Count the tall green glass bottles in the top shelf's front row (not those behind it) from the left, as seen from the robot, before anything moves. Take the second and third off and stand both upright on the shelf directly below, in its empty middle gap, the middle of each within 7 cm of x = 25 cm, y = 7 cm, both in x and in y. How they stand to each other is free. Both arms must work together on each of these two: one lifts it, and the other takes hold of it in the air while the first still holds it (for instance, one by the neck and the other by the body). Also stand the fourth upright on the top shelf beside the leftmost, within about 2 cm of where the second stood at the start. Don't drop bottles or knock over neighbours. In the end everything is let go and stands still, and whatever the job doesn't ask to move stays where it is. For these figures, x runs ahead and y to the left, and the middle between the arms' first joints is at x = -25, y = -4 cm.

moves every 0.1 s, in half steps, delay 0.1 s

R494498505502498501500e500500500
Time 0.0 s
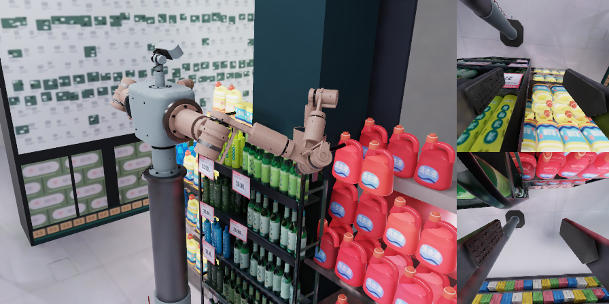C520 R580663628500600500557500418082e571629579 L441681786493600497435498576082e399649794

R473494523508496506500e499500504 L492502501
R448484541516492512500e501498506 L492502501
R423472550520488517500e501496508 L494502501
R406464550522484521500e500496510
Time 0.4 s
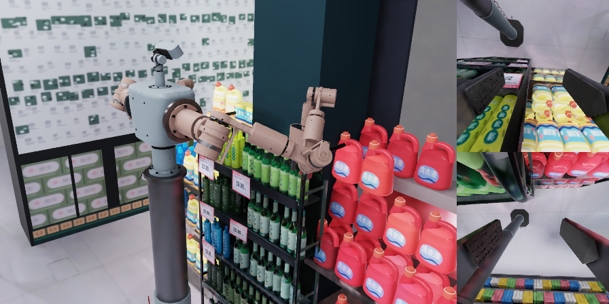C520 R574661632496600505559507419082e571629580 L441681786493600497435498576082e399649794

R395458545522482524500e500496510
R394456534519482524500e500496510
R403458521515484523500e500496510
R420464511510488520500e500498507
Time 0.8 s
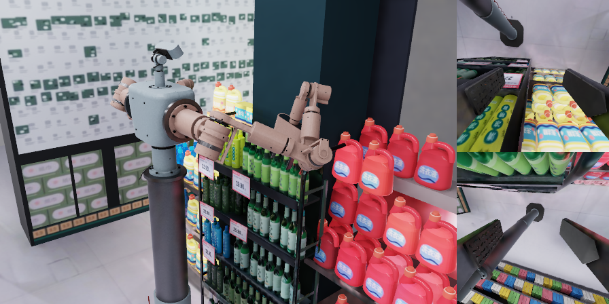C520 R552651641477595520564530430082e571627581 L441681786493600497435498576082e399649794

R452478505506492512500e499498504
R479492502504496505500e499500502
R496500502
R499502502
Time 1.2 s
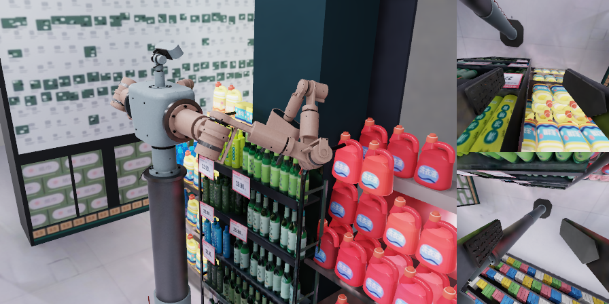C520 R543647642469592523566538435082e572626582 L441681786493600497435498576082e399649794

R498502503
R496502502
R496502502
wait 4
R498500513e499496512
R487492548501500498500e497484538
R473484592502500494500e495466571
R458478628504502488500e488446598
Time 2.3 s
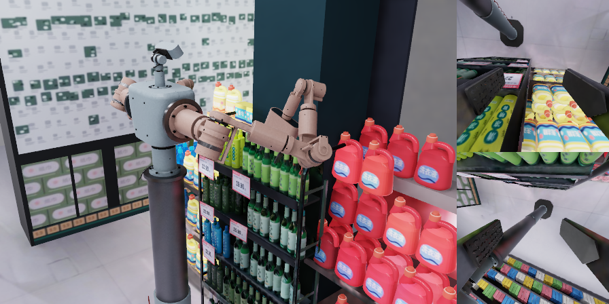C520 R541646648470592524565538434082e571624588 L441681786493600497435498576082e399649794

R448476653504502481500e478426618
R441476665504500471500e464406630
R442480663504502461500e448392628
R449482658508502452500e434382620
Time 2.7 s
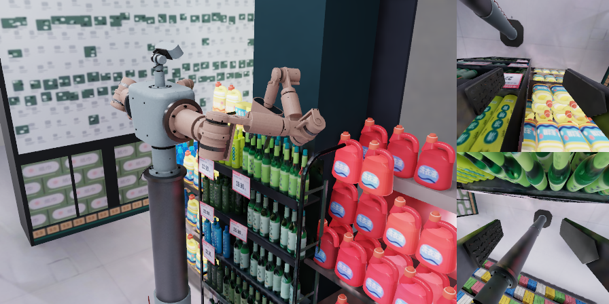C520 R531642680486595527568529433082e565609610 L441681786493600497435498576082e399649794

R464482644511500444500e424384603
R479478626514500443500e419394587
R490474605515500449500e424412563
R495474578514498458500e437434546
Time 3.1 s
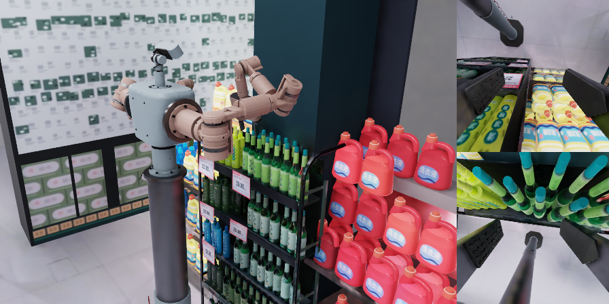C520 R526639708522591535574508433082e552588630 L441681786493600497435498576082e399649794

R499480546509498474500e461460523
R499492519503498490500e484484508
hold
hold
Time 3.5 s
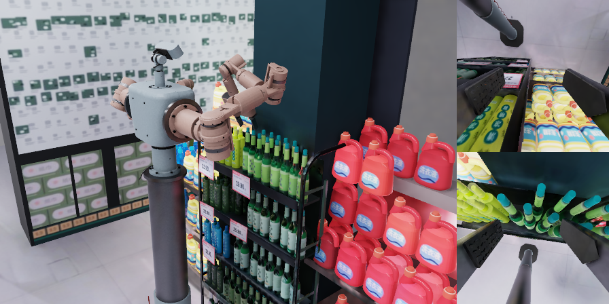C520 R525636717535585539575500434082e544580635 L441681786493600497435498576082e399649794

hold
hold
R502510504500502500461 L502506491498502499500
R503520510500504500461 L500510483497504500500
R503524512500504500484 L500512480e481488513
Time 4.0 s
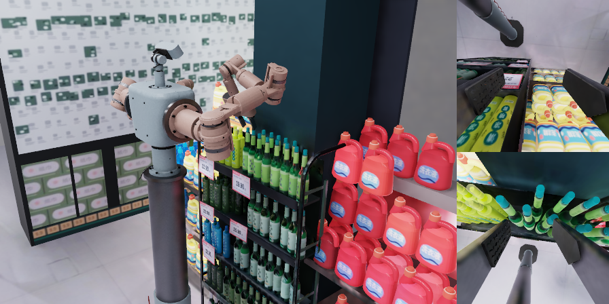C520 R526636717536585539574499433051e543580636 L440681786493600496435498576082e399649794

R503524512500504500500 L501514481497504500500e475482521
R503524512500504500500 L499514482496504499500
R503526512500504500500 L500512483496502499500
R503526512500504500500 L500512480497504500500e488492509
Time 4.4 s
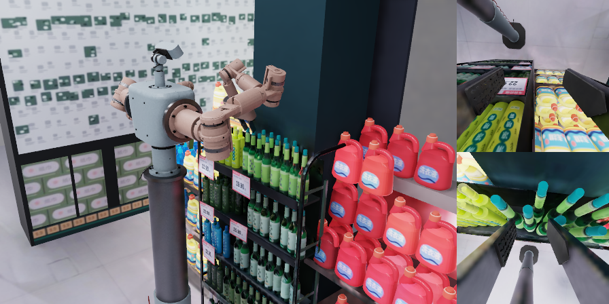C520 R527641720537585538572499431043e542583637 L441684782493600494438501578082e396647796

R503526512500504500500 L501512478497504500500e486488512
R505526511 L499514482496504502500
R506524509 L500512483496504499500
R504514505 L501508488
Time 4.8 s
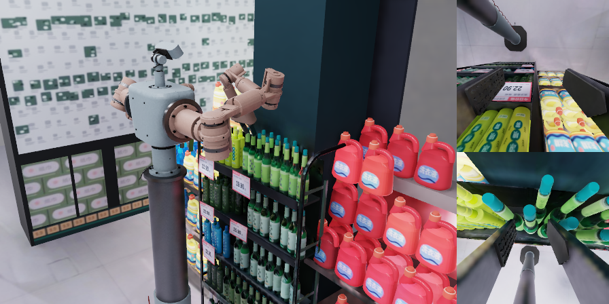C520 R528647723538585537571500429043e541586639 L441686777493599492440503580082e394647797

R504512505 L501506488
R505516506 L501508486497502500500e495494504
R505516506 L499508487e494494505
R505514506 L500508490499502502500
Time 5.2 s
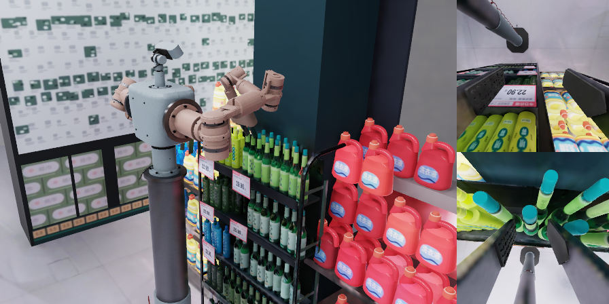C520 R529649724538585537570500429043e541588639 L441688774493599489441505581082e393648796

R505514506 L501508488497502500500
R504512505 L501506488
R504510505 L500506490498502499500
R505510504 L500506493
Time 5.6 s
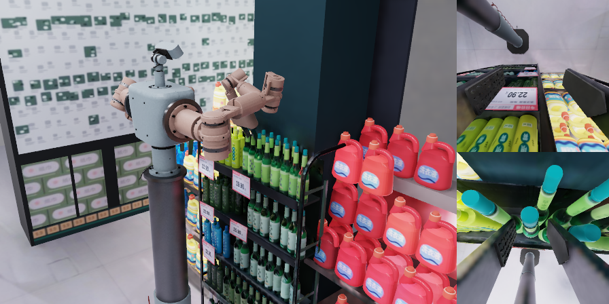C520 R530652725538585537570500429043e541590639 L441689773493599489442505581082e393648796

R505510504 L500504493
R502510504 L500504493499502502500
R503508502 L500504493
R500508503 L500504493498502499500
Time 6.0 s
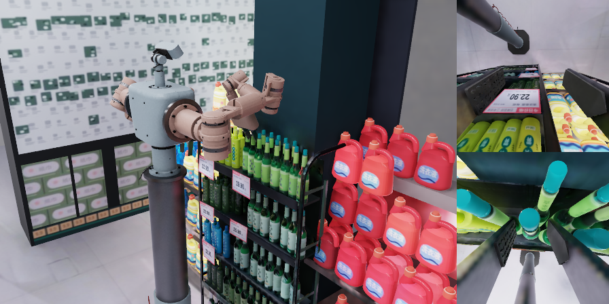C520 R531654726538585537570500429043e541591639 L441690771492599488443506582082e393649796

R503506502 L502504494
R502504501 L501502496
R502504501 L501502496
R500506503 L501502496
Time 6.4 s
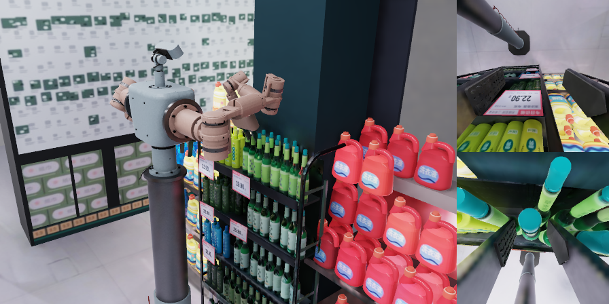C520 R531655726538585537571500429043e541591639 L441691770493599487444506582082e393649795

R502506501 L500502497
R502504501 L501504496497502500500
R503504502 L501504496
R502504504 L501502496
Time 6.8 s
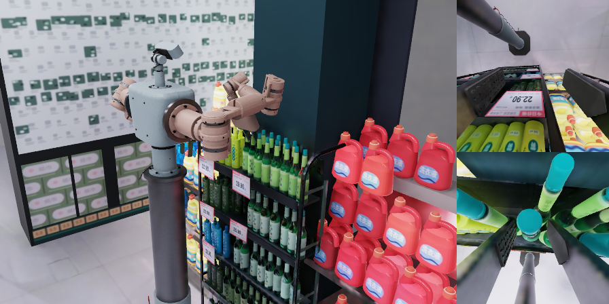C520 R532656727538585537571500429043e541592639 L441691769493599487444507583082e393649795

R500506503 L501502496
R502506501 L500502497
R502504501 L500502497
R502504501 L501502496
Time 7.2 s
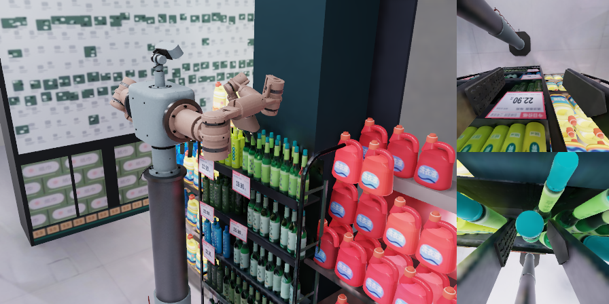C520 R532657727538585537571500429043e541592639 L441692769492599486444507583082e393650795

R502504501 L501502496
hold
Re499512502
Re499512502
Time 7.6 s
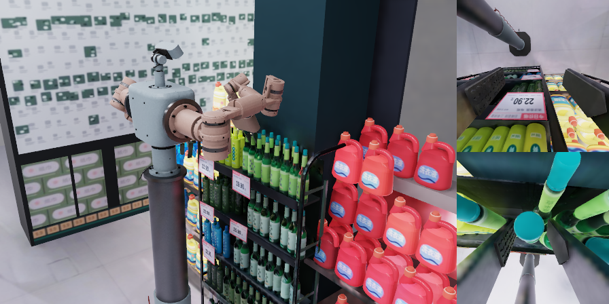C520 R533657727538585537571499429043e541593640 L441692768492599486444507583082e393650795

hold
hold
hold
R500500500500502500460
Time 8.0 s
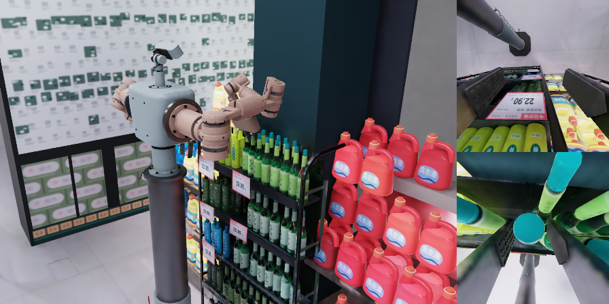C520 R533658727538585537570500429043e541594640 L441692768492599486444507583082e393650794

R500500500500502500460
R500502500500500500478
R500500500500500500478
R500500500500500500478
R500492500
R500482500
R500478500
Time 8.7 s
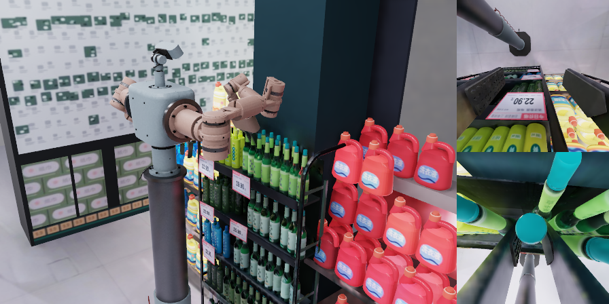C520 R532657727538585537570499429023e541594640 L441692768492599486444507583082e393650794

R499476502
R468462486502486501490
R436446468502470501490
R427438461500466500490
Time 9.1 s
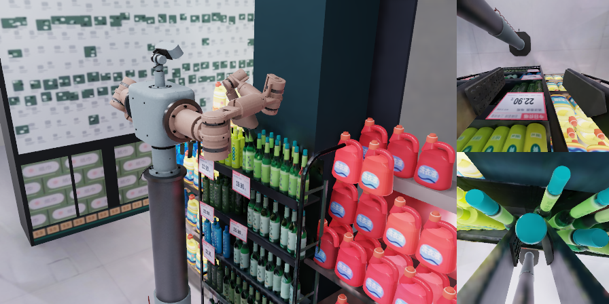C520 R527651725535585540575500434023e542590639 L441692768492599486444507583082e393650794

R431438462501466498490
R432440458501466498490
R434438452500466500490
R437440451500466500490
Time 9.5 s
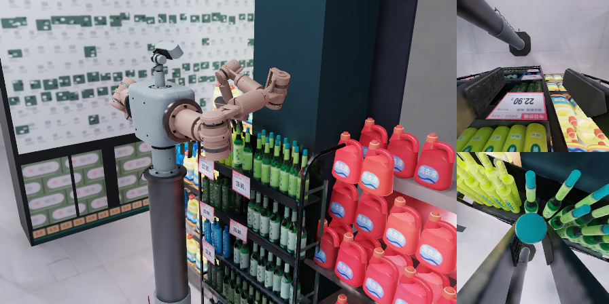C520 R513640718525585546588500453023e545585635 L441692768492599486444507583082e393650794

R437438451502466501490
R437440451502466501490
R437440451500466500490
R464464471500482500490e502468487
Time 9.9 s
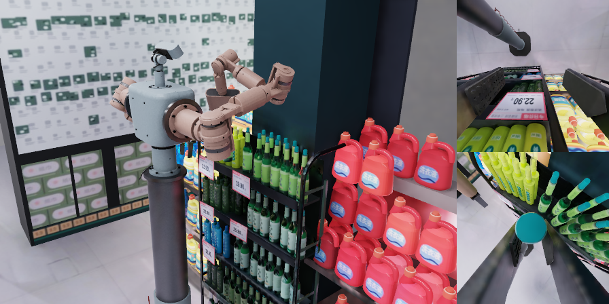C520 R498627705511585551598499480023e547578631 L441692768492599486444507583082e393650794

R490488493e502480491
hold
hold
hold
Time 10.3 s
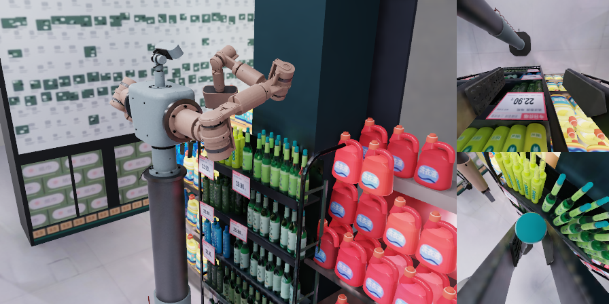C520 R495624703508585552599499485023e547574630 L441692768492599486444507583082e393650794

L501504498e498502499
L508514496500500497500e498510493
L519528491501496496500e495518486
L527540487502492494500e493526480
L531550485502492491500e490534473
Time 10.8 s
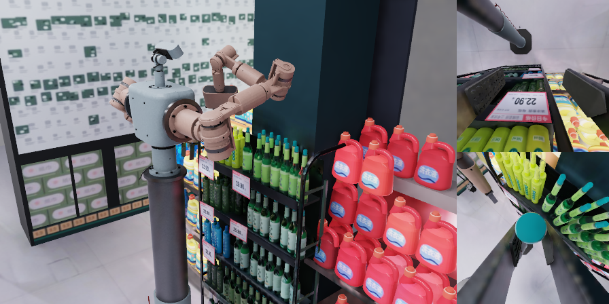C520 R495624703508585552599499485023e547574630 L444696767495599487443508582082e392653792

L534562480503490490500e485542467
L538568478504488488500e482546460
L541572475505490486500e480550453
L542576474507490483500e475552447
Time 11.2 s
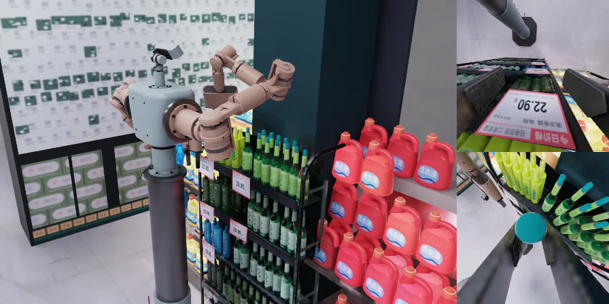C520 R495624703508585552599499485023e547574630 L452708764505599489437512577082e389661785

L542574474509492482500e470552443
L540574470509492482500e467552436
L536568467510494480500e465550432
L533560465510496480500e460546429
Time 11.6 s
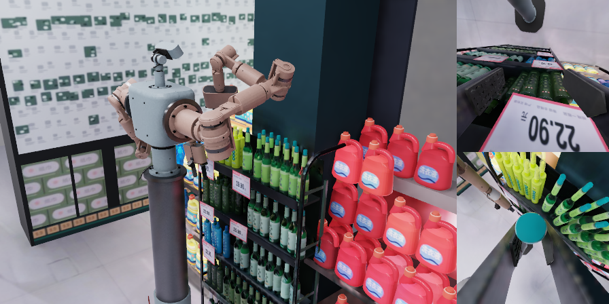C520 R495624703508585552599499485023e547574630 L462723759520598497434516574082e384671773

L528552461510496480500e459540428
L526542457511498478500e456536428
L524532458511500478500e456530428
L519524457511502481500e458526429
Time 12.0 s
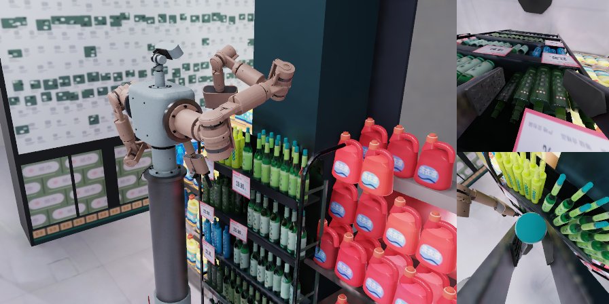C520 R495624703508585552599499485023e547574630 L469732753535593506435520574082e375679759

L516514457511504481500e460520433
L514506458510504483500e462514440
L511502461509502484500e466510445
L509498464507504488500e471508452
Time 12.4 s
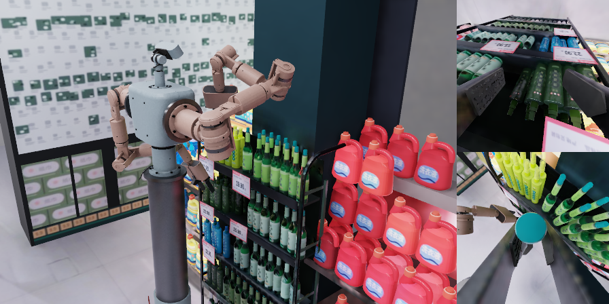C520 R495624703508585552599499485023e547574630 L473734745548587513440522577082e367683747

L505496469505504489500e475504459
L504496478503502492500e483502473
L501498486e490500483
L501500496e498500493
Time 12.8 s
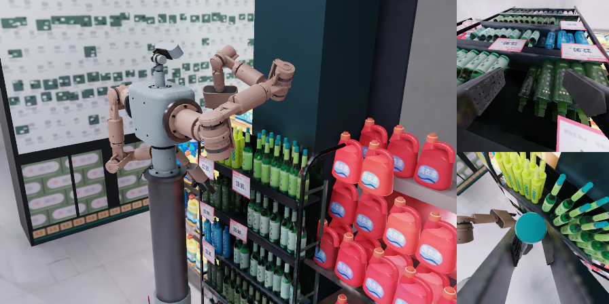C520 R495624703508585552599499485023e547574630 L474733740554583515443523579082e363684739

hold
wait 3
L501498498504500498500e497500500
L506494499511502495500e496498505
L511490495520508493500e495496514
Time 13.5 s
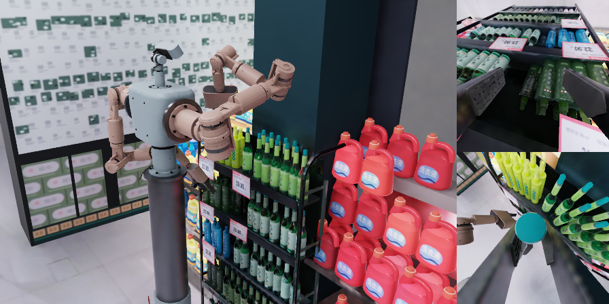C520 R495624703508585552599499485023e547574630 L475732739555582516443523579082e363684739

L515484489527512487500e495494521
L518476479530516482500e494494525
L517470463533522479500e493492527
L513468442531526478500e493492527
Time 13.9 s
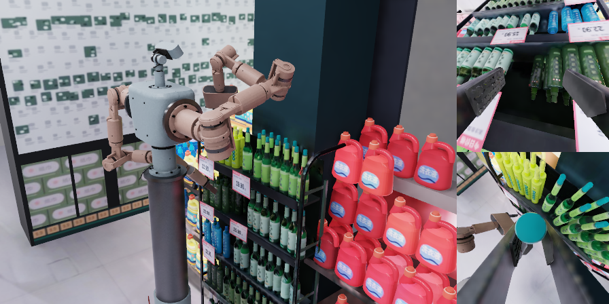C520 R495624703508585552599499485023e547574630 L478728735565571525453512587082e362683742

L506466428527528477500e494492525
L499470417521530478500e492492524
L490476419515528479500e492492521
L487482436511520485500e494494515
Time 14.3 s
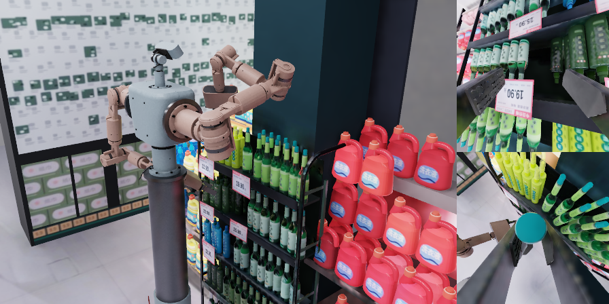C520 R495624703508585552599499485023e547574630 L479721719581555522472503596082e360682747

L490490460506512492500e498498509
L495496484502506497500e499498504
L498500499
hold
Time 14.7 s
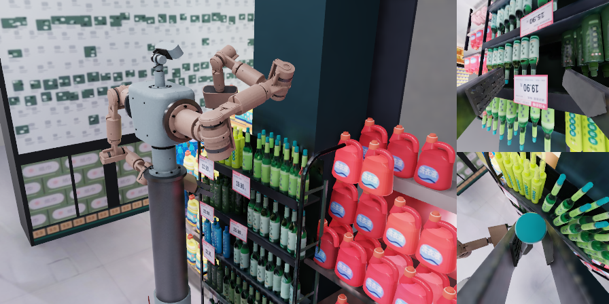C520 R495624703508585552599499485023e547574630 L478719712585549517480501598082e359681749

hold
hold
R502514507500502500490e500508503
R509552524499508504490e502532511
R517606545497516508490e500566520
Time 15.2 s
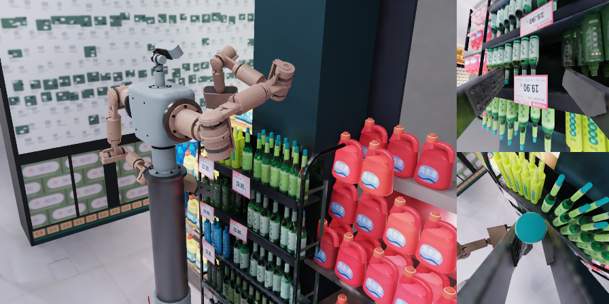C520 R496624704509585552599499485023e548574630 L478719712585549517480501598082e359681749

R521658555495522506490e494594528
R517698555495522504490e488614531
R511724543494518501490e480628527
R497734525496512499490e472632522
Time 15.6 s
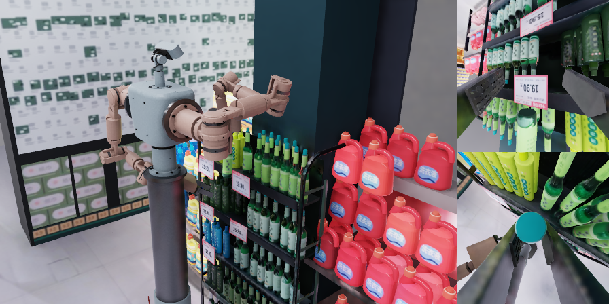C520 R501659716514586549595503468023e546595635 L478719712585549517480501598082e359681749

R482722507498506496490e466624512
R465700497502498494490e460614508
R457664488504492495490e460594503
R459622485502490497490e468570499
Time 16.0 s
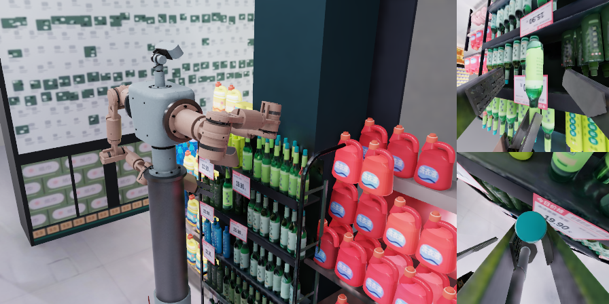C520 R499702718518586548593500464023e540618638 L478719712585549517480501598082e359681749

R470570490501494498490e477542501
R485528494e489518502
R496506499
hold
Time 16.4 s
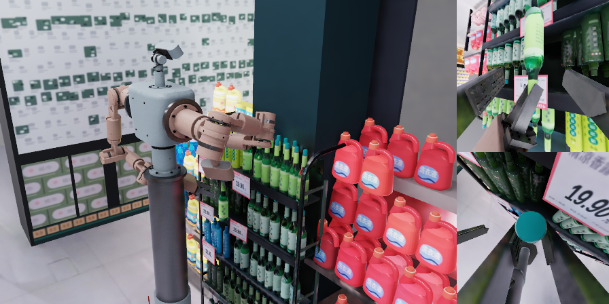C520 R494715716518585550595500468023e536627638 L478719712585549517480501598082e360681749

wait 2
L508510496e510502500
L528538493e533504502
L550570497500502500500e558506508
L569584504e578504512
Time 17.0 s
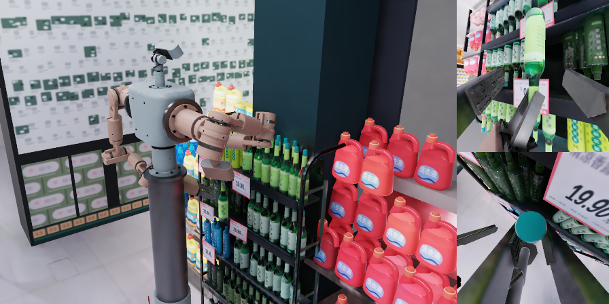C520 R494715716517585550595500468023e536627638 L481725712585549517480501598082e364681750

L576582521e583500511
L569566531e575498510
L548540525503498500500e550498507
L520514510e523500499
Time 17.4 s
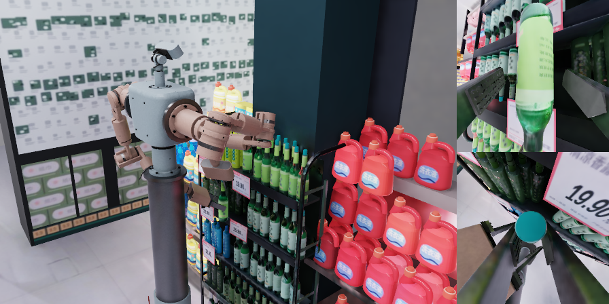C520 R494715717517585550595500468023e536627638 L494741716585549517480500598082e378682752

L506500502
hold
hold
hold
L500500500500500500460
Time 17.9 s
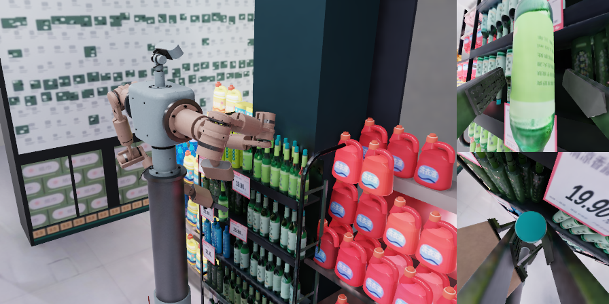C520 R494715717517585550595500468023e536627638 L496742716585549517480500598082e380681752

L500500500500500500460
L500500500500500500460
L498500499500500500460
L500500500500500500460
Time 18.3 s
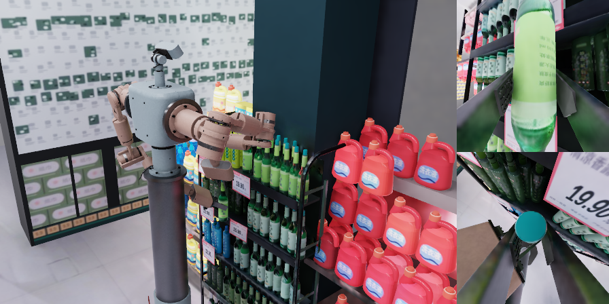C520 R494715717517585550595500468023e536627638 L496742716585549517480500598045e380681752

L500500500500500500460
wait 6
R500500500500500500521
R500498500500500500521
R500500500500500500514
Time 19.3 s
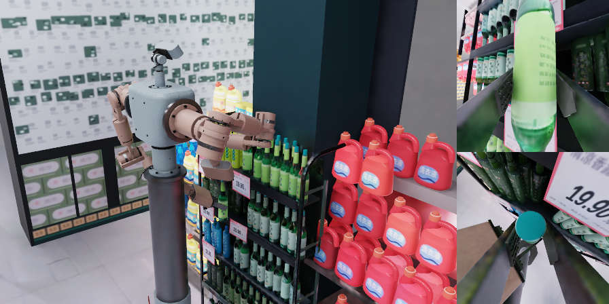C520 R494715717517585550595500468028e536627638 L496742716585550517480500598045e380681752

hold
hold
hold
R494468481
R487436461
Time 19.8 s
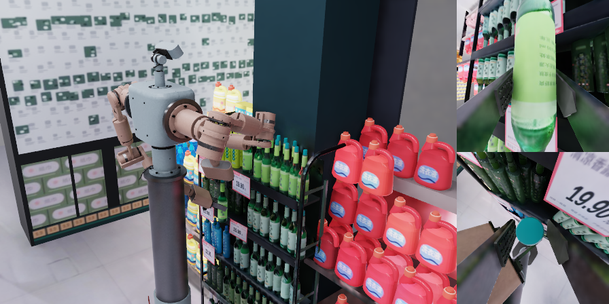C520 R493714716517585550595500468042e537626638 L495743715585550517480500598045e380681752

R499418457500504500500
R512408459500508500500e523472492
R528404466501512498500e524472491
R538408468500518500500
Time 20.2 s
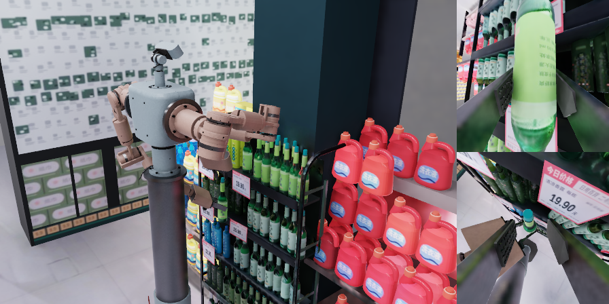C520 R493697708519585550593500464042e540619638 L495743715585550517480500598045e380681752

R544410470500520500500
R544406470501520498500
R545406476501518498500
R547408480500516500500
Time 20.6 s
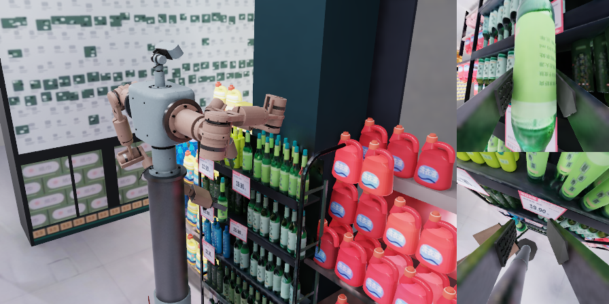C520 R501678701526585546587500452042e545609636 L495743715585550517480500598045e380681752

R556410491500516500500
R560410502501516498500
R564414514501516498500e520428480
R566416521500514500500e518430479
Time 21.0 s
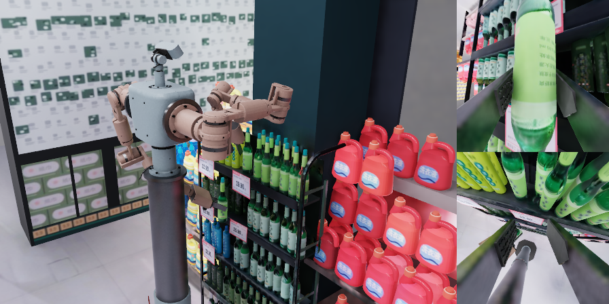C520 R512660700531585543582499442042e549597634 L495743715585550517480500598045e380681752

R568416525502514501500
R567420524502514501500
R559430521501512498500
R548442515501510498500
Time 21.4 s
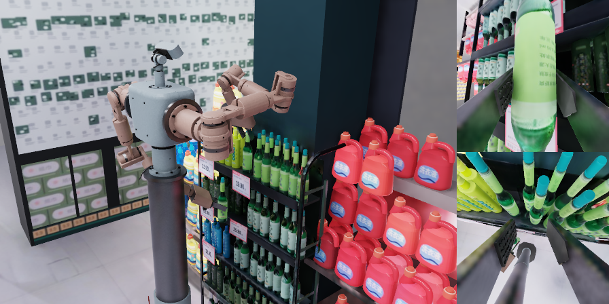C520 R525644705535585540576500435042e551586630 L495743715585550517480500598045e380681752

R524468508
R509490502
hold
hold
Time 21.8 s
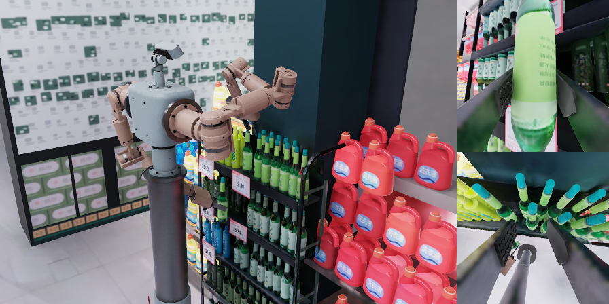C520 R530637706536584540574500433042e551582629 L495743715585550517480500598045e380681752

R503510502 L505500511502498494490
R508518506 L506500522504496488490
R510522507 L507500528508496486490
R510522507 L507502528508496486490
R510524507 L508498526507498488490
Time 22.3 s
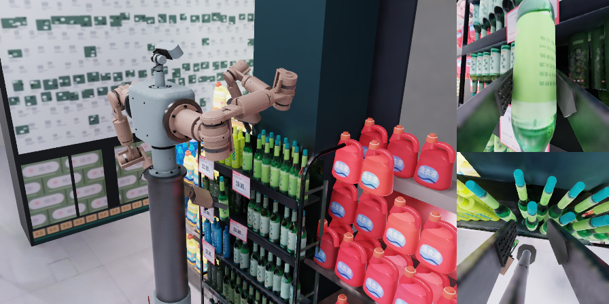C520 R531641707536584539574499433042e552584629 L497743720588542521477499597045e381682752

R510524507 L508498526507498488490
R510522507 L507498528507496488490
R508522509 L508500526507496488490
R508522509 L508500526507496488490
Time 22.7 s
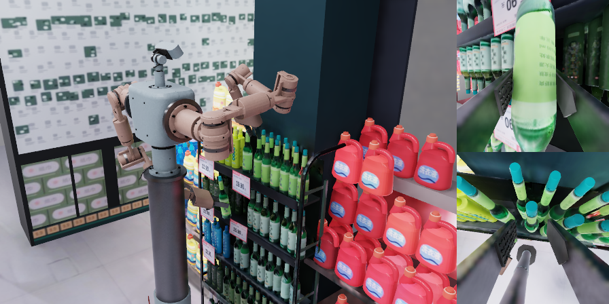C520 R533645708536584539574499433042e552587629 L498743725591534524475498597045e381682751

R508524509 L509498524507496488490
R510522510 L512498524504494488490
R510522510 L515500521504494491490
R508522509 L517500520502496494490
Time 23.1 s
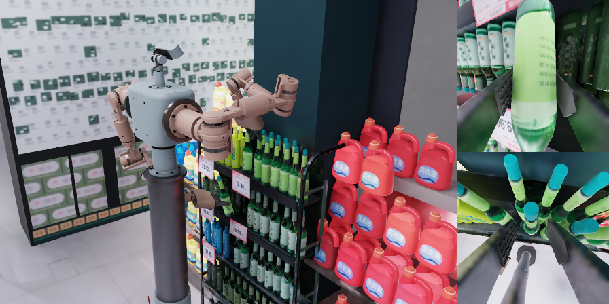C520 R535650711536584539574500433042e553590629 L500743731592524529471497596045e385682749

R508522509 L517500520499496494490
R508522509 L520500520498494496490
R510522510 L520502520500494497490
R510522510 L521502518498494496490
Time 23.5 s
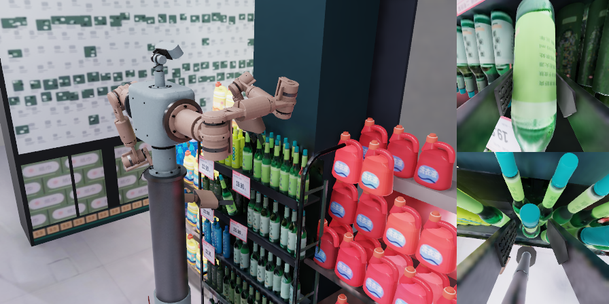C520 R537654713536584539574500432042e553593629 L504743734592521532467499594045e388682747

R508522509 L520502520497494498490
R505514504 L519506514497496498490
R502504501 L518510513498496496490
L515516506498498496490
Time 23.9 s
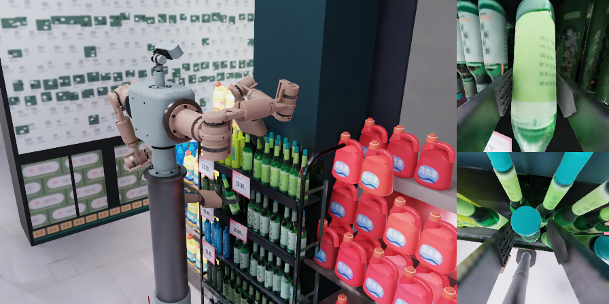C520 R539657714537584539574500432042e554595628 L508744738591520535464502593045e392682745

L510522500498500496490
L507526498500502497490
L508526496500502497490
L511522495497502498490
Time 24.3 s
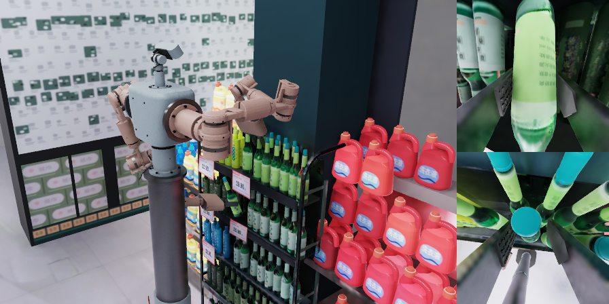C520 R539657714537584539574500432042e554595628 L510749739592518535463506593045e396682739

L512520497
L519514501496500509490
L525506503491500518490
L526500509487498521490
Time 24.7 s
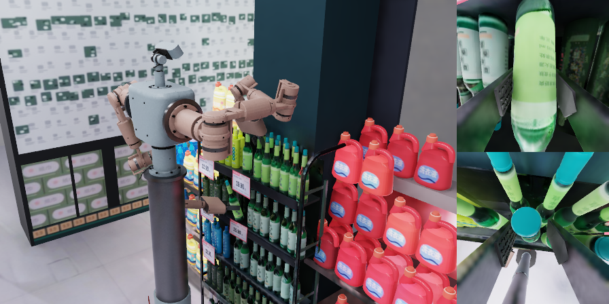C520 R539657714537584539574500432042e554595628 L512753738592521534464506593045e399682736

L523500512489498519490
L516500509492498511490
L514500508495498511490
L515502506495498514490
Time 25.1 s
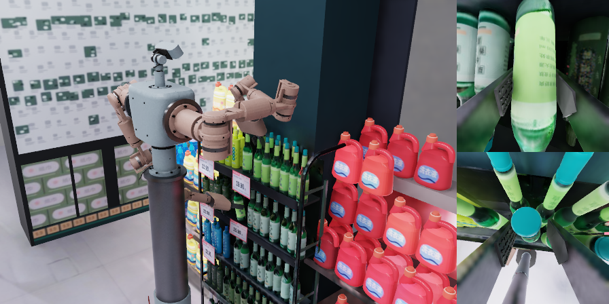C520 R539657714537584539574500432042e554595628 L517753738588535532463508593045e399680743

L517500507492498511490
L515500506496498509490
L514502505501498508490
L513502502501500508490
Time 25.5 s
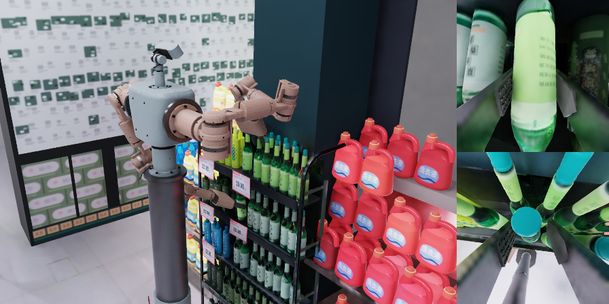C520 R539657714537584539574500432042e554595628 L520754740584544532461506592045e400680745

L513502502501500506490
L508500503
L506500502502500504490
L507502500
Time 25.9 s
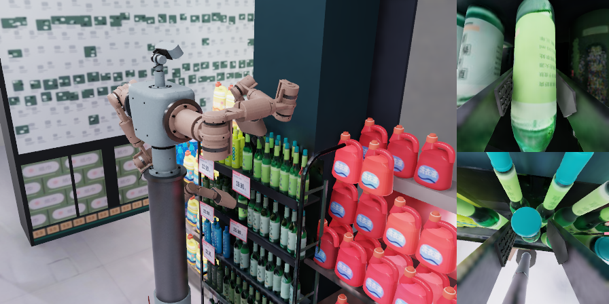C520 R539657714537584539574500432042e554595628 L522754741582547533461503592045e402679745

L509502502499498504490
L508502503501500506490
L509502502
L506502502502500504490
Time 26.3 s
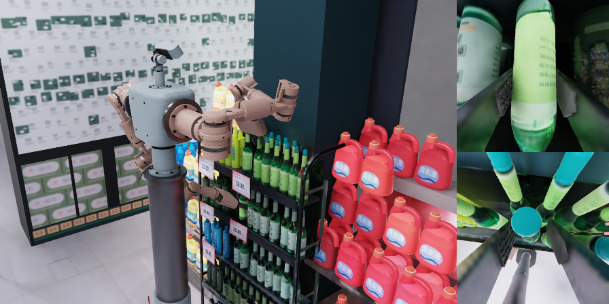C520 R539657714537584539574500432042e554595628 L524754741580549533461501592045e404679744

L504500501
L503502500
L500504500
L498504499
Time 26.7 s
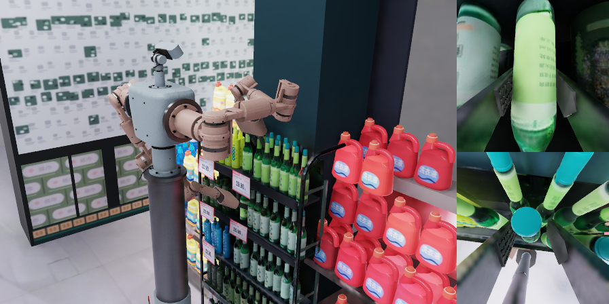C520 R539657714537584539574500432042e554595628 L525755741580550533461500592045e405678744

L498504499
L498506499
L500506500
L500506500
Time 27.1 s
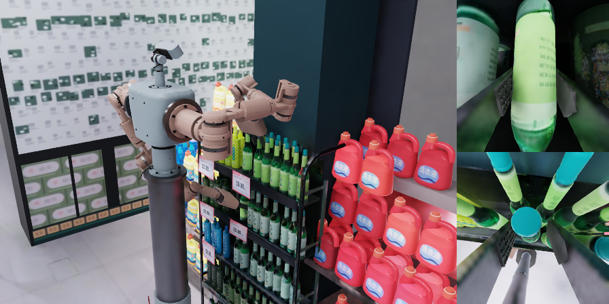C520 R539657714537584539574500432042e554595628 L524755742579550534461500592045e405678743

L498504499
L497504500
L498506499
L498506499
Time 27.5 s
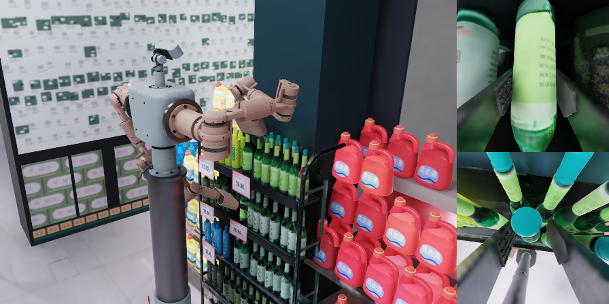C520 R539657714537584539574500432042e554595628 L524756742580550534461500592045e405678743

hold
hold
hold
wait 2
R500500500500500500460 L500500500499498502519
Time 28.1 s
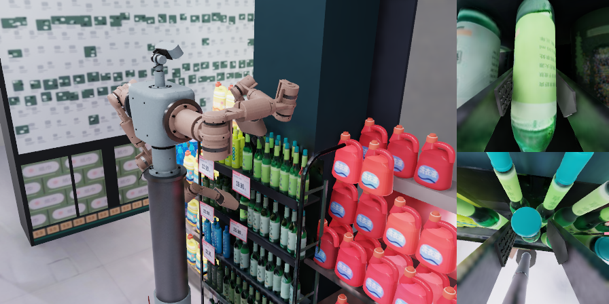C520 R539657714537584539574500432042e554595628 L524756741580550534461500592045e406678742

R500500500500500500460 L499500502499498502519
R500500500500500500479 L500500500500500500515
R500500500500500500478
R500500500500500500478
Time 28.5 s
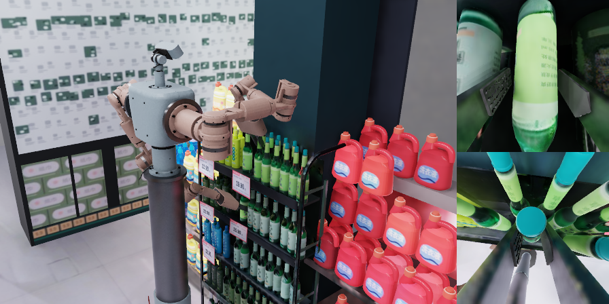C520 R539657714536584539574500432022e554595629 L525756741580550534461500592063e405679742

hold
R500486500 L482486491
R500472500 L463474486
R501468498 L458470479
R500466500 L453472486
R477452483500486500490 L438460477
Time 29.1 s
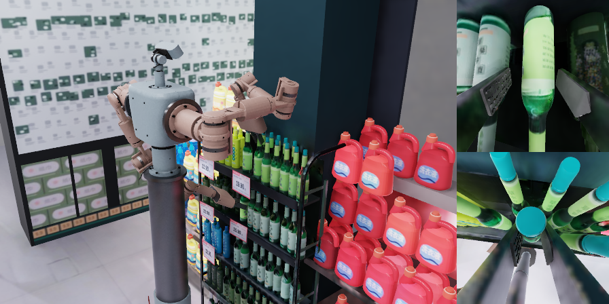C520 R538653714536585539574499433022e554592628 L519750737580550533462500592063e398680745

R453440466500472500490 L424450469
R445434457502470501490 L416448466497502500519
R446434455502470501490 L418448467499504502519
R446434458501468498490 L420448461500510500507
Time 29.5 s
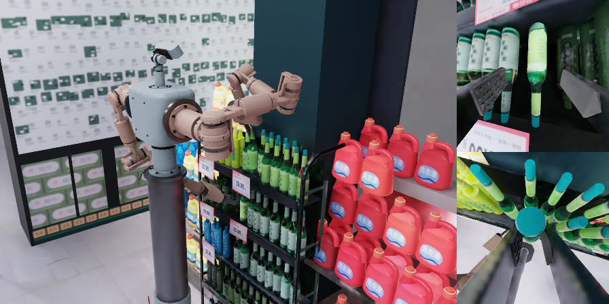C520 R528642707528585544585500448022e556586624 L504740730580550532463500593078e385682748

R446434458501468498490 L423446453498514499500
R445438457502470501490 L427448451500516500500
R445436457502470501490 L427446444500516500500
R445436457500470500490e504450471 L429446441500516500500
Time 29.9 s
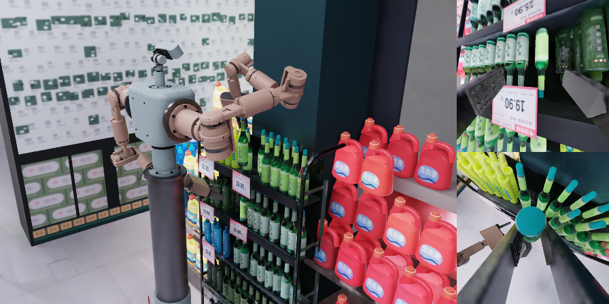C520 R516629698516585550595500469022e558578619 L489727721584549524472500596082e372682752

R445436457500470500490e502446470 L431446439500516500500
R469460475502482501490 L459470465498508499500
R495484494 L485494489e480500493
hold
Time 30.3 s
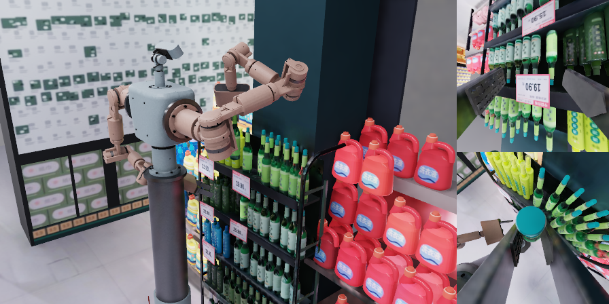C520 R507619691508585552599499486022e558571615 L478719711586549516481501598082e363681752

hold
hold
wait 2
R498512509500502500490e497504508
R500548530496508505490e493524522
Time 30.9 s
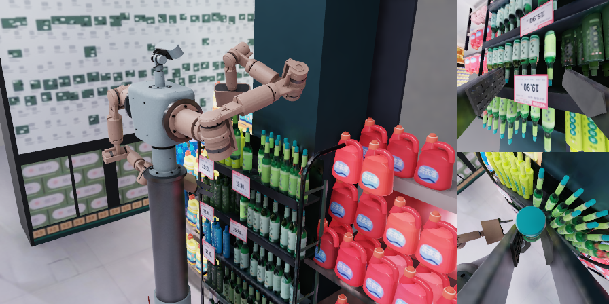C520 R508619691508585552599500485022e558572615 L478719712586549517480501598082e362681752

R501598553494516508490e490552540
R498648568491522508490e483578554
R491688573490522507490e474598563
R486716564492520504490e465610561
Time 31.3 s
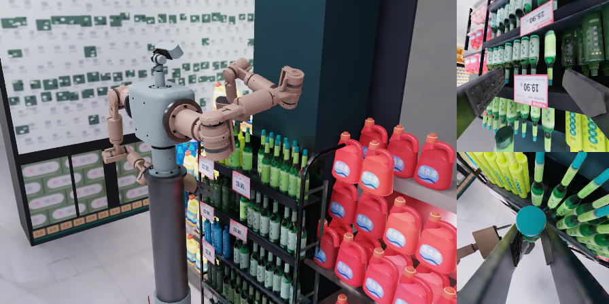C520 R509642703510587548596504472022e556583623 L478719712586549517480501598082e362681752

R474730553496514499490e455618561
R466726537496506495490e445614554
R451710526500500493490e437608548
R441676519504494491490e435594542
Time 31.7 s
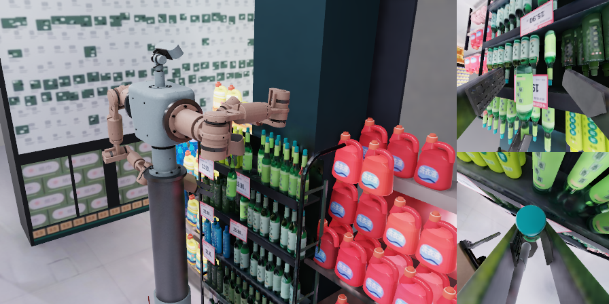C520 R505688714516588545592503462022e547605634 L478719712586549517480501598082e362681752

R439640512506490492490e440576531
R446600505506490495490e453556520
R462556504505492496490e470534510
R483522500e488514503
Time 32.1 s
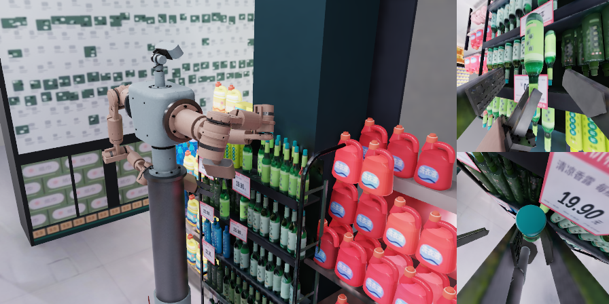C520 R495712716518585549594500466022e537620640 L478719712586549517480501598082e362681752

R494504501
hold
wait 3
L507512498e509502502
L526540495499502502500e534504505
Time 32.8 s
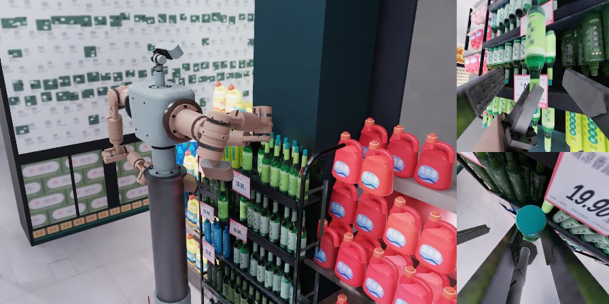C520 R493715716517585550595499468022e535621641 L478720712586549517480501598082e363681752

L551568498e560504509
L570584509e579502511
L575584523e582498510
L570568534e572496510
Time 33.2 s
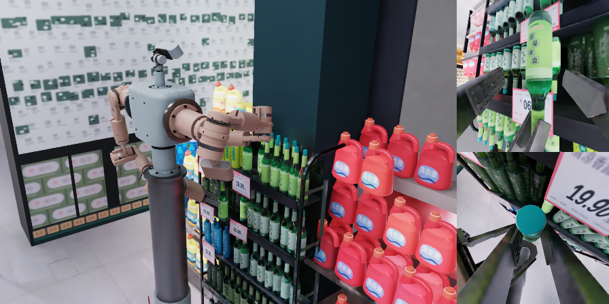C520 R493715716517585550595499468022e535621641 L488734713585550516480502598082e373681753

L547538527503500500500e548496505
L522514514e524498501
L505502504
hold
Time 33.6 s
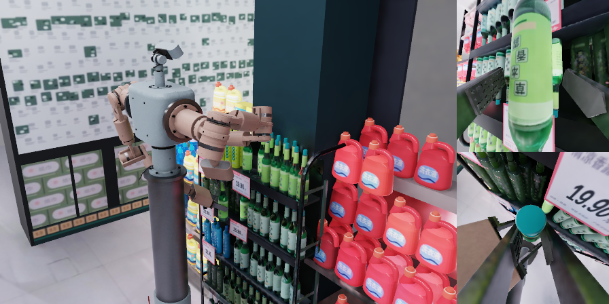C520 R493715716517585550595499468022e535621641 L496742717585549517480500598082e382680755

hold
hold
L500500500500500500460
L500500500500500500460
L500500500500500500460
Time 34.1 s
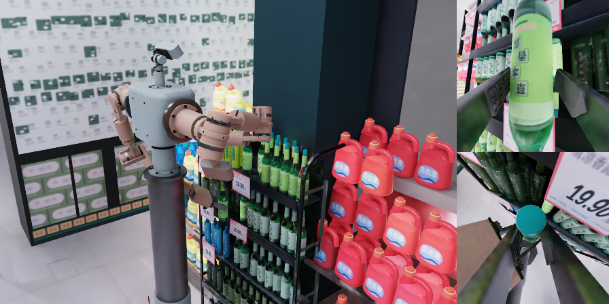C520 R493715717517585550595500468022e535621641 L496742717585549517481500598052e382680755

L500500500500498500460
L500500500500498500460
L501498498500500500460
hold
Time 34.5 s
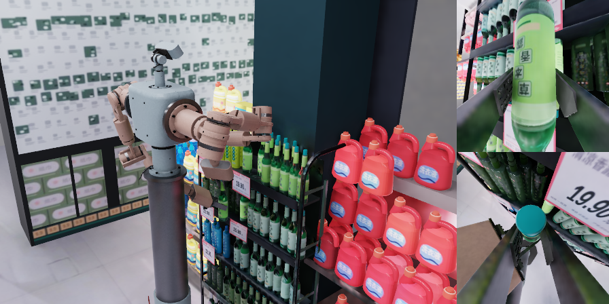C520 R493715717517585550595499468022e535621641 L496742716585549517480500598046e382681754

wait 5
R500500500500500500521
R500500500500500500521
R500500500500498500515
hold
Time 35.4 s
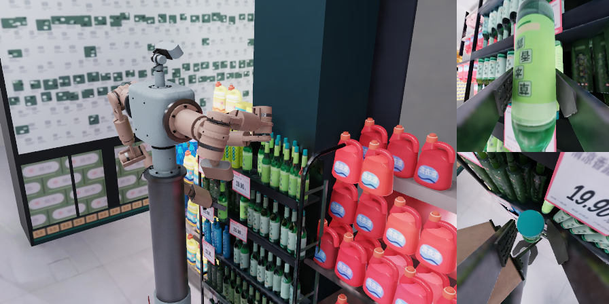C520 R493715717517585550595500468042e535621641 L495743716585550517480500598046e382681754

hold
hold
R495466479
R488432459
R504414451500504500500e529472487
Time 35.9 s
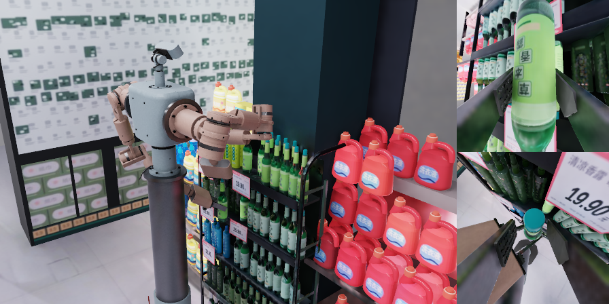C520 R491710714517585550595500468042e537619640 L495743716585550517481500598046e382681754

R523408448500508500500e537472480
R541414448500514500500
R555416451501516498500
R561416451500516497500
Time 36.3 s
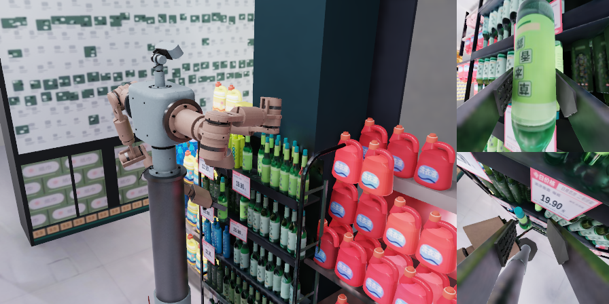C520 R496692703520585549592500461042e544610637 L495743716585550517481500598046e382681754

R560418452498518499500
R560414452500518500500
R561414453501518498500
R565414466501516498500
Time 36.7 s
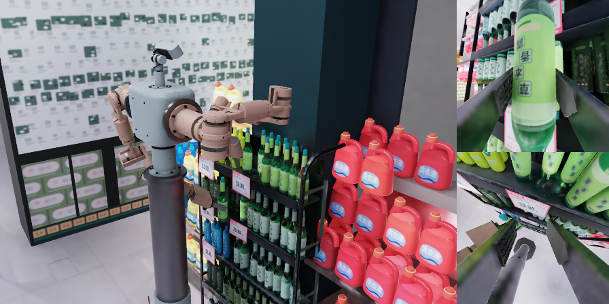C520 R508675693526585546587500450042e551598630 L495743716585550517481500598046e382681754

R568412478501516498500
R573410492500516500500e528418451
R575410503500514500500e523418448
R577408510503516500500
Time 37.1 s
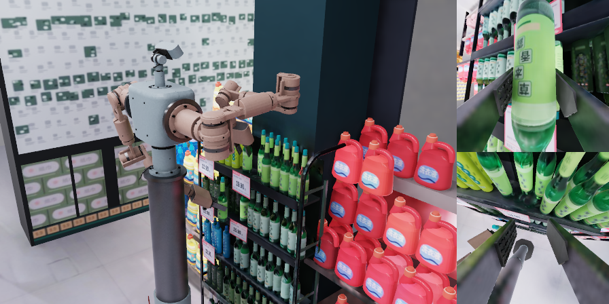C520 R522658688531585542581499441042e557585622 L495743716585550517481500598046e382681754

R575412510503516500500
R565424510500512500500
R554434507500510500500
R530464502500508500500e501470481
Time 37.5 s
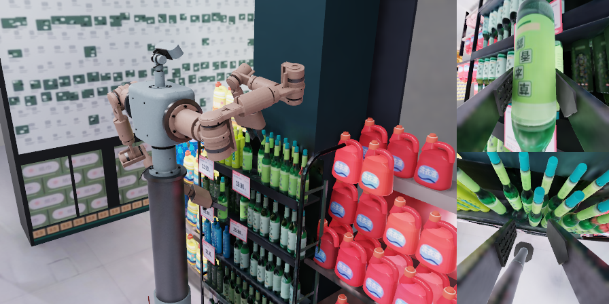C520 R535641691535585540576499435042e560575614 L495743716585550517481500598046e382681754

R510488500e499482492
hold
hold
hold
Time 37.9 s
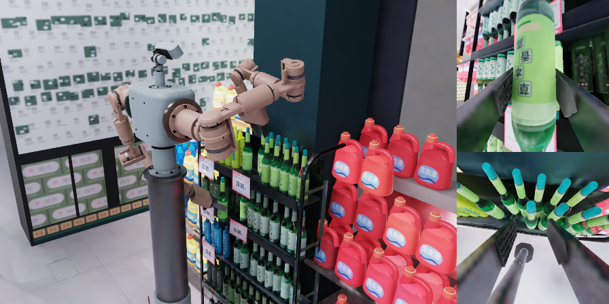C520 R538638691536585539573499432042e560572612 L495743716585550517481500598046e382681754

R505510504 L501500513502498497490
R508520509 L501500523505496494490
R507522510 L502500528506496492490
R507522510 L502500528506498492490
R508524509 L502500528508498493490
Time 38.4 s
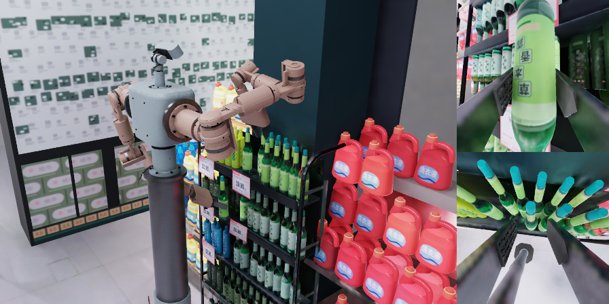C520 R540641692536585539573499432042e560574613 L496742720587545520478499598046e382681754

R508524509e502504497 L499502529506496495490
R508522509e502502497 L500500530505496494490
R510522510 L502500528505496494490
R510522510 L502500528508496493490
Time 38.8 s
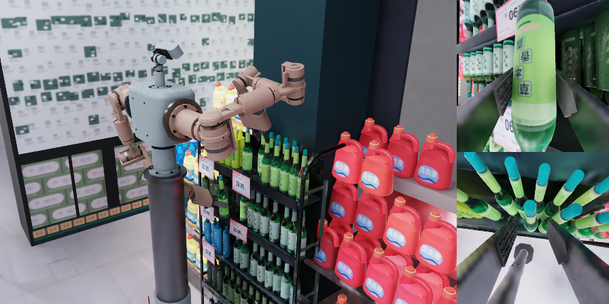C520 R542646694536585539573499432042e561575613 L496743725588541524476497597046e382680755

R508524509 L502500528506496492490
R507522510 L502500528506496492490
R507522510 L502500528506496495490
R508522509 L504500528505496494490
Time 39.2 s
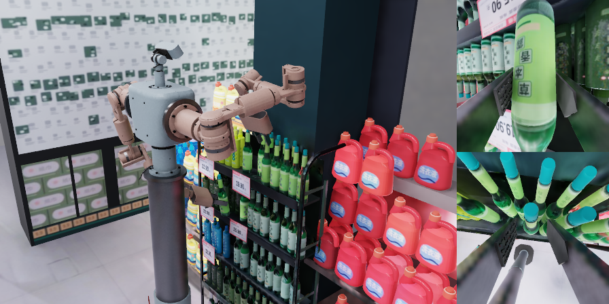C520 R543650696536585539573499432042e561578614 L496743732589535528472494596046e382680755

R510524510e501504498 L507498528505494494490
R510522510e501502498 L510500527505494496490
R510522510 L512500524504494495490
R508522509 L516500522501492496490
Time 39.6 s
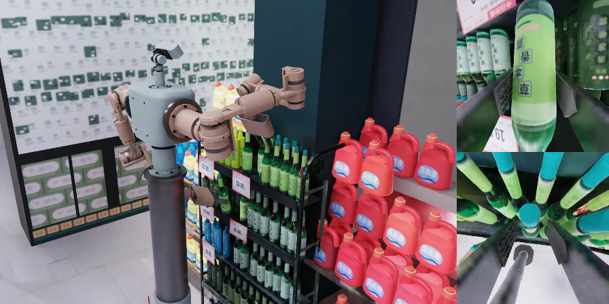C520 R545654698536585539573499432042e562580614 L497743738589531533468492594046e383680754

R508524509 L520502520500492497490
R504514505 L521502518500492497490
R500504503 L523500517500492497490
R500500500 L521506515500494497490
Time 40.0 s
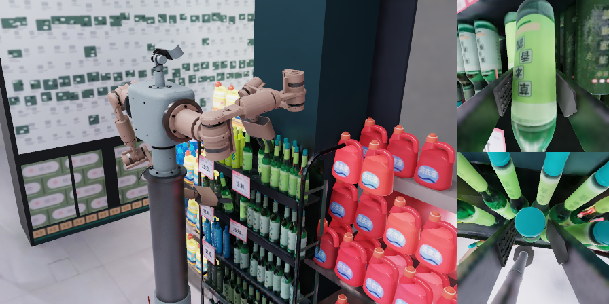C520 R547658700536585539573499432042e562582615 L501744742588529538463493592046e387681752

L518512513500494497490
L508520506
L502524501501500498490
L501516498
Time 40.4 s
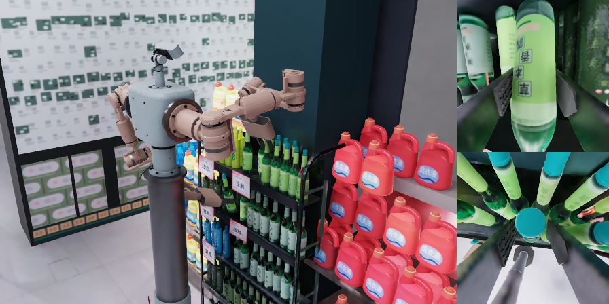C520 R547658700536585539573499432042e562582615 L504746744587527541459494591046e390681748

L501514498
L500520497
L498516499
Re500488497 L503514500500500503490
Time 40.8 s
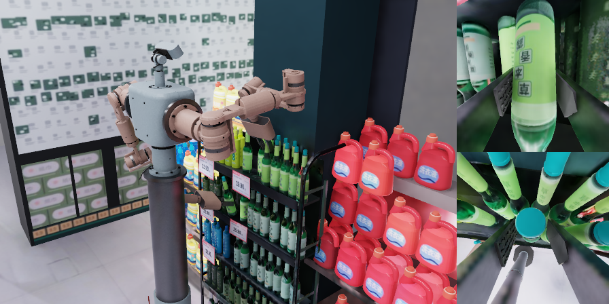C520 R547658700536585539573499432042e562582615 L504750744587527541459494591046e392682746

Re500488497 L506516505495500506490
L505512504495500506490
L508506506494500508490
L508504509491500513490
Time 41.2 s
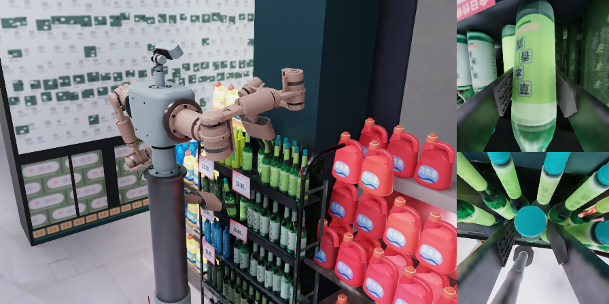C520 R547658700536585539574499432042e562581615 L505753743586532539460495592046e393681746

L509502512489498512490
L509504512490498510490
L507502508492500507490
L505502506492500507490
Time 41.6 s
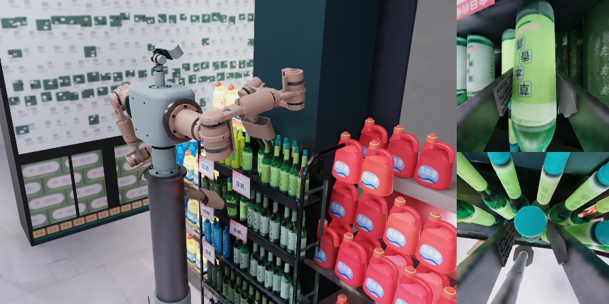C520 R547658700536585539574499432042e562581615 L507754745583541537460498592046e392680750

L505504506494500508490
L507504508494498508490
L505502506494498508490
L504502505494500505490
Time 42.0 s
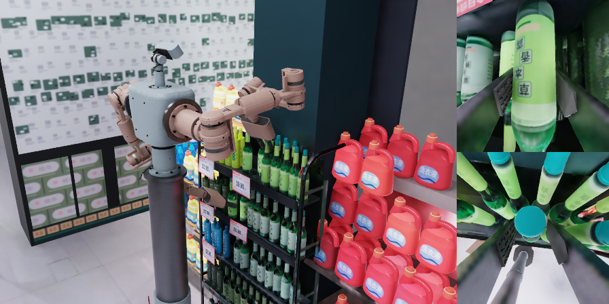C520 R547658700536585539574499432042e562581615 L508754746581547535460499592046e392680753

L502502504
L499504504
Re500488497 L499504502
Re500488497 L500504500499500502490
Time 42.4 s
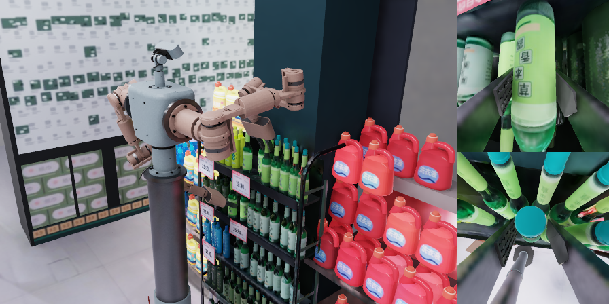C520 R547658700536585539574499432042e562581615 L508755746580550534461500592046e392679754

L498504499
L498506499
L500506500
L500506500
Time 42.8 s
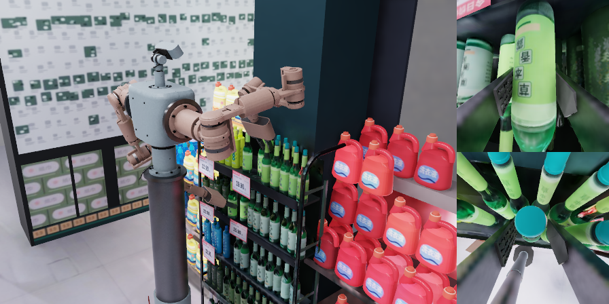C520 R547658700536585539574499432042e561579614 L508756747579550534460500592046e392679754

L498504499
L498504499
L498506499
L499506502500500503490
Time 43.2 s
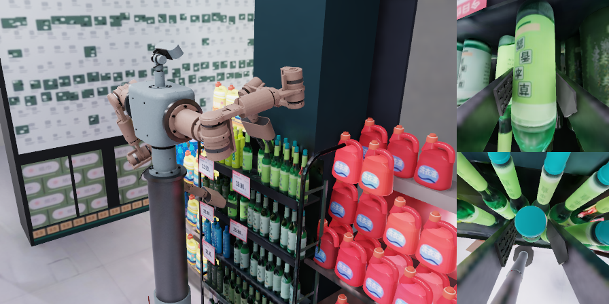C520 R547658700536585539574499432042e561579614 L508757747580550534460500592046e393679754

hold
hold
hold
hold
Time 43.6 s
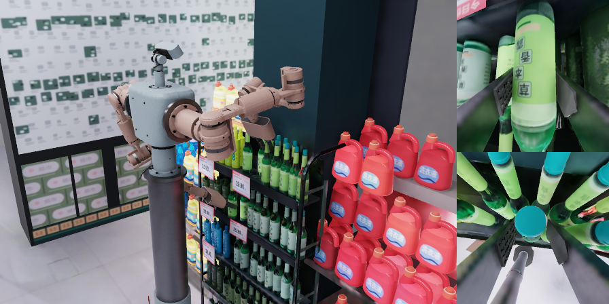C520 R547658700536585539574499432042e561579614 L508757747579550534461499592046e393679754

hold
R500500500500500500460 L498500499500500500518
R500500500500500500460 L498500499500500500518
R500500500500500500478 L500500500500498500514
R500500500500500500478
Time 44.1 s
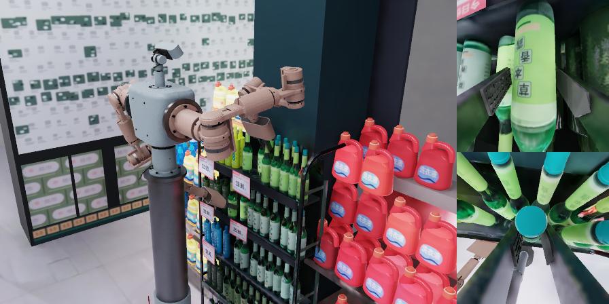C520 R547658700536585539573500432022e561579614 L508757747579550534461500592063e393679754

R500500500500500500478
hold
R500486500 L480486493
R500472500 L463472486
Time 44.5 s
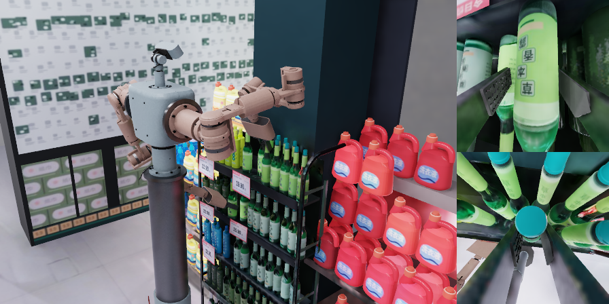C520 R546658700536585538573499432022e561579615 L508756746579550535460500592063e392679754

R479460522 L449462478
R459452542 L436458476
R448448551 L433456473
R446450550 L433454473
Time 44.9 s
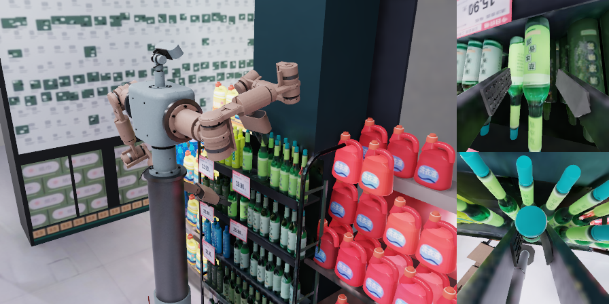C520 R541650705536585538573500432022e556575620 L497748741579550534460500592063e383680756

R448450551 L433454473
R448450551 L433456473
R468470531 L461476486
R488490509 L488496496
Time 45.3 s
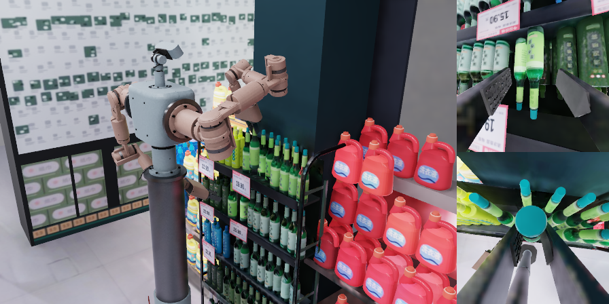C520 R531640715536585538574500432022e547571628 L485738736579550534460501592063e373680757

hold
hold
hold
hold
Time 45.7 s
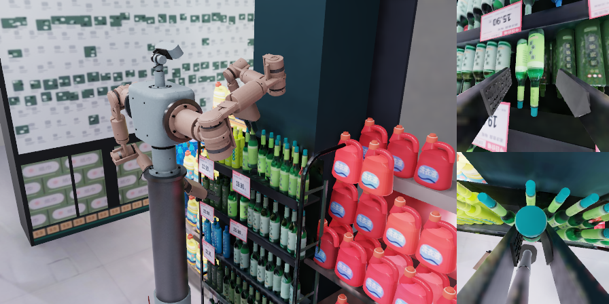C520 R530640715536585538574499433022e545571630 L484738735579551534460501592063e372680756

R502534524e497524515
R503598567e481568543
R500616572e475578551
R494566532e487542525
R497518508
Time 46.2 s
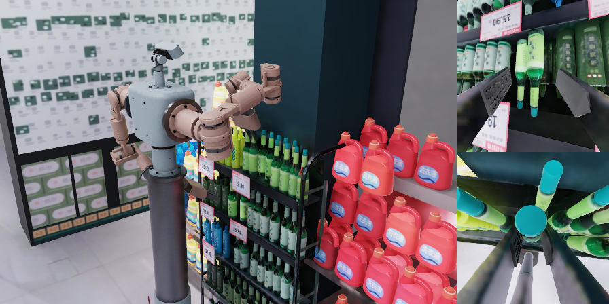C520 R532655725536585538573499432022e543580636 L484738735579551534460501592063e372680756

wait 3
R500506500
R500510500
R500510500
R500510500
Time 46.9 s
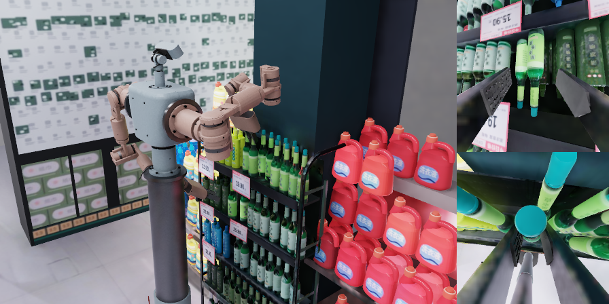C520 R532657726536585538573499432022e542582637 L484738735579551534460501592063e372680756

R498506499500500500518
R498502499500500500518
R500500500500500500512
hold
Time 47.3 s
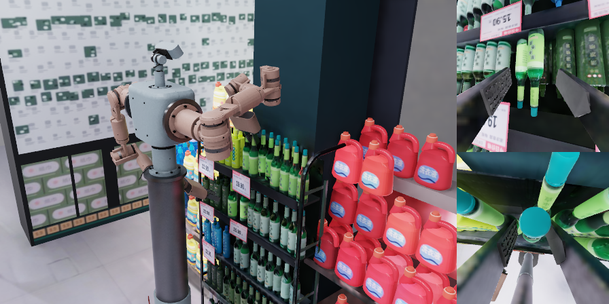C520 R532658726536585538573499432039e542582637 L484738735579551534460501592063e372680756

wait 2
R485466484
R471432469
R469418465e501458486
R469416465e498458486
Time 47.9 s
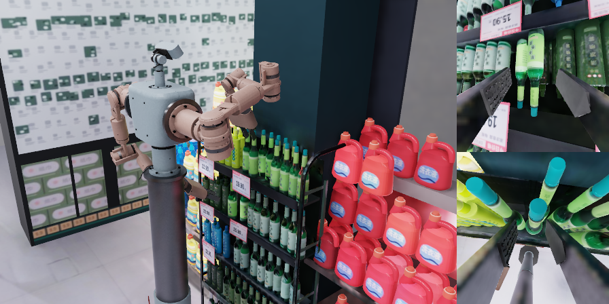C520 R527649722536585539574499432039e541577636 L484738735579551534460501592063e372680756

R464416464
R466416462
R481450479
R496484495
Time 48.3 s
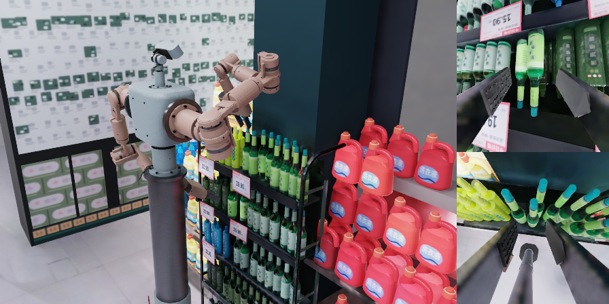C520 R521634715536585539574500433039e540568634 L484738735579551534460501592063e372680756

hold
hold
hold
hold
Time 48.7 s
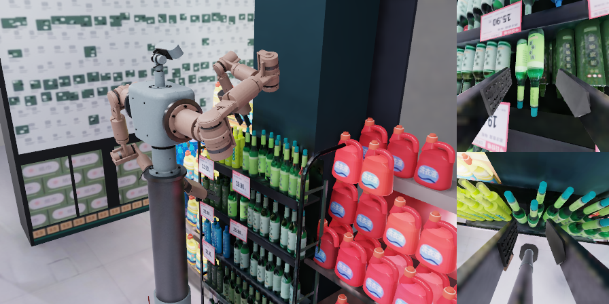C520 R520632715536585539574500433039e540567633 L484738735579551534460501592063e372680756

hold
hold
hold
hold
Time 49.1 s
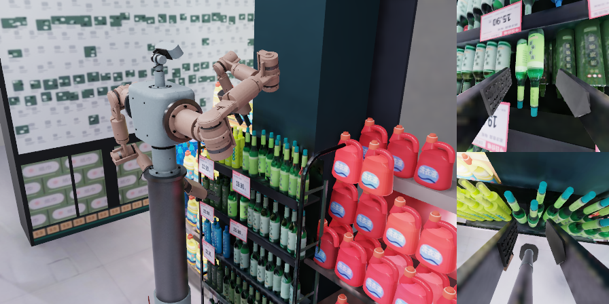C520 R520632715536585539574500433039e540567633 L484738735579551534460501592063e372680756

hold
hold
hold
hold
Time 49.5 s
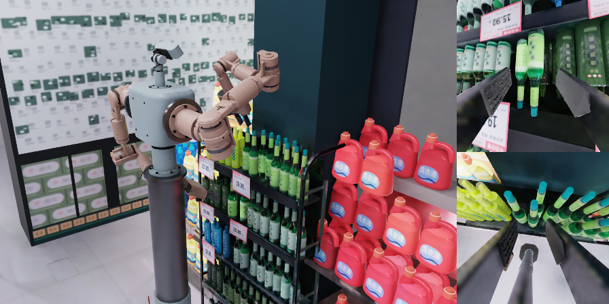C520 R520632715536585539574500433039e540567633 L484738735579551534460501592063e372680756

done
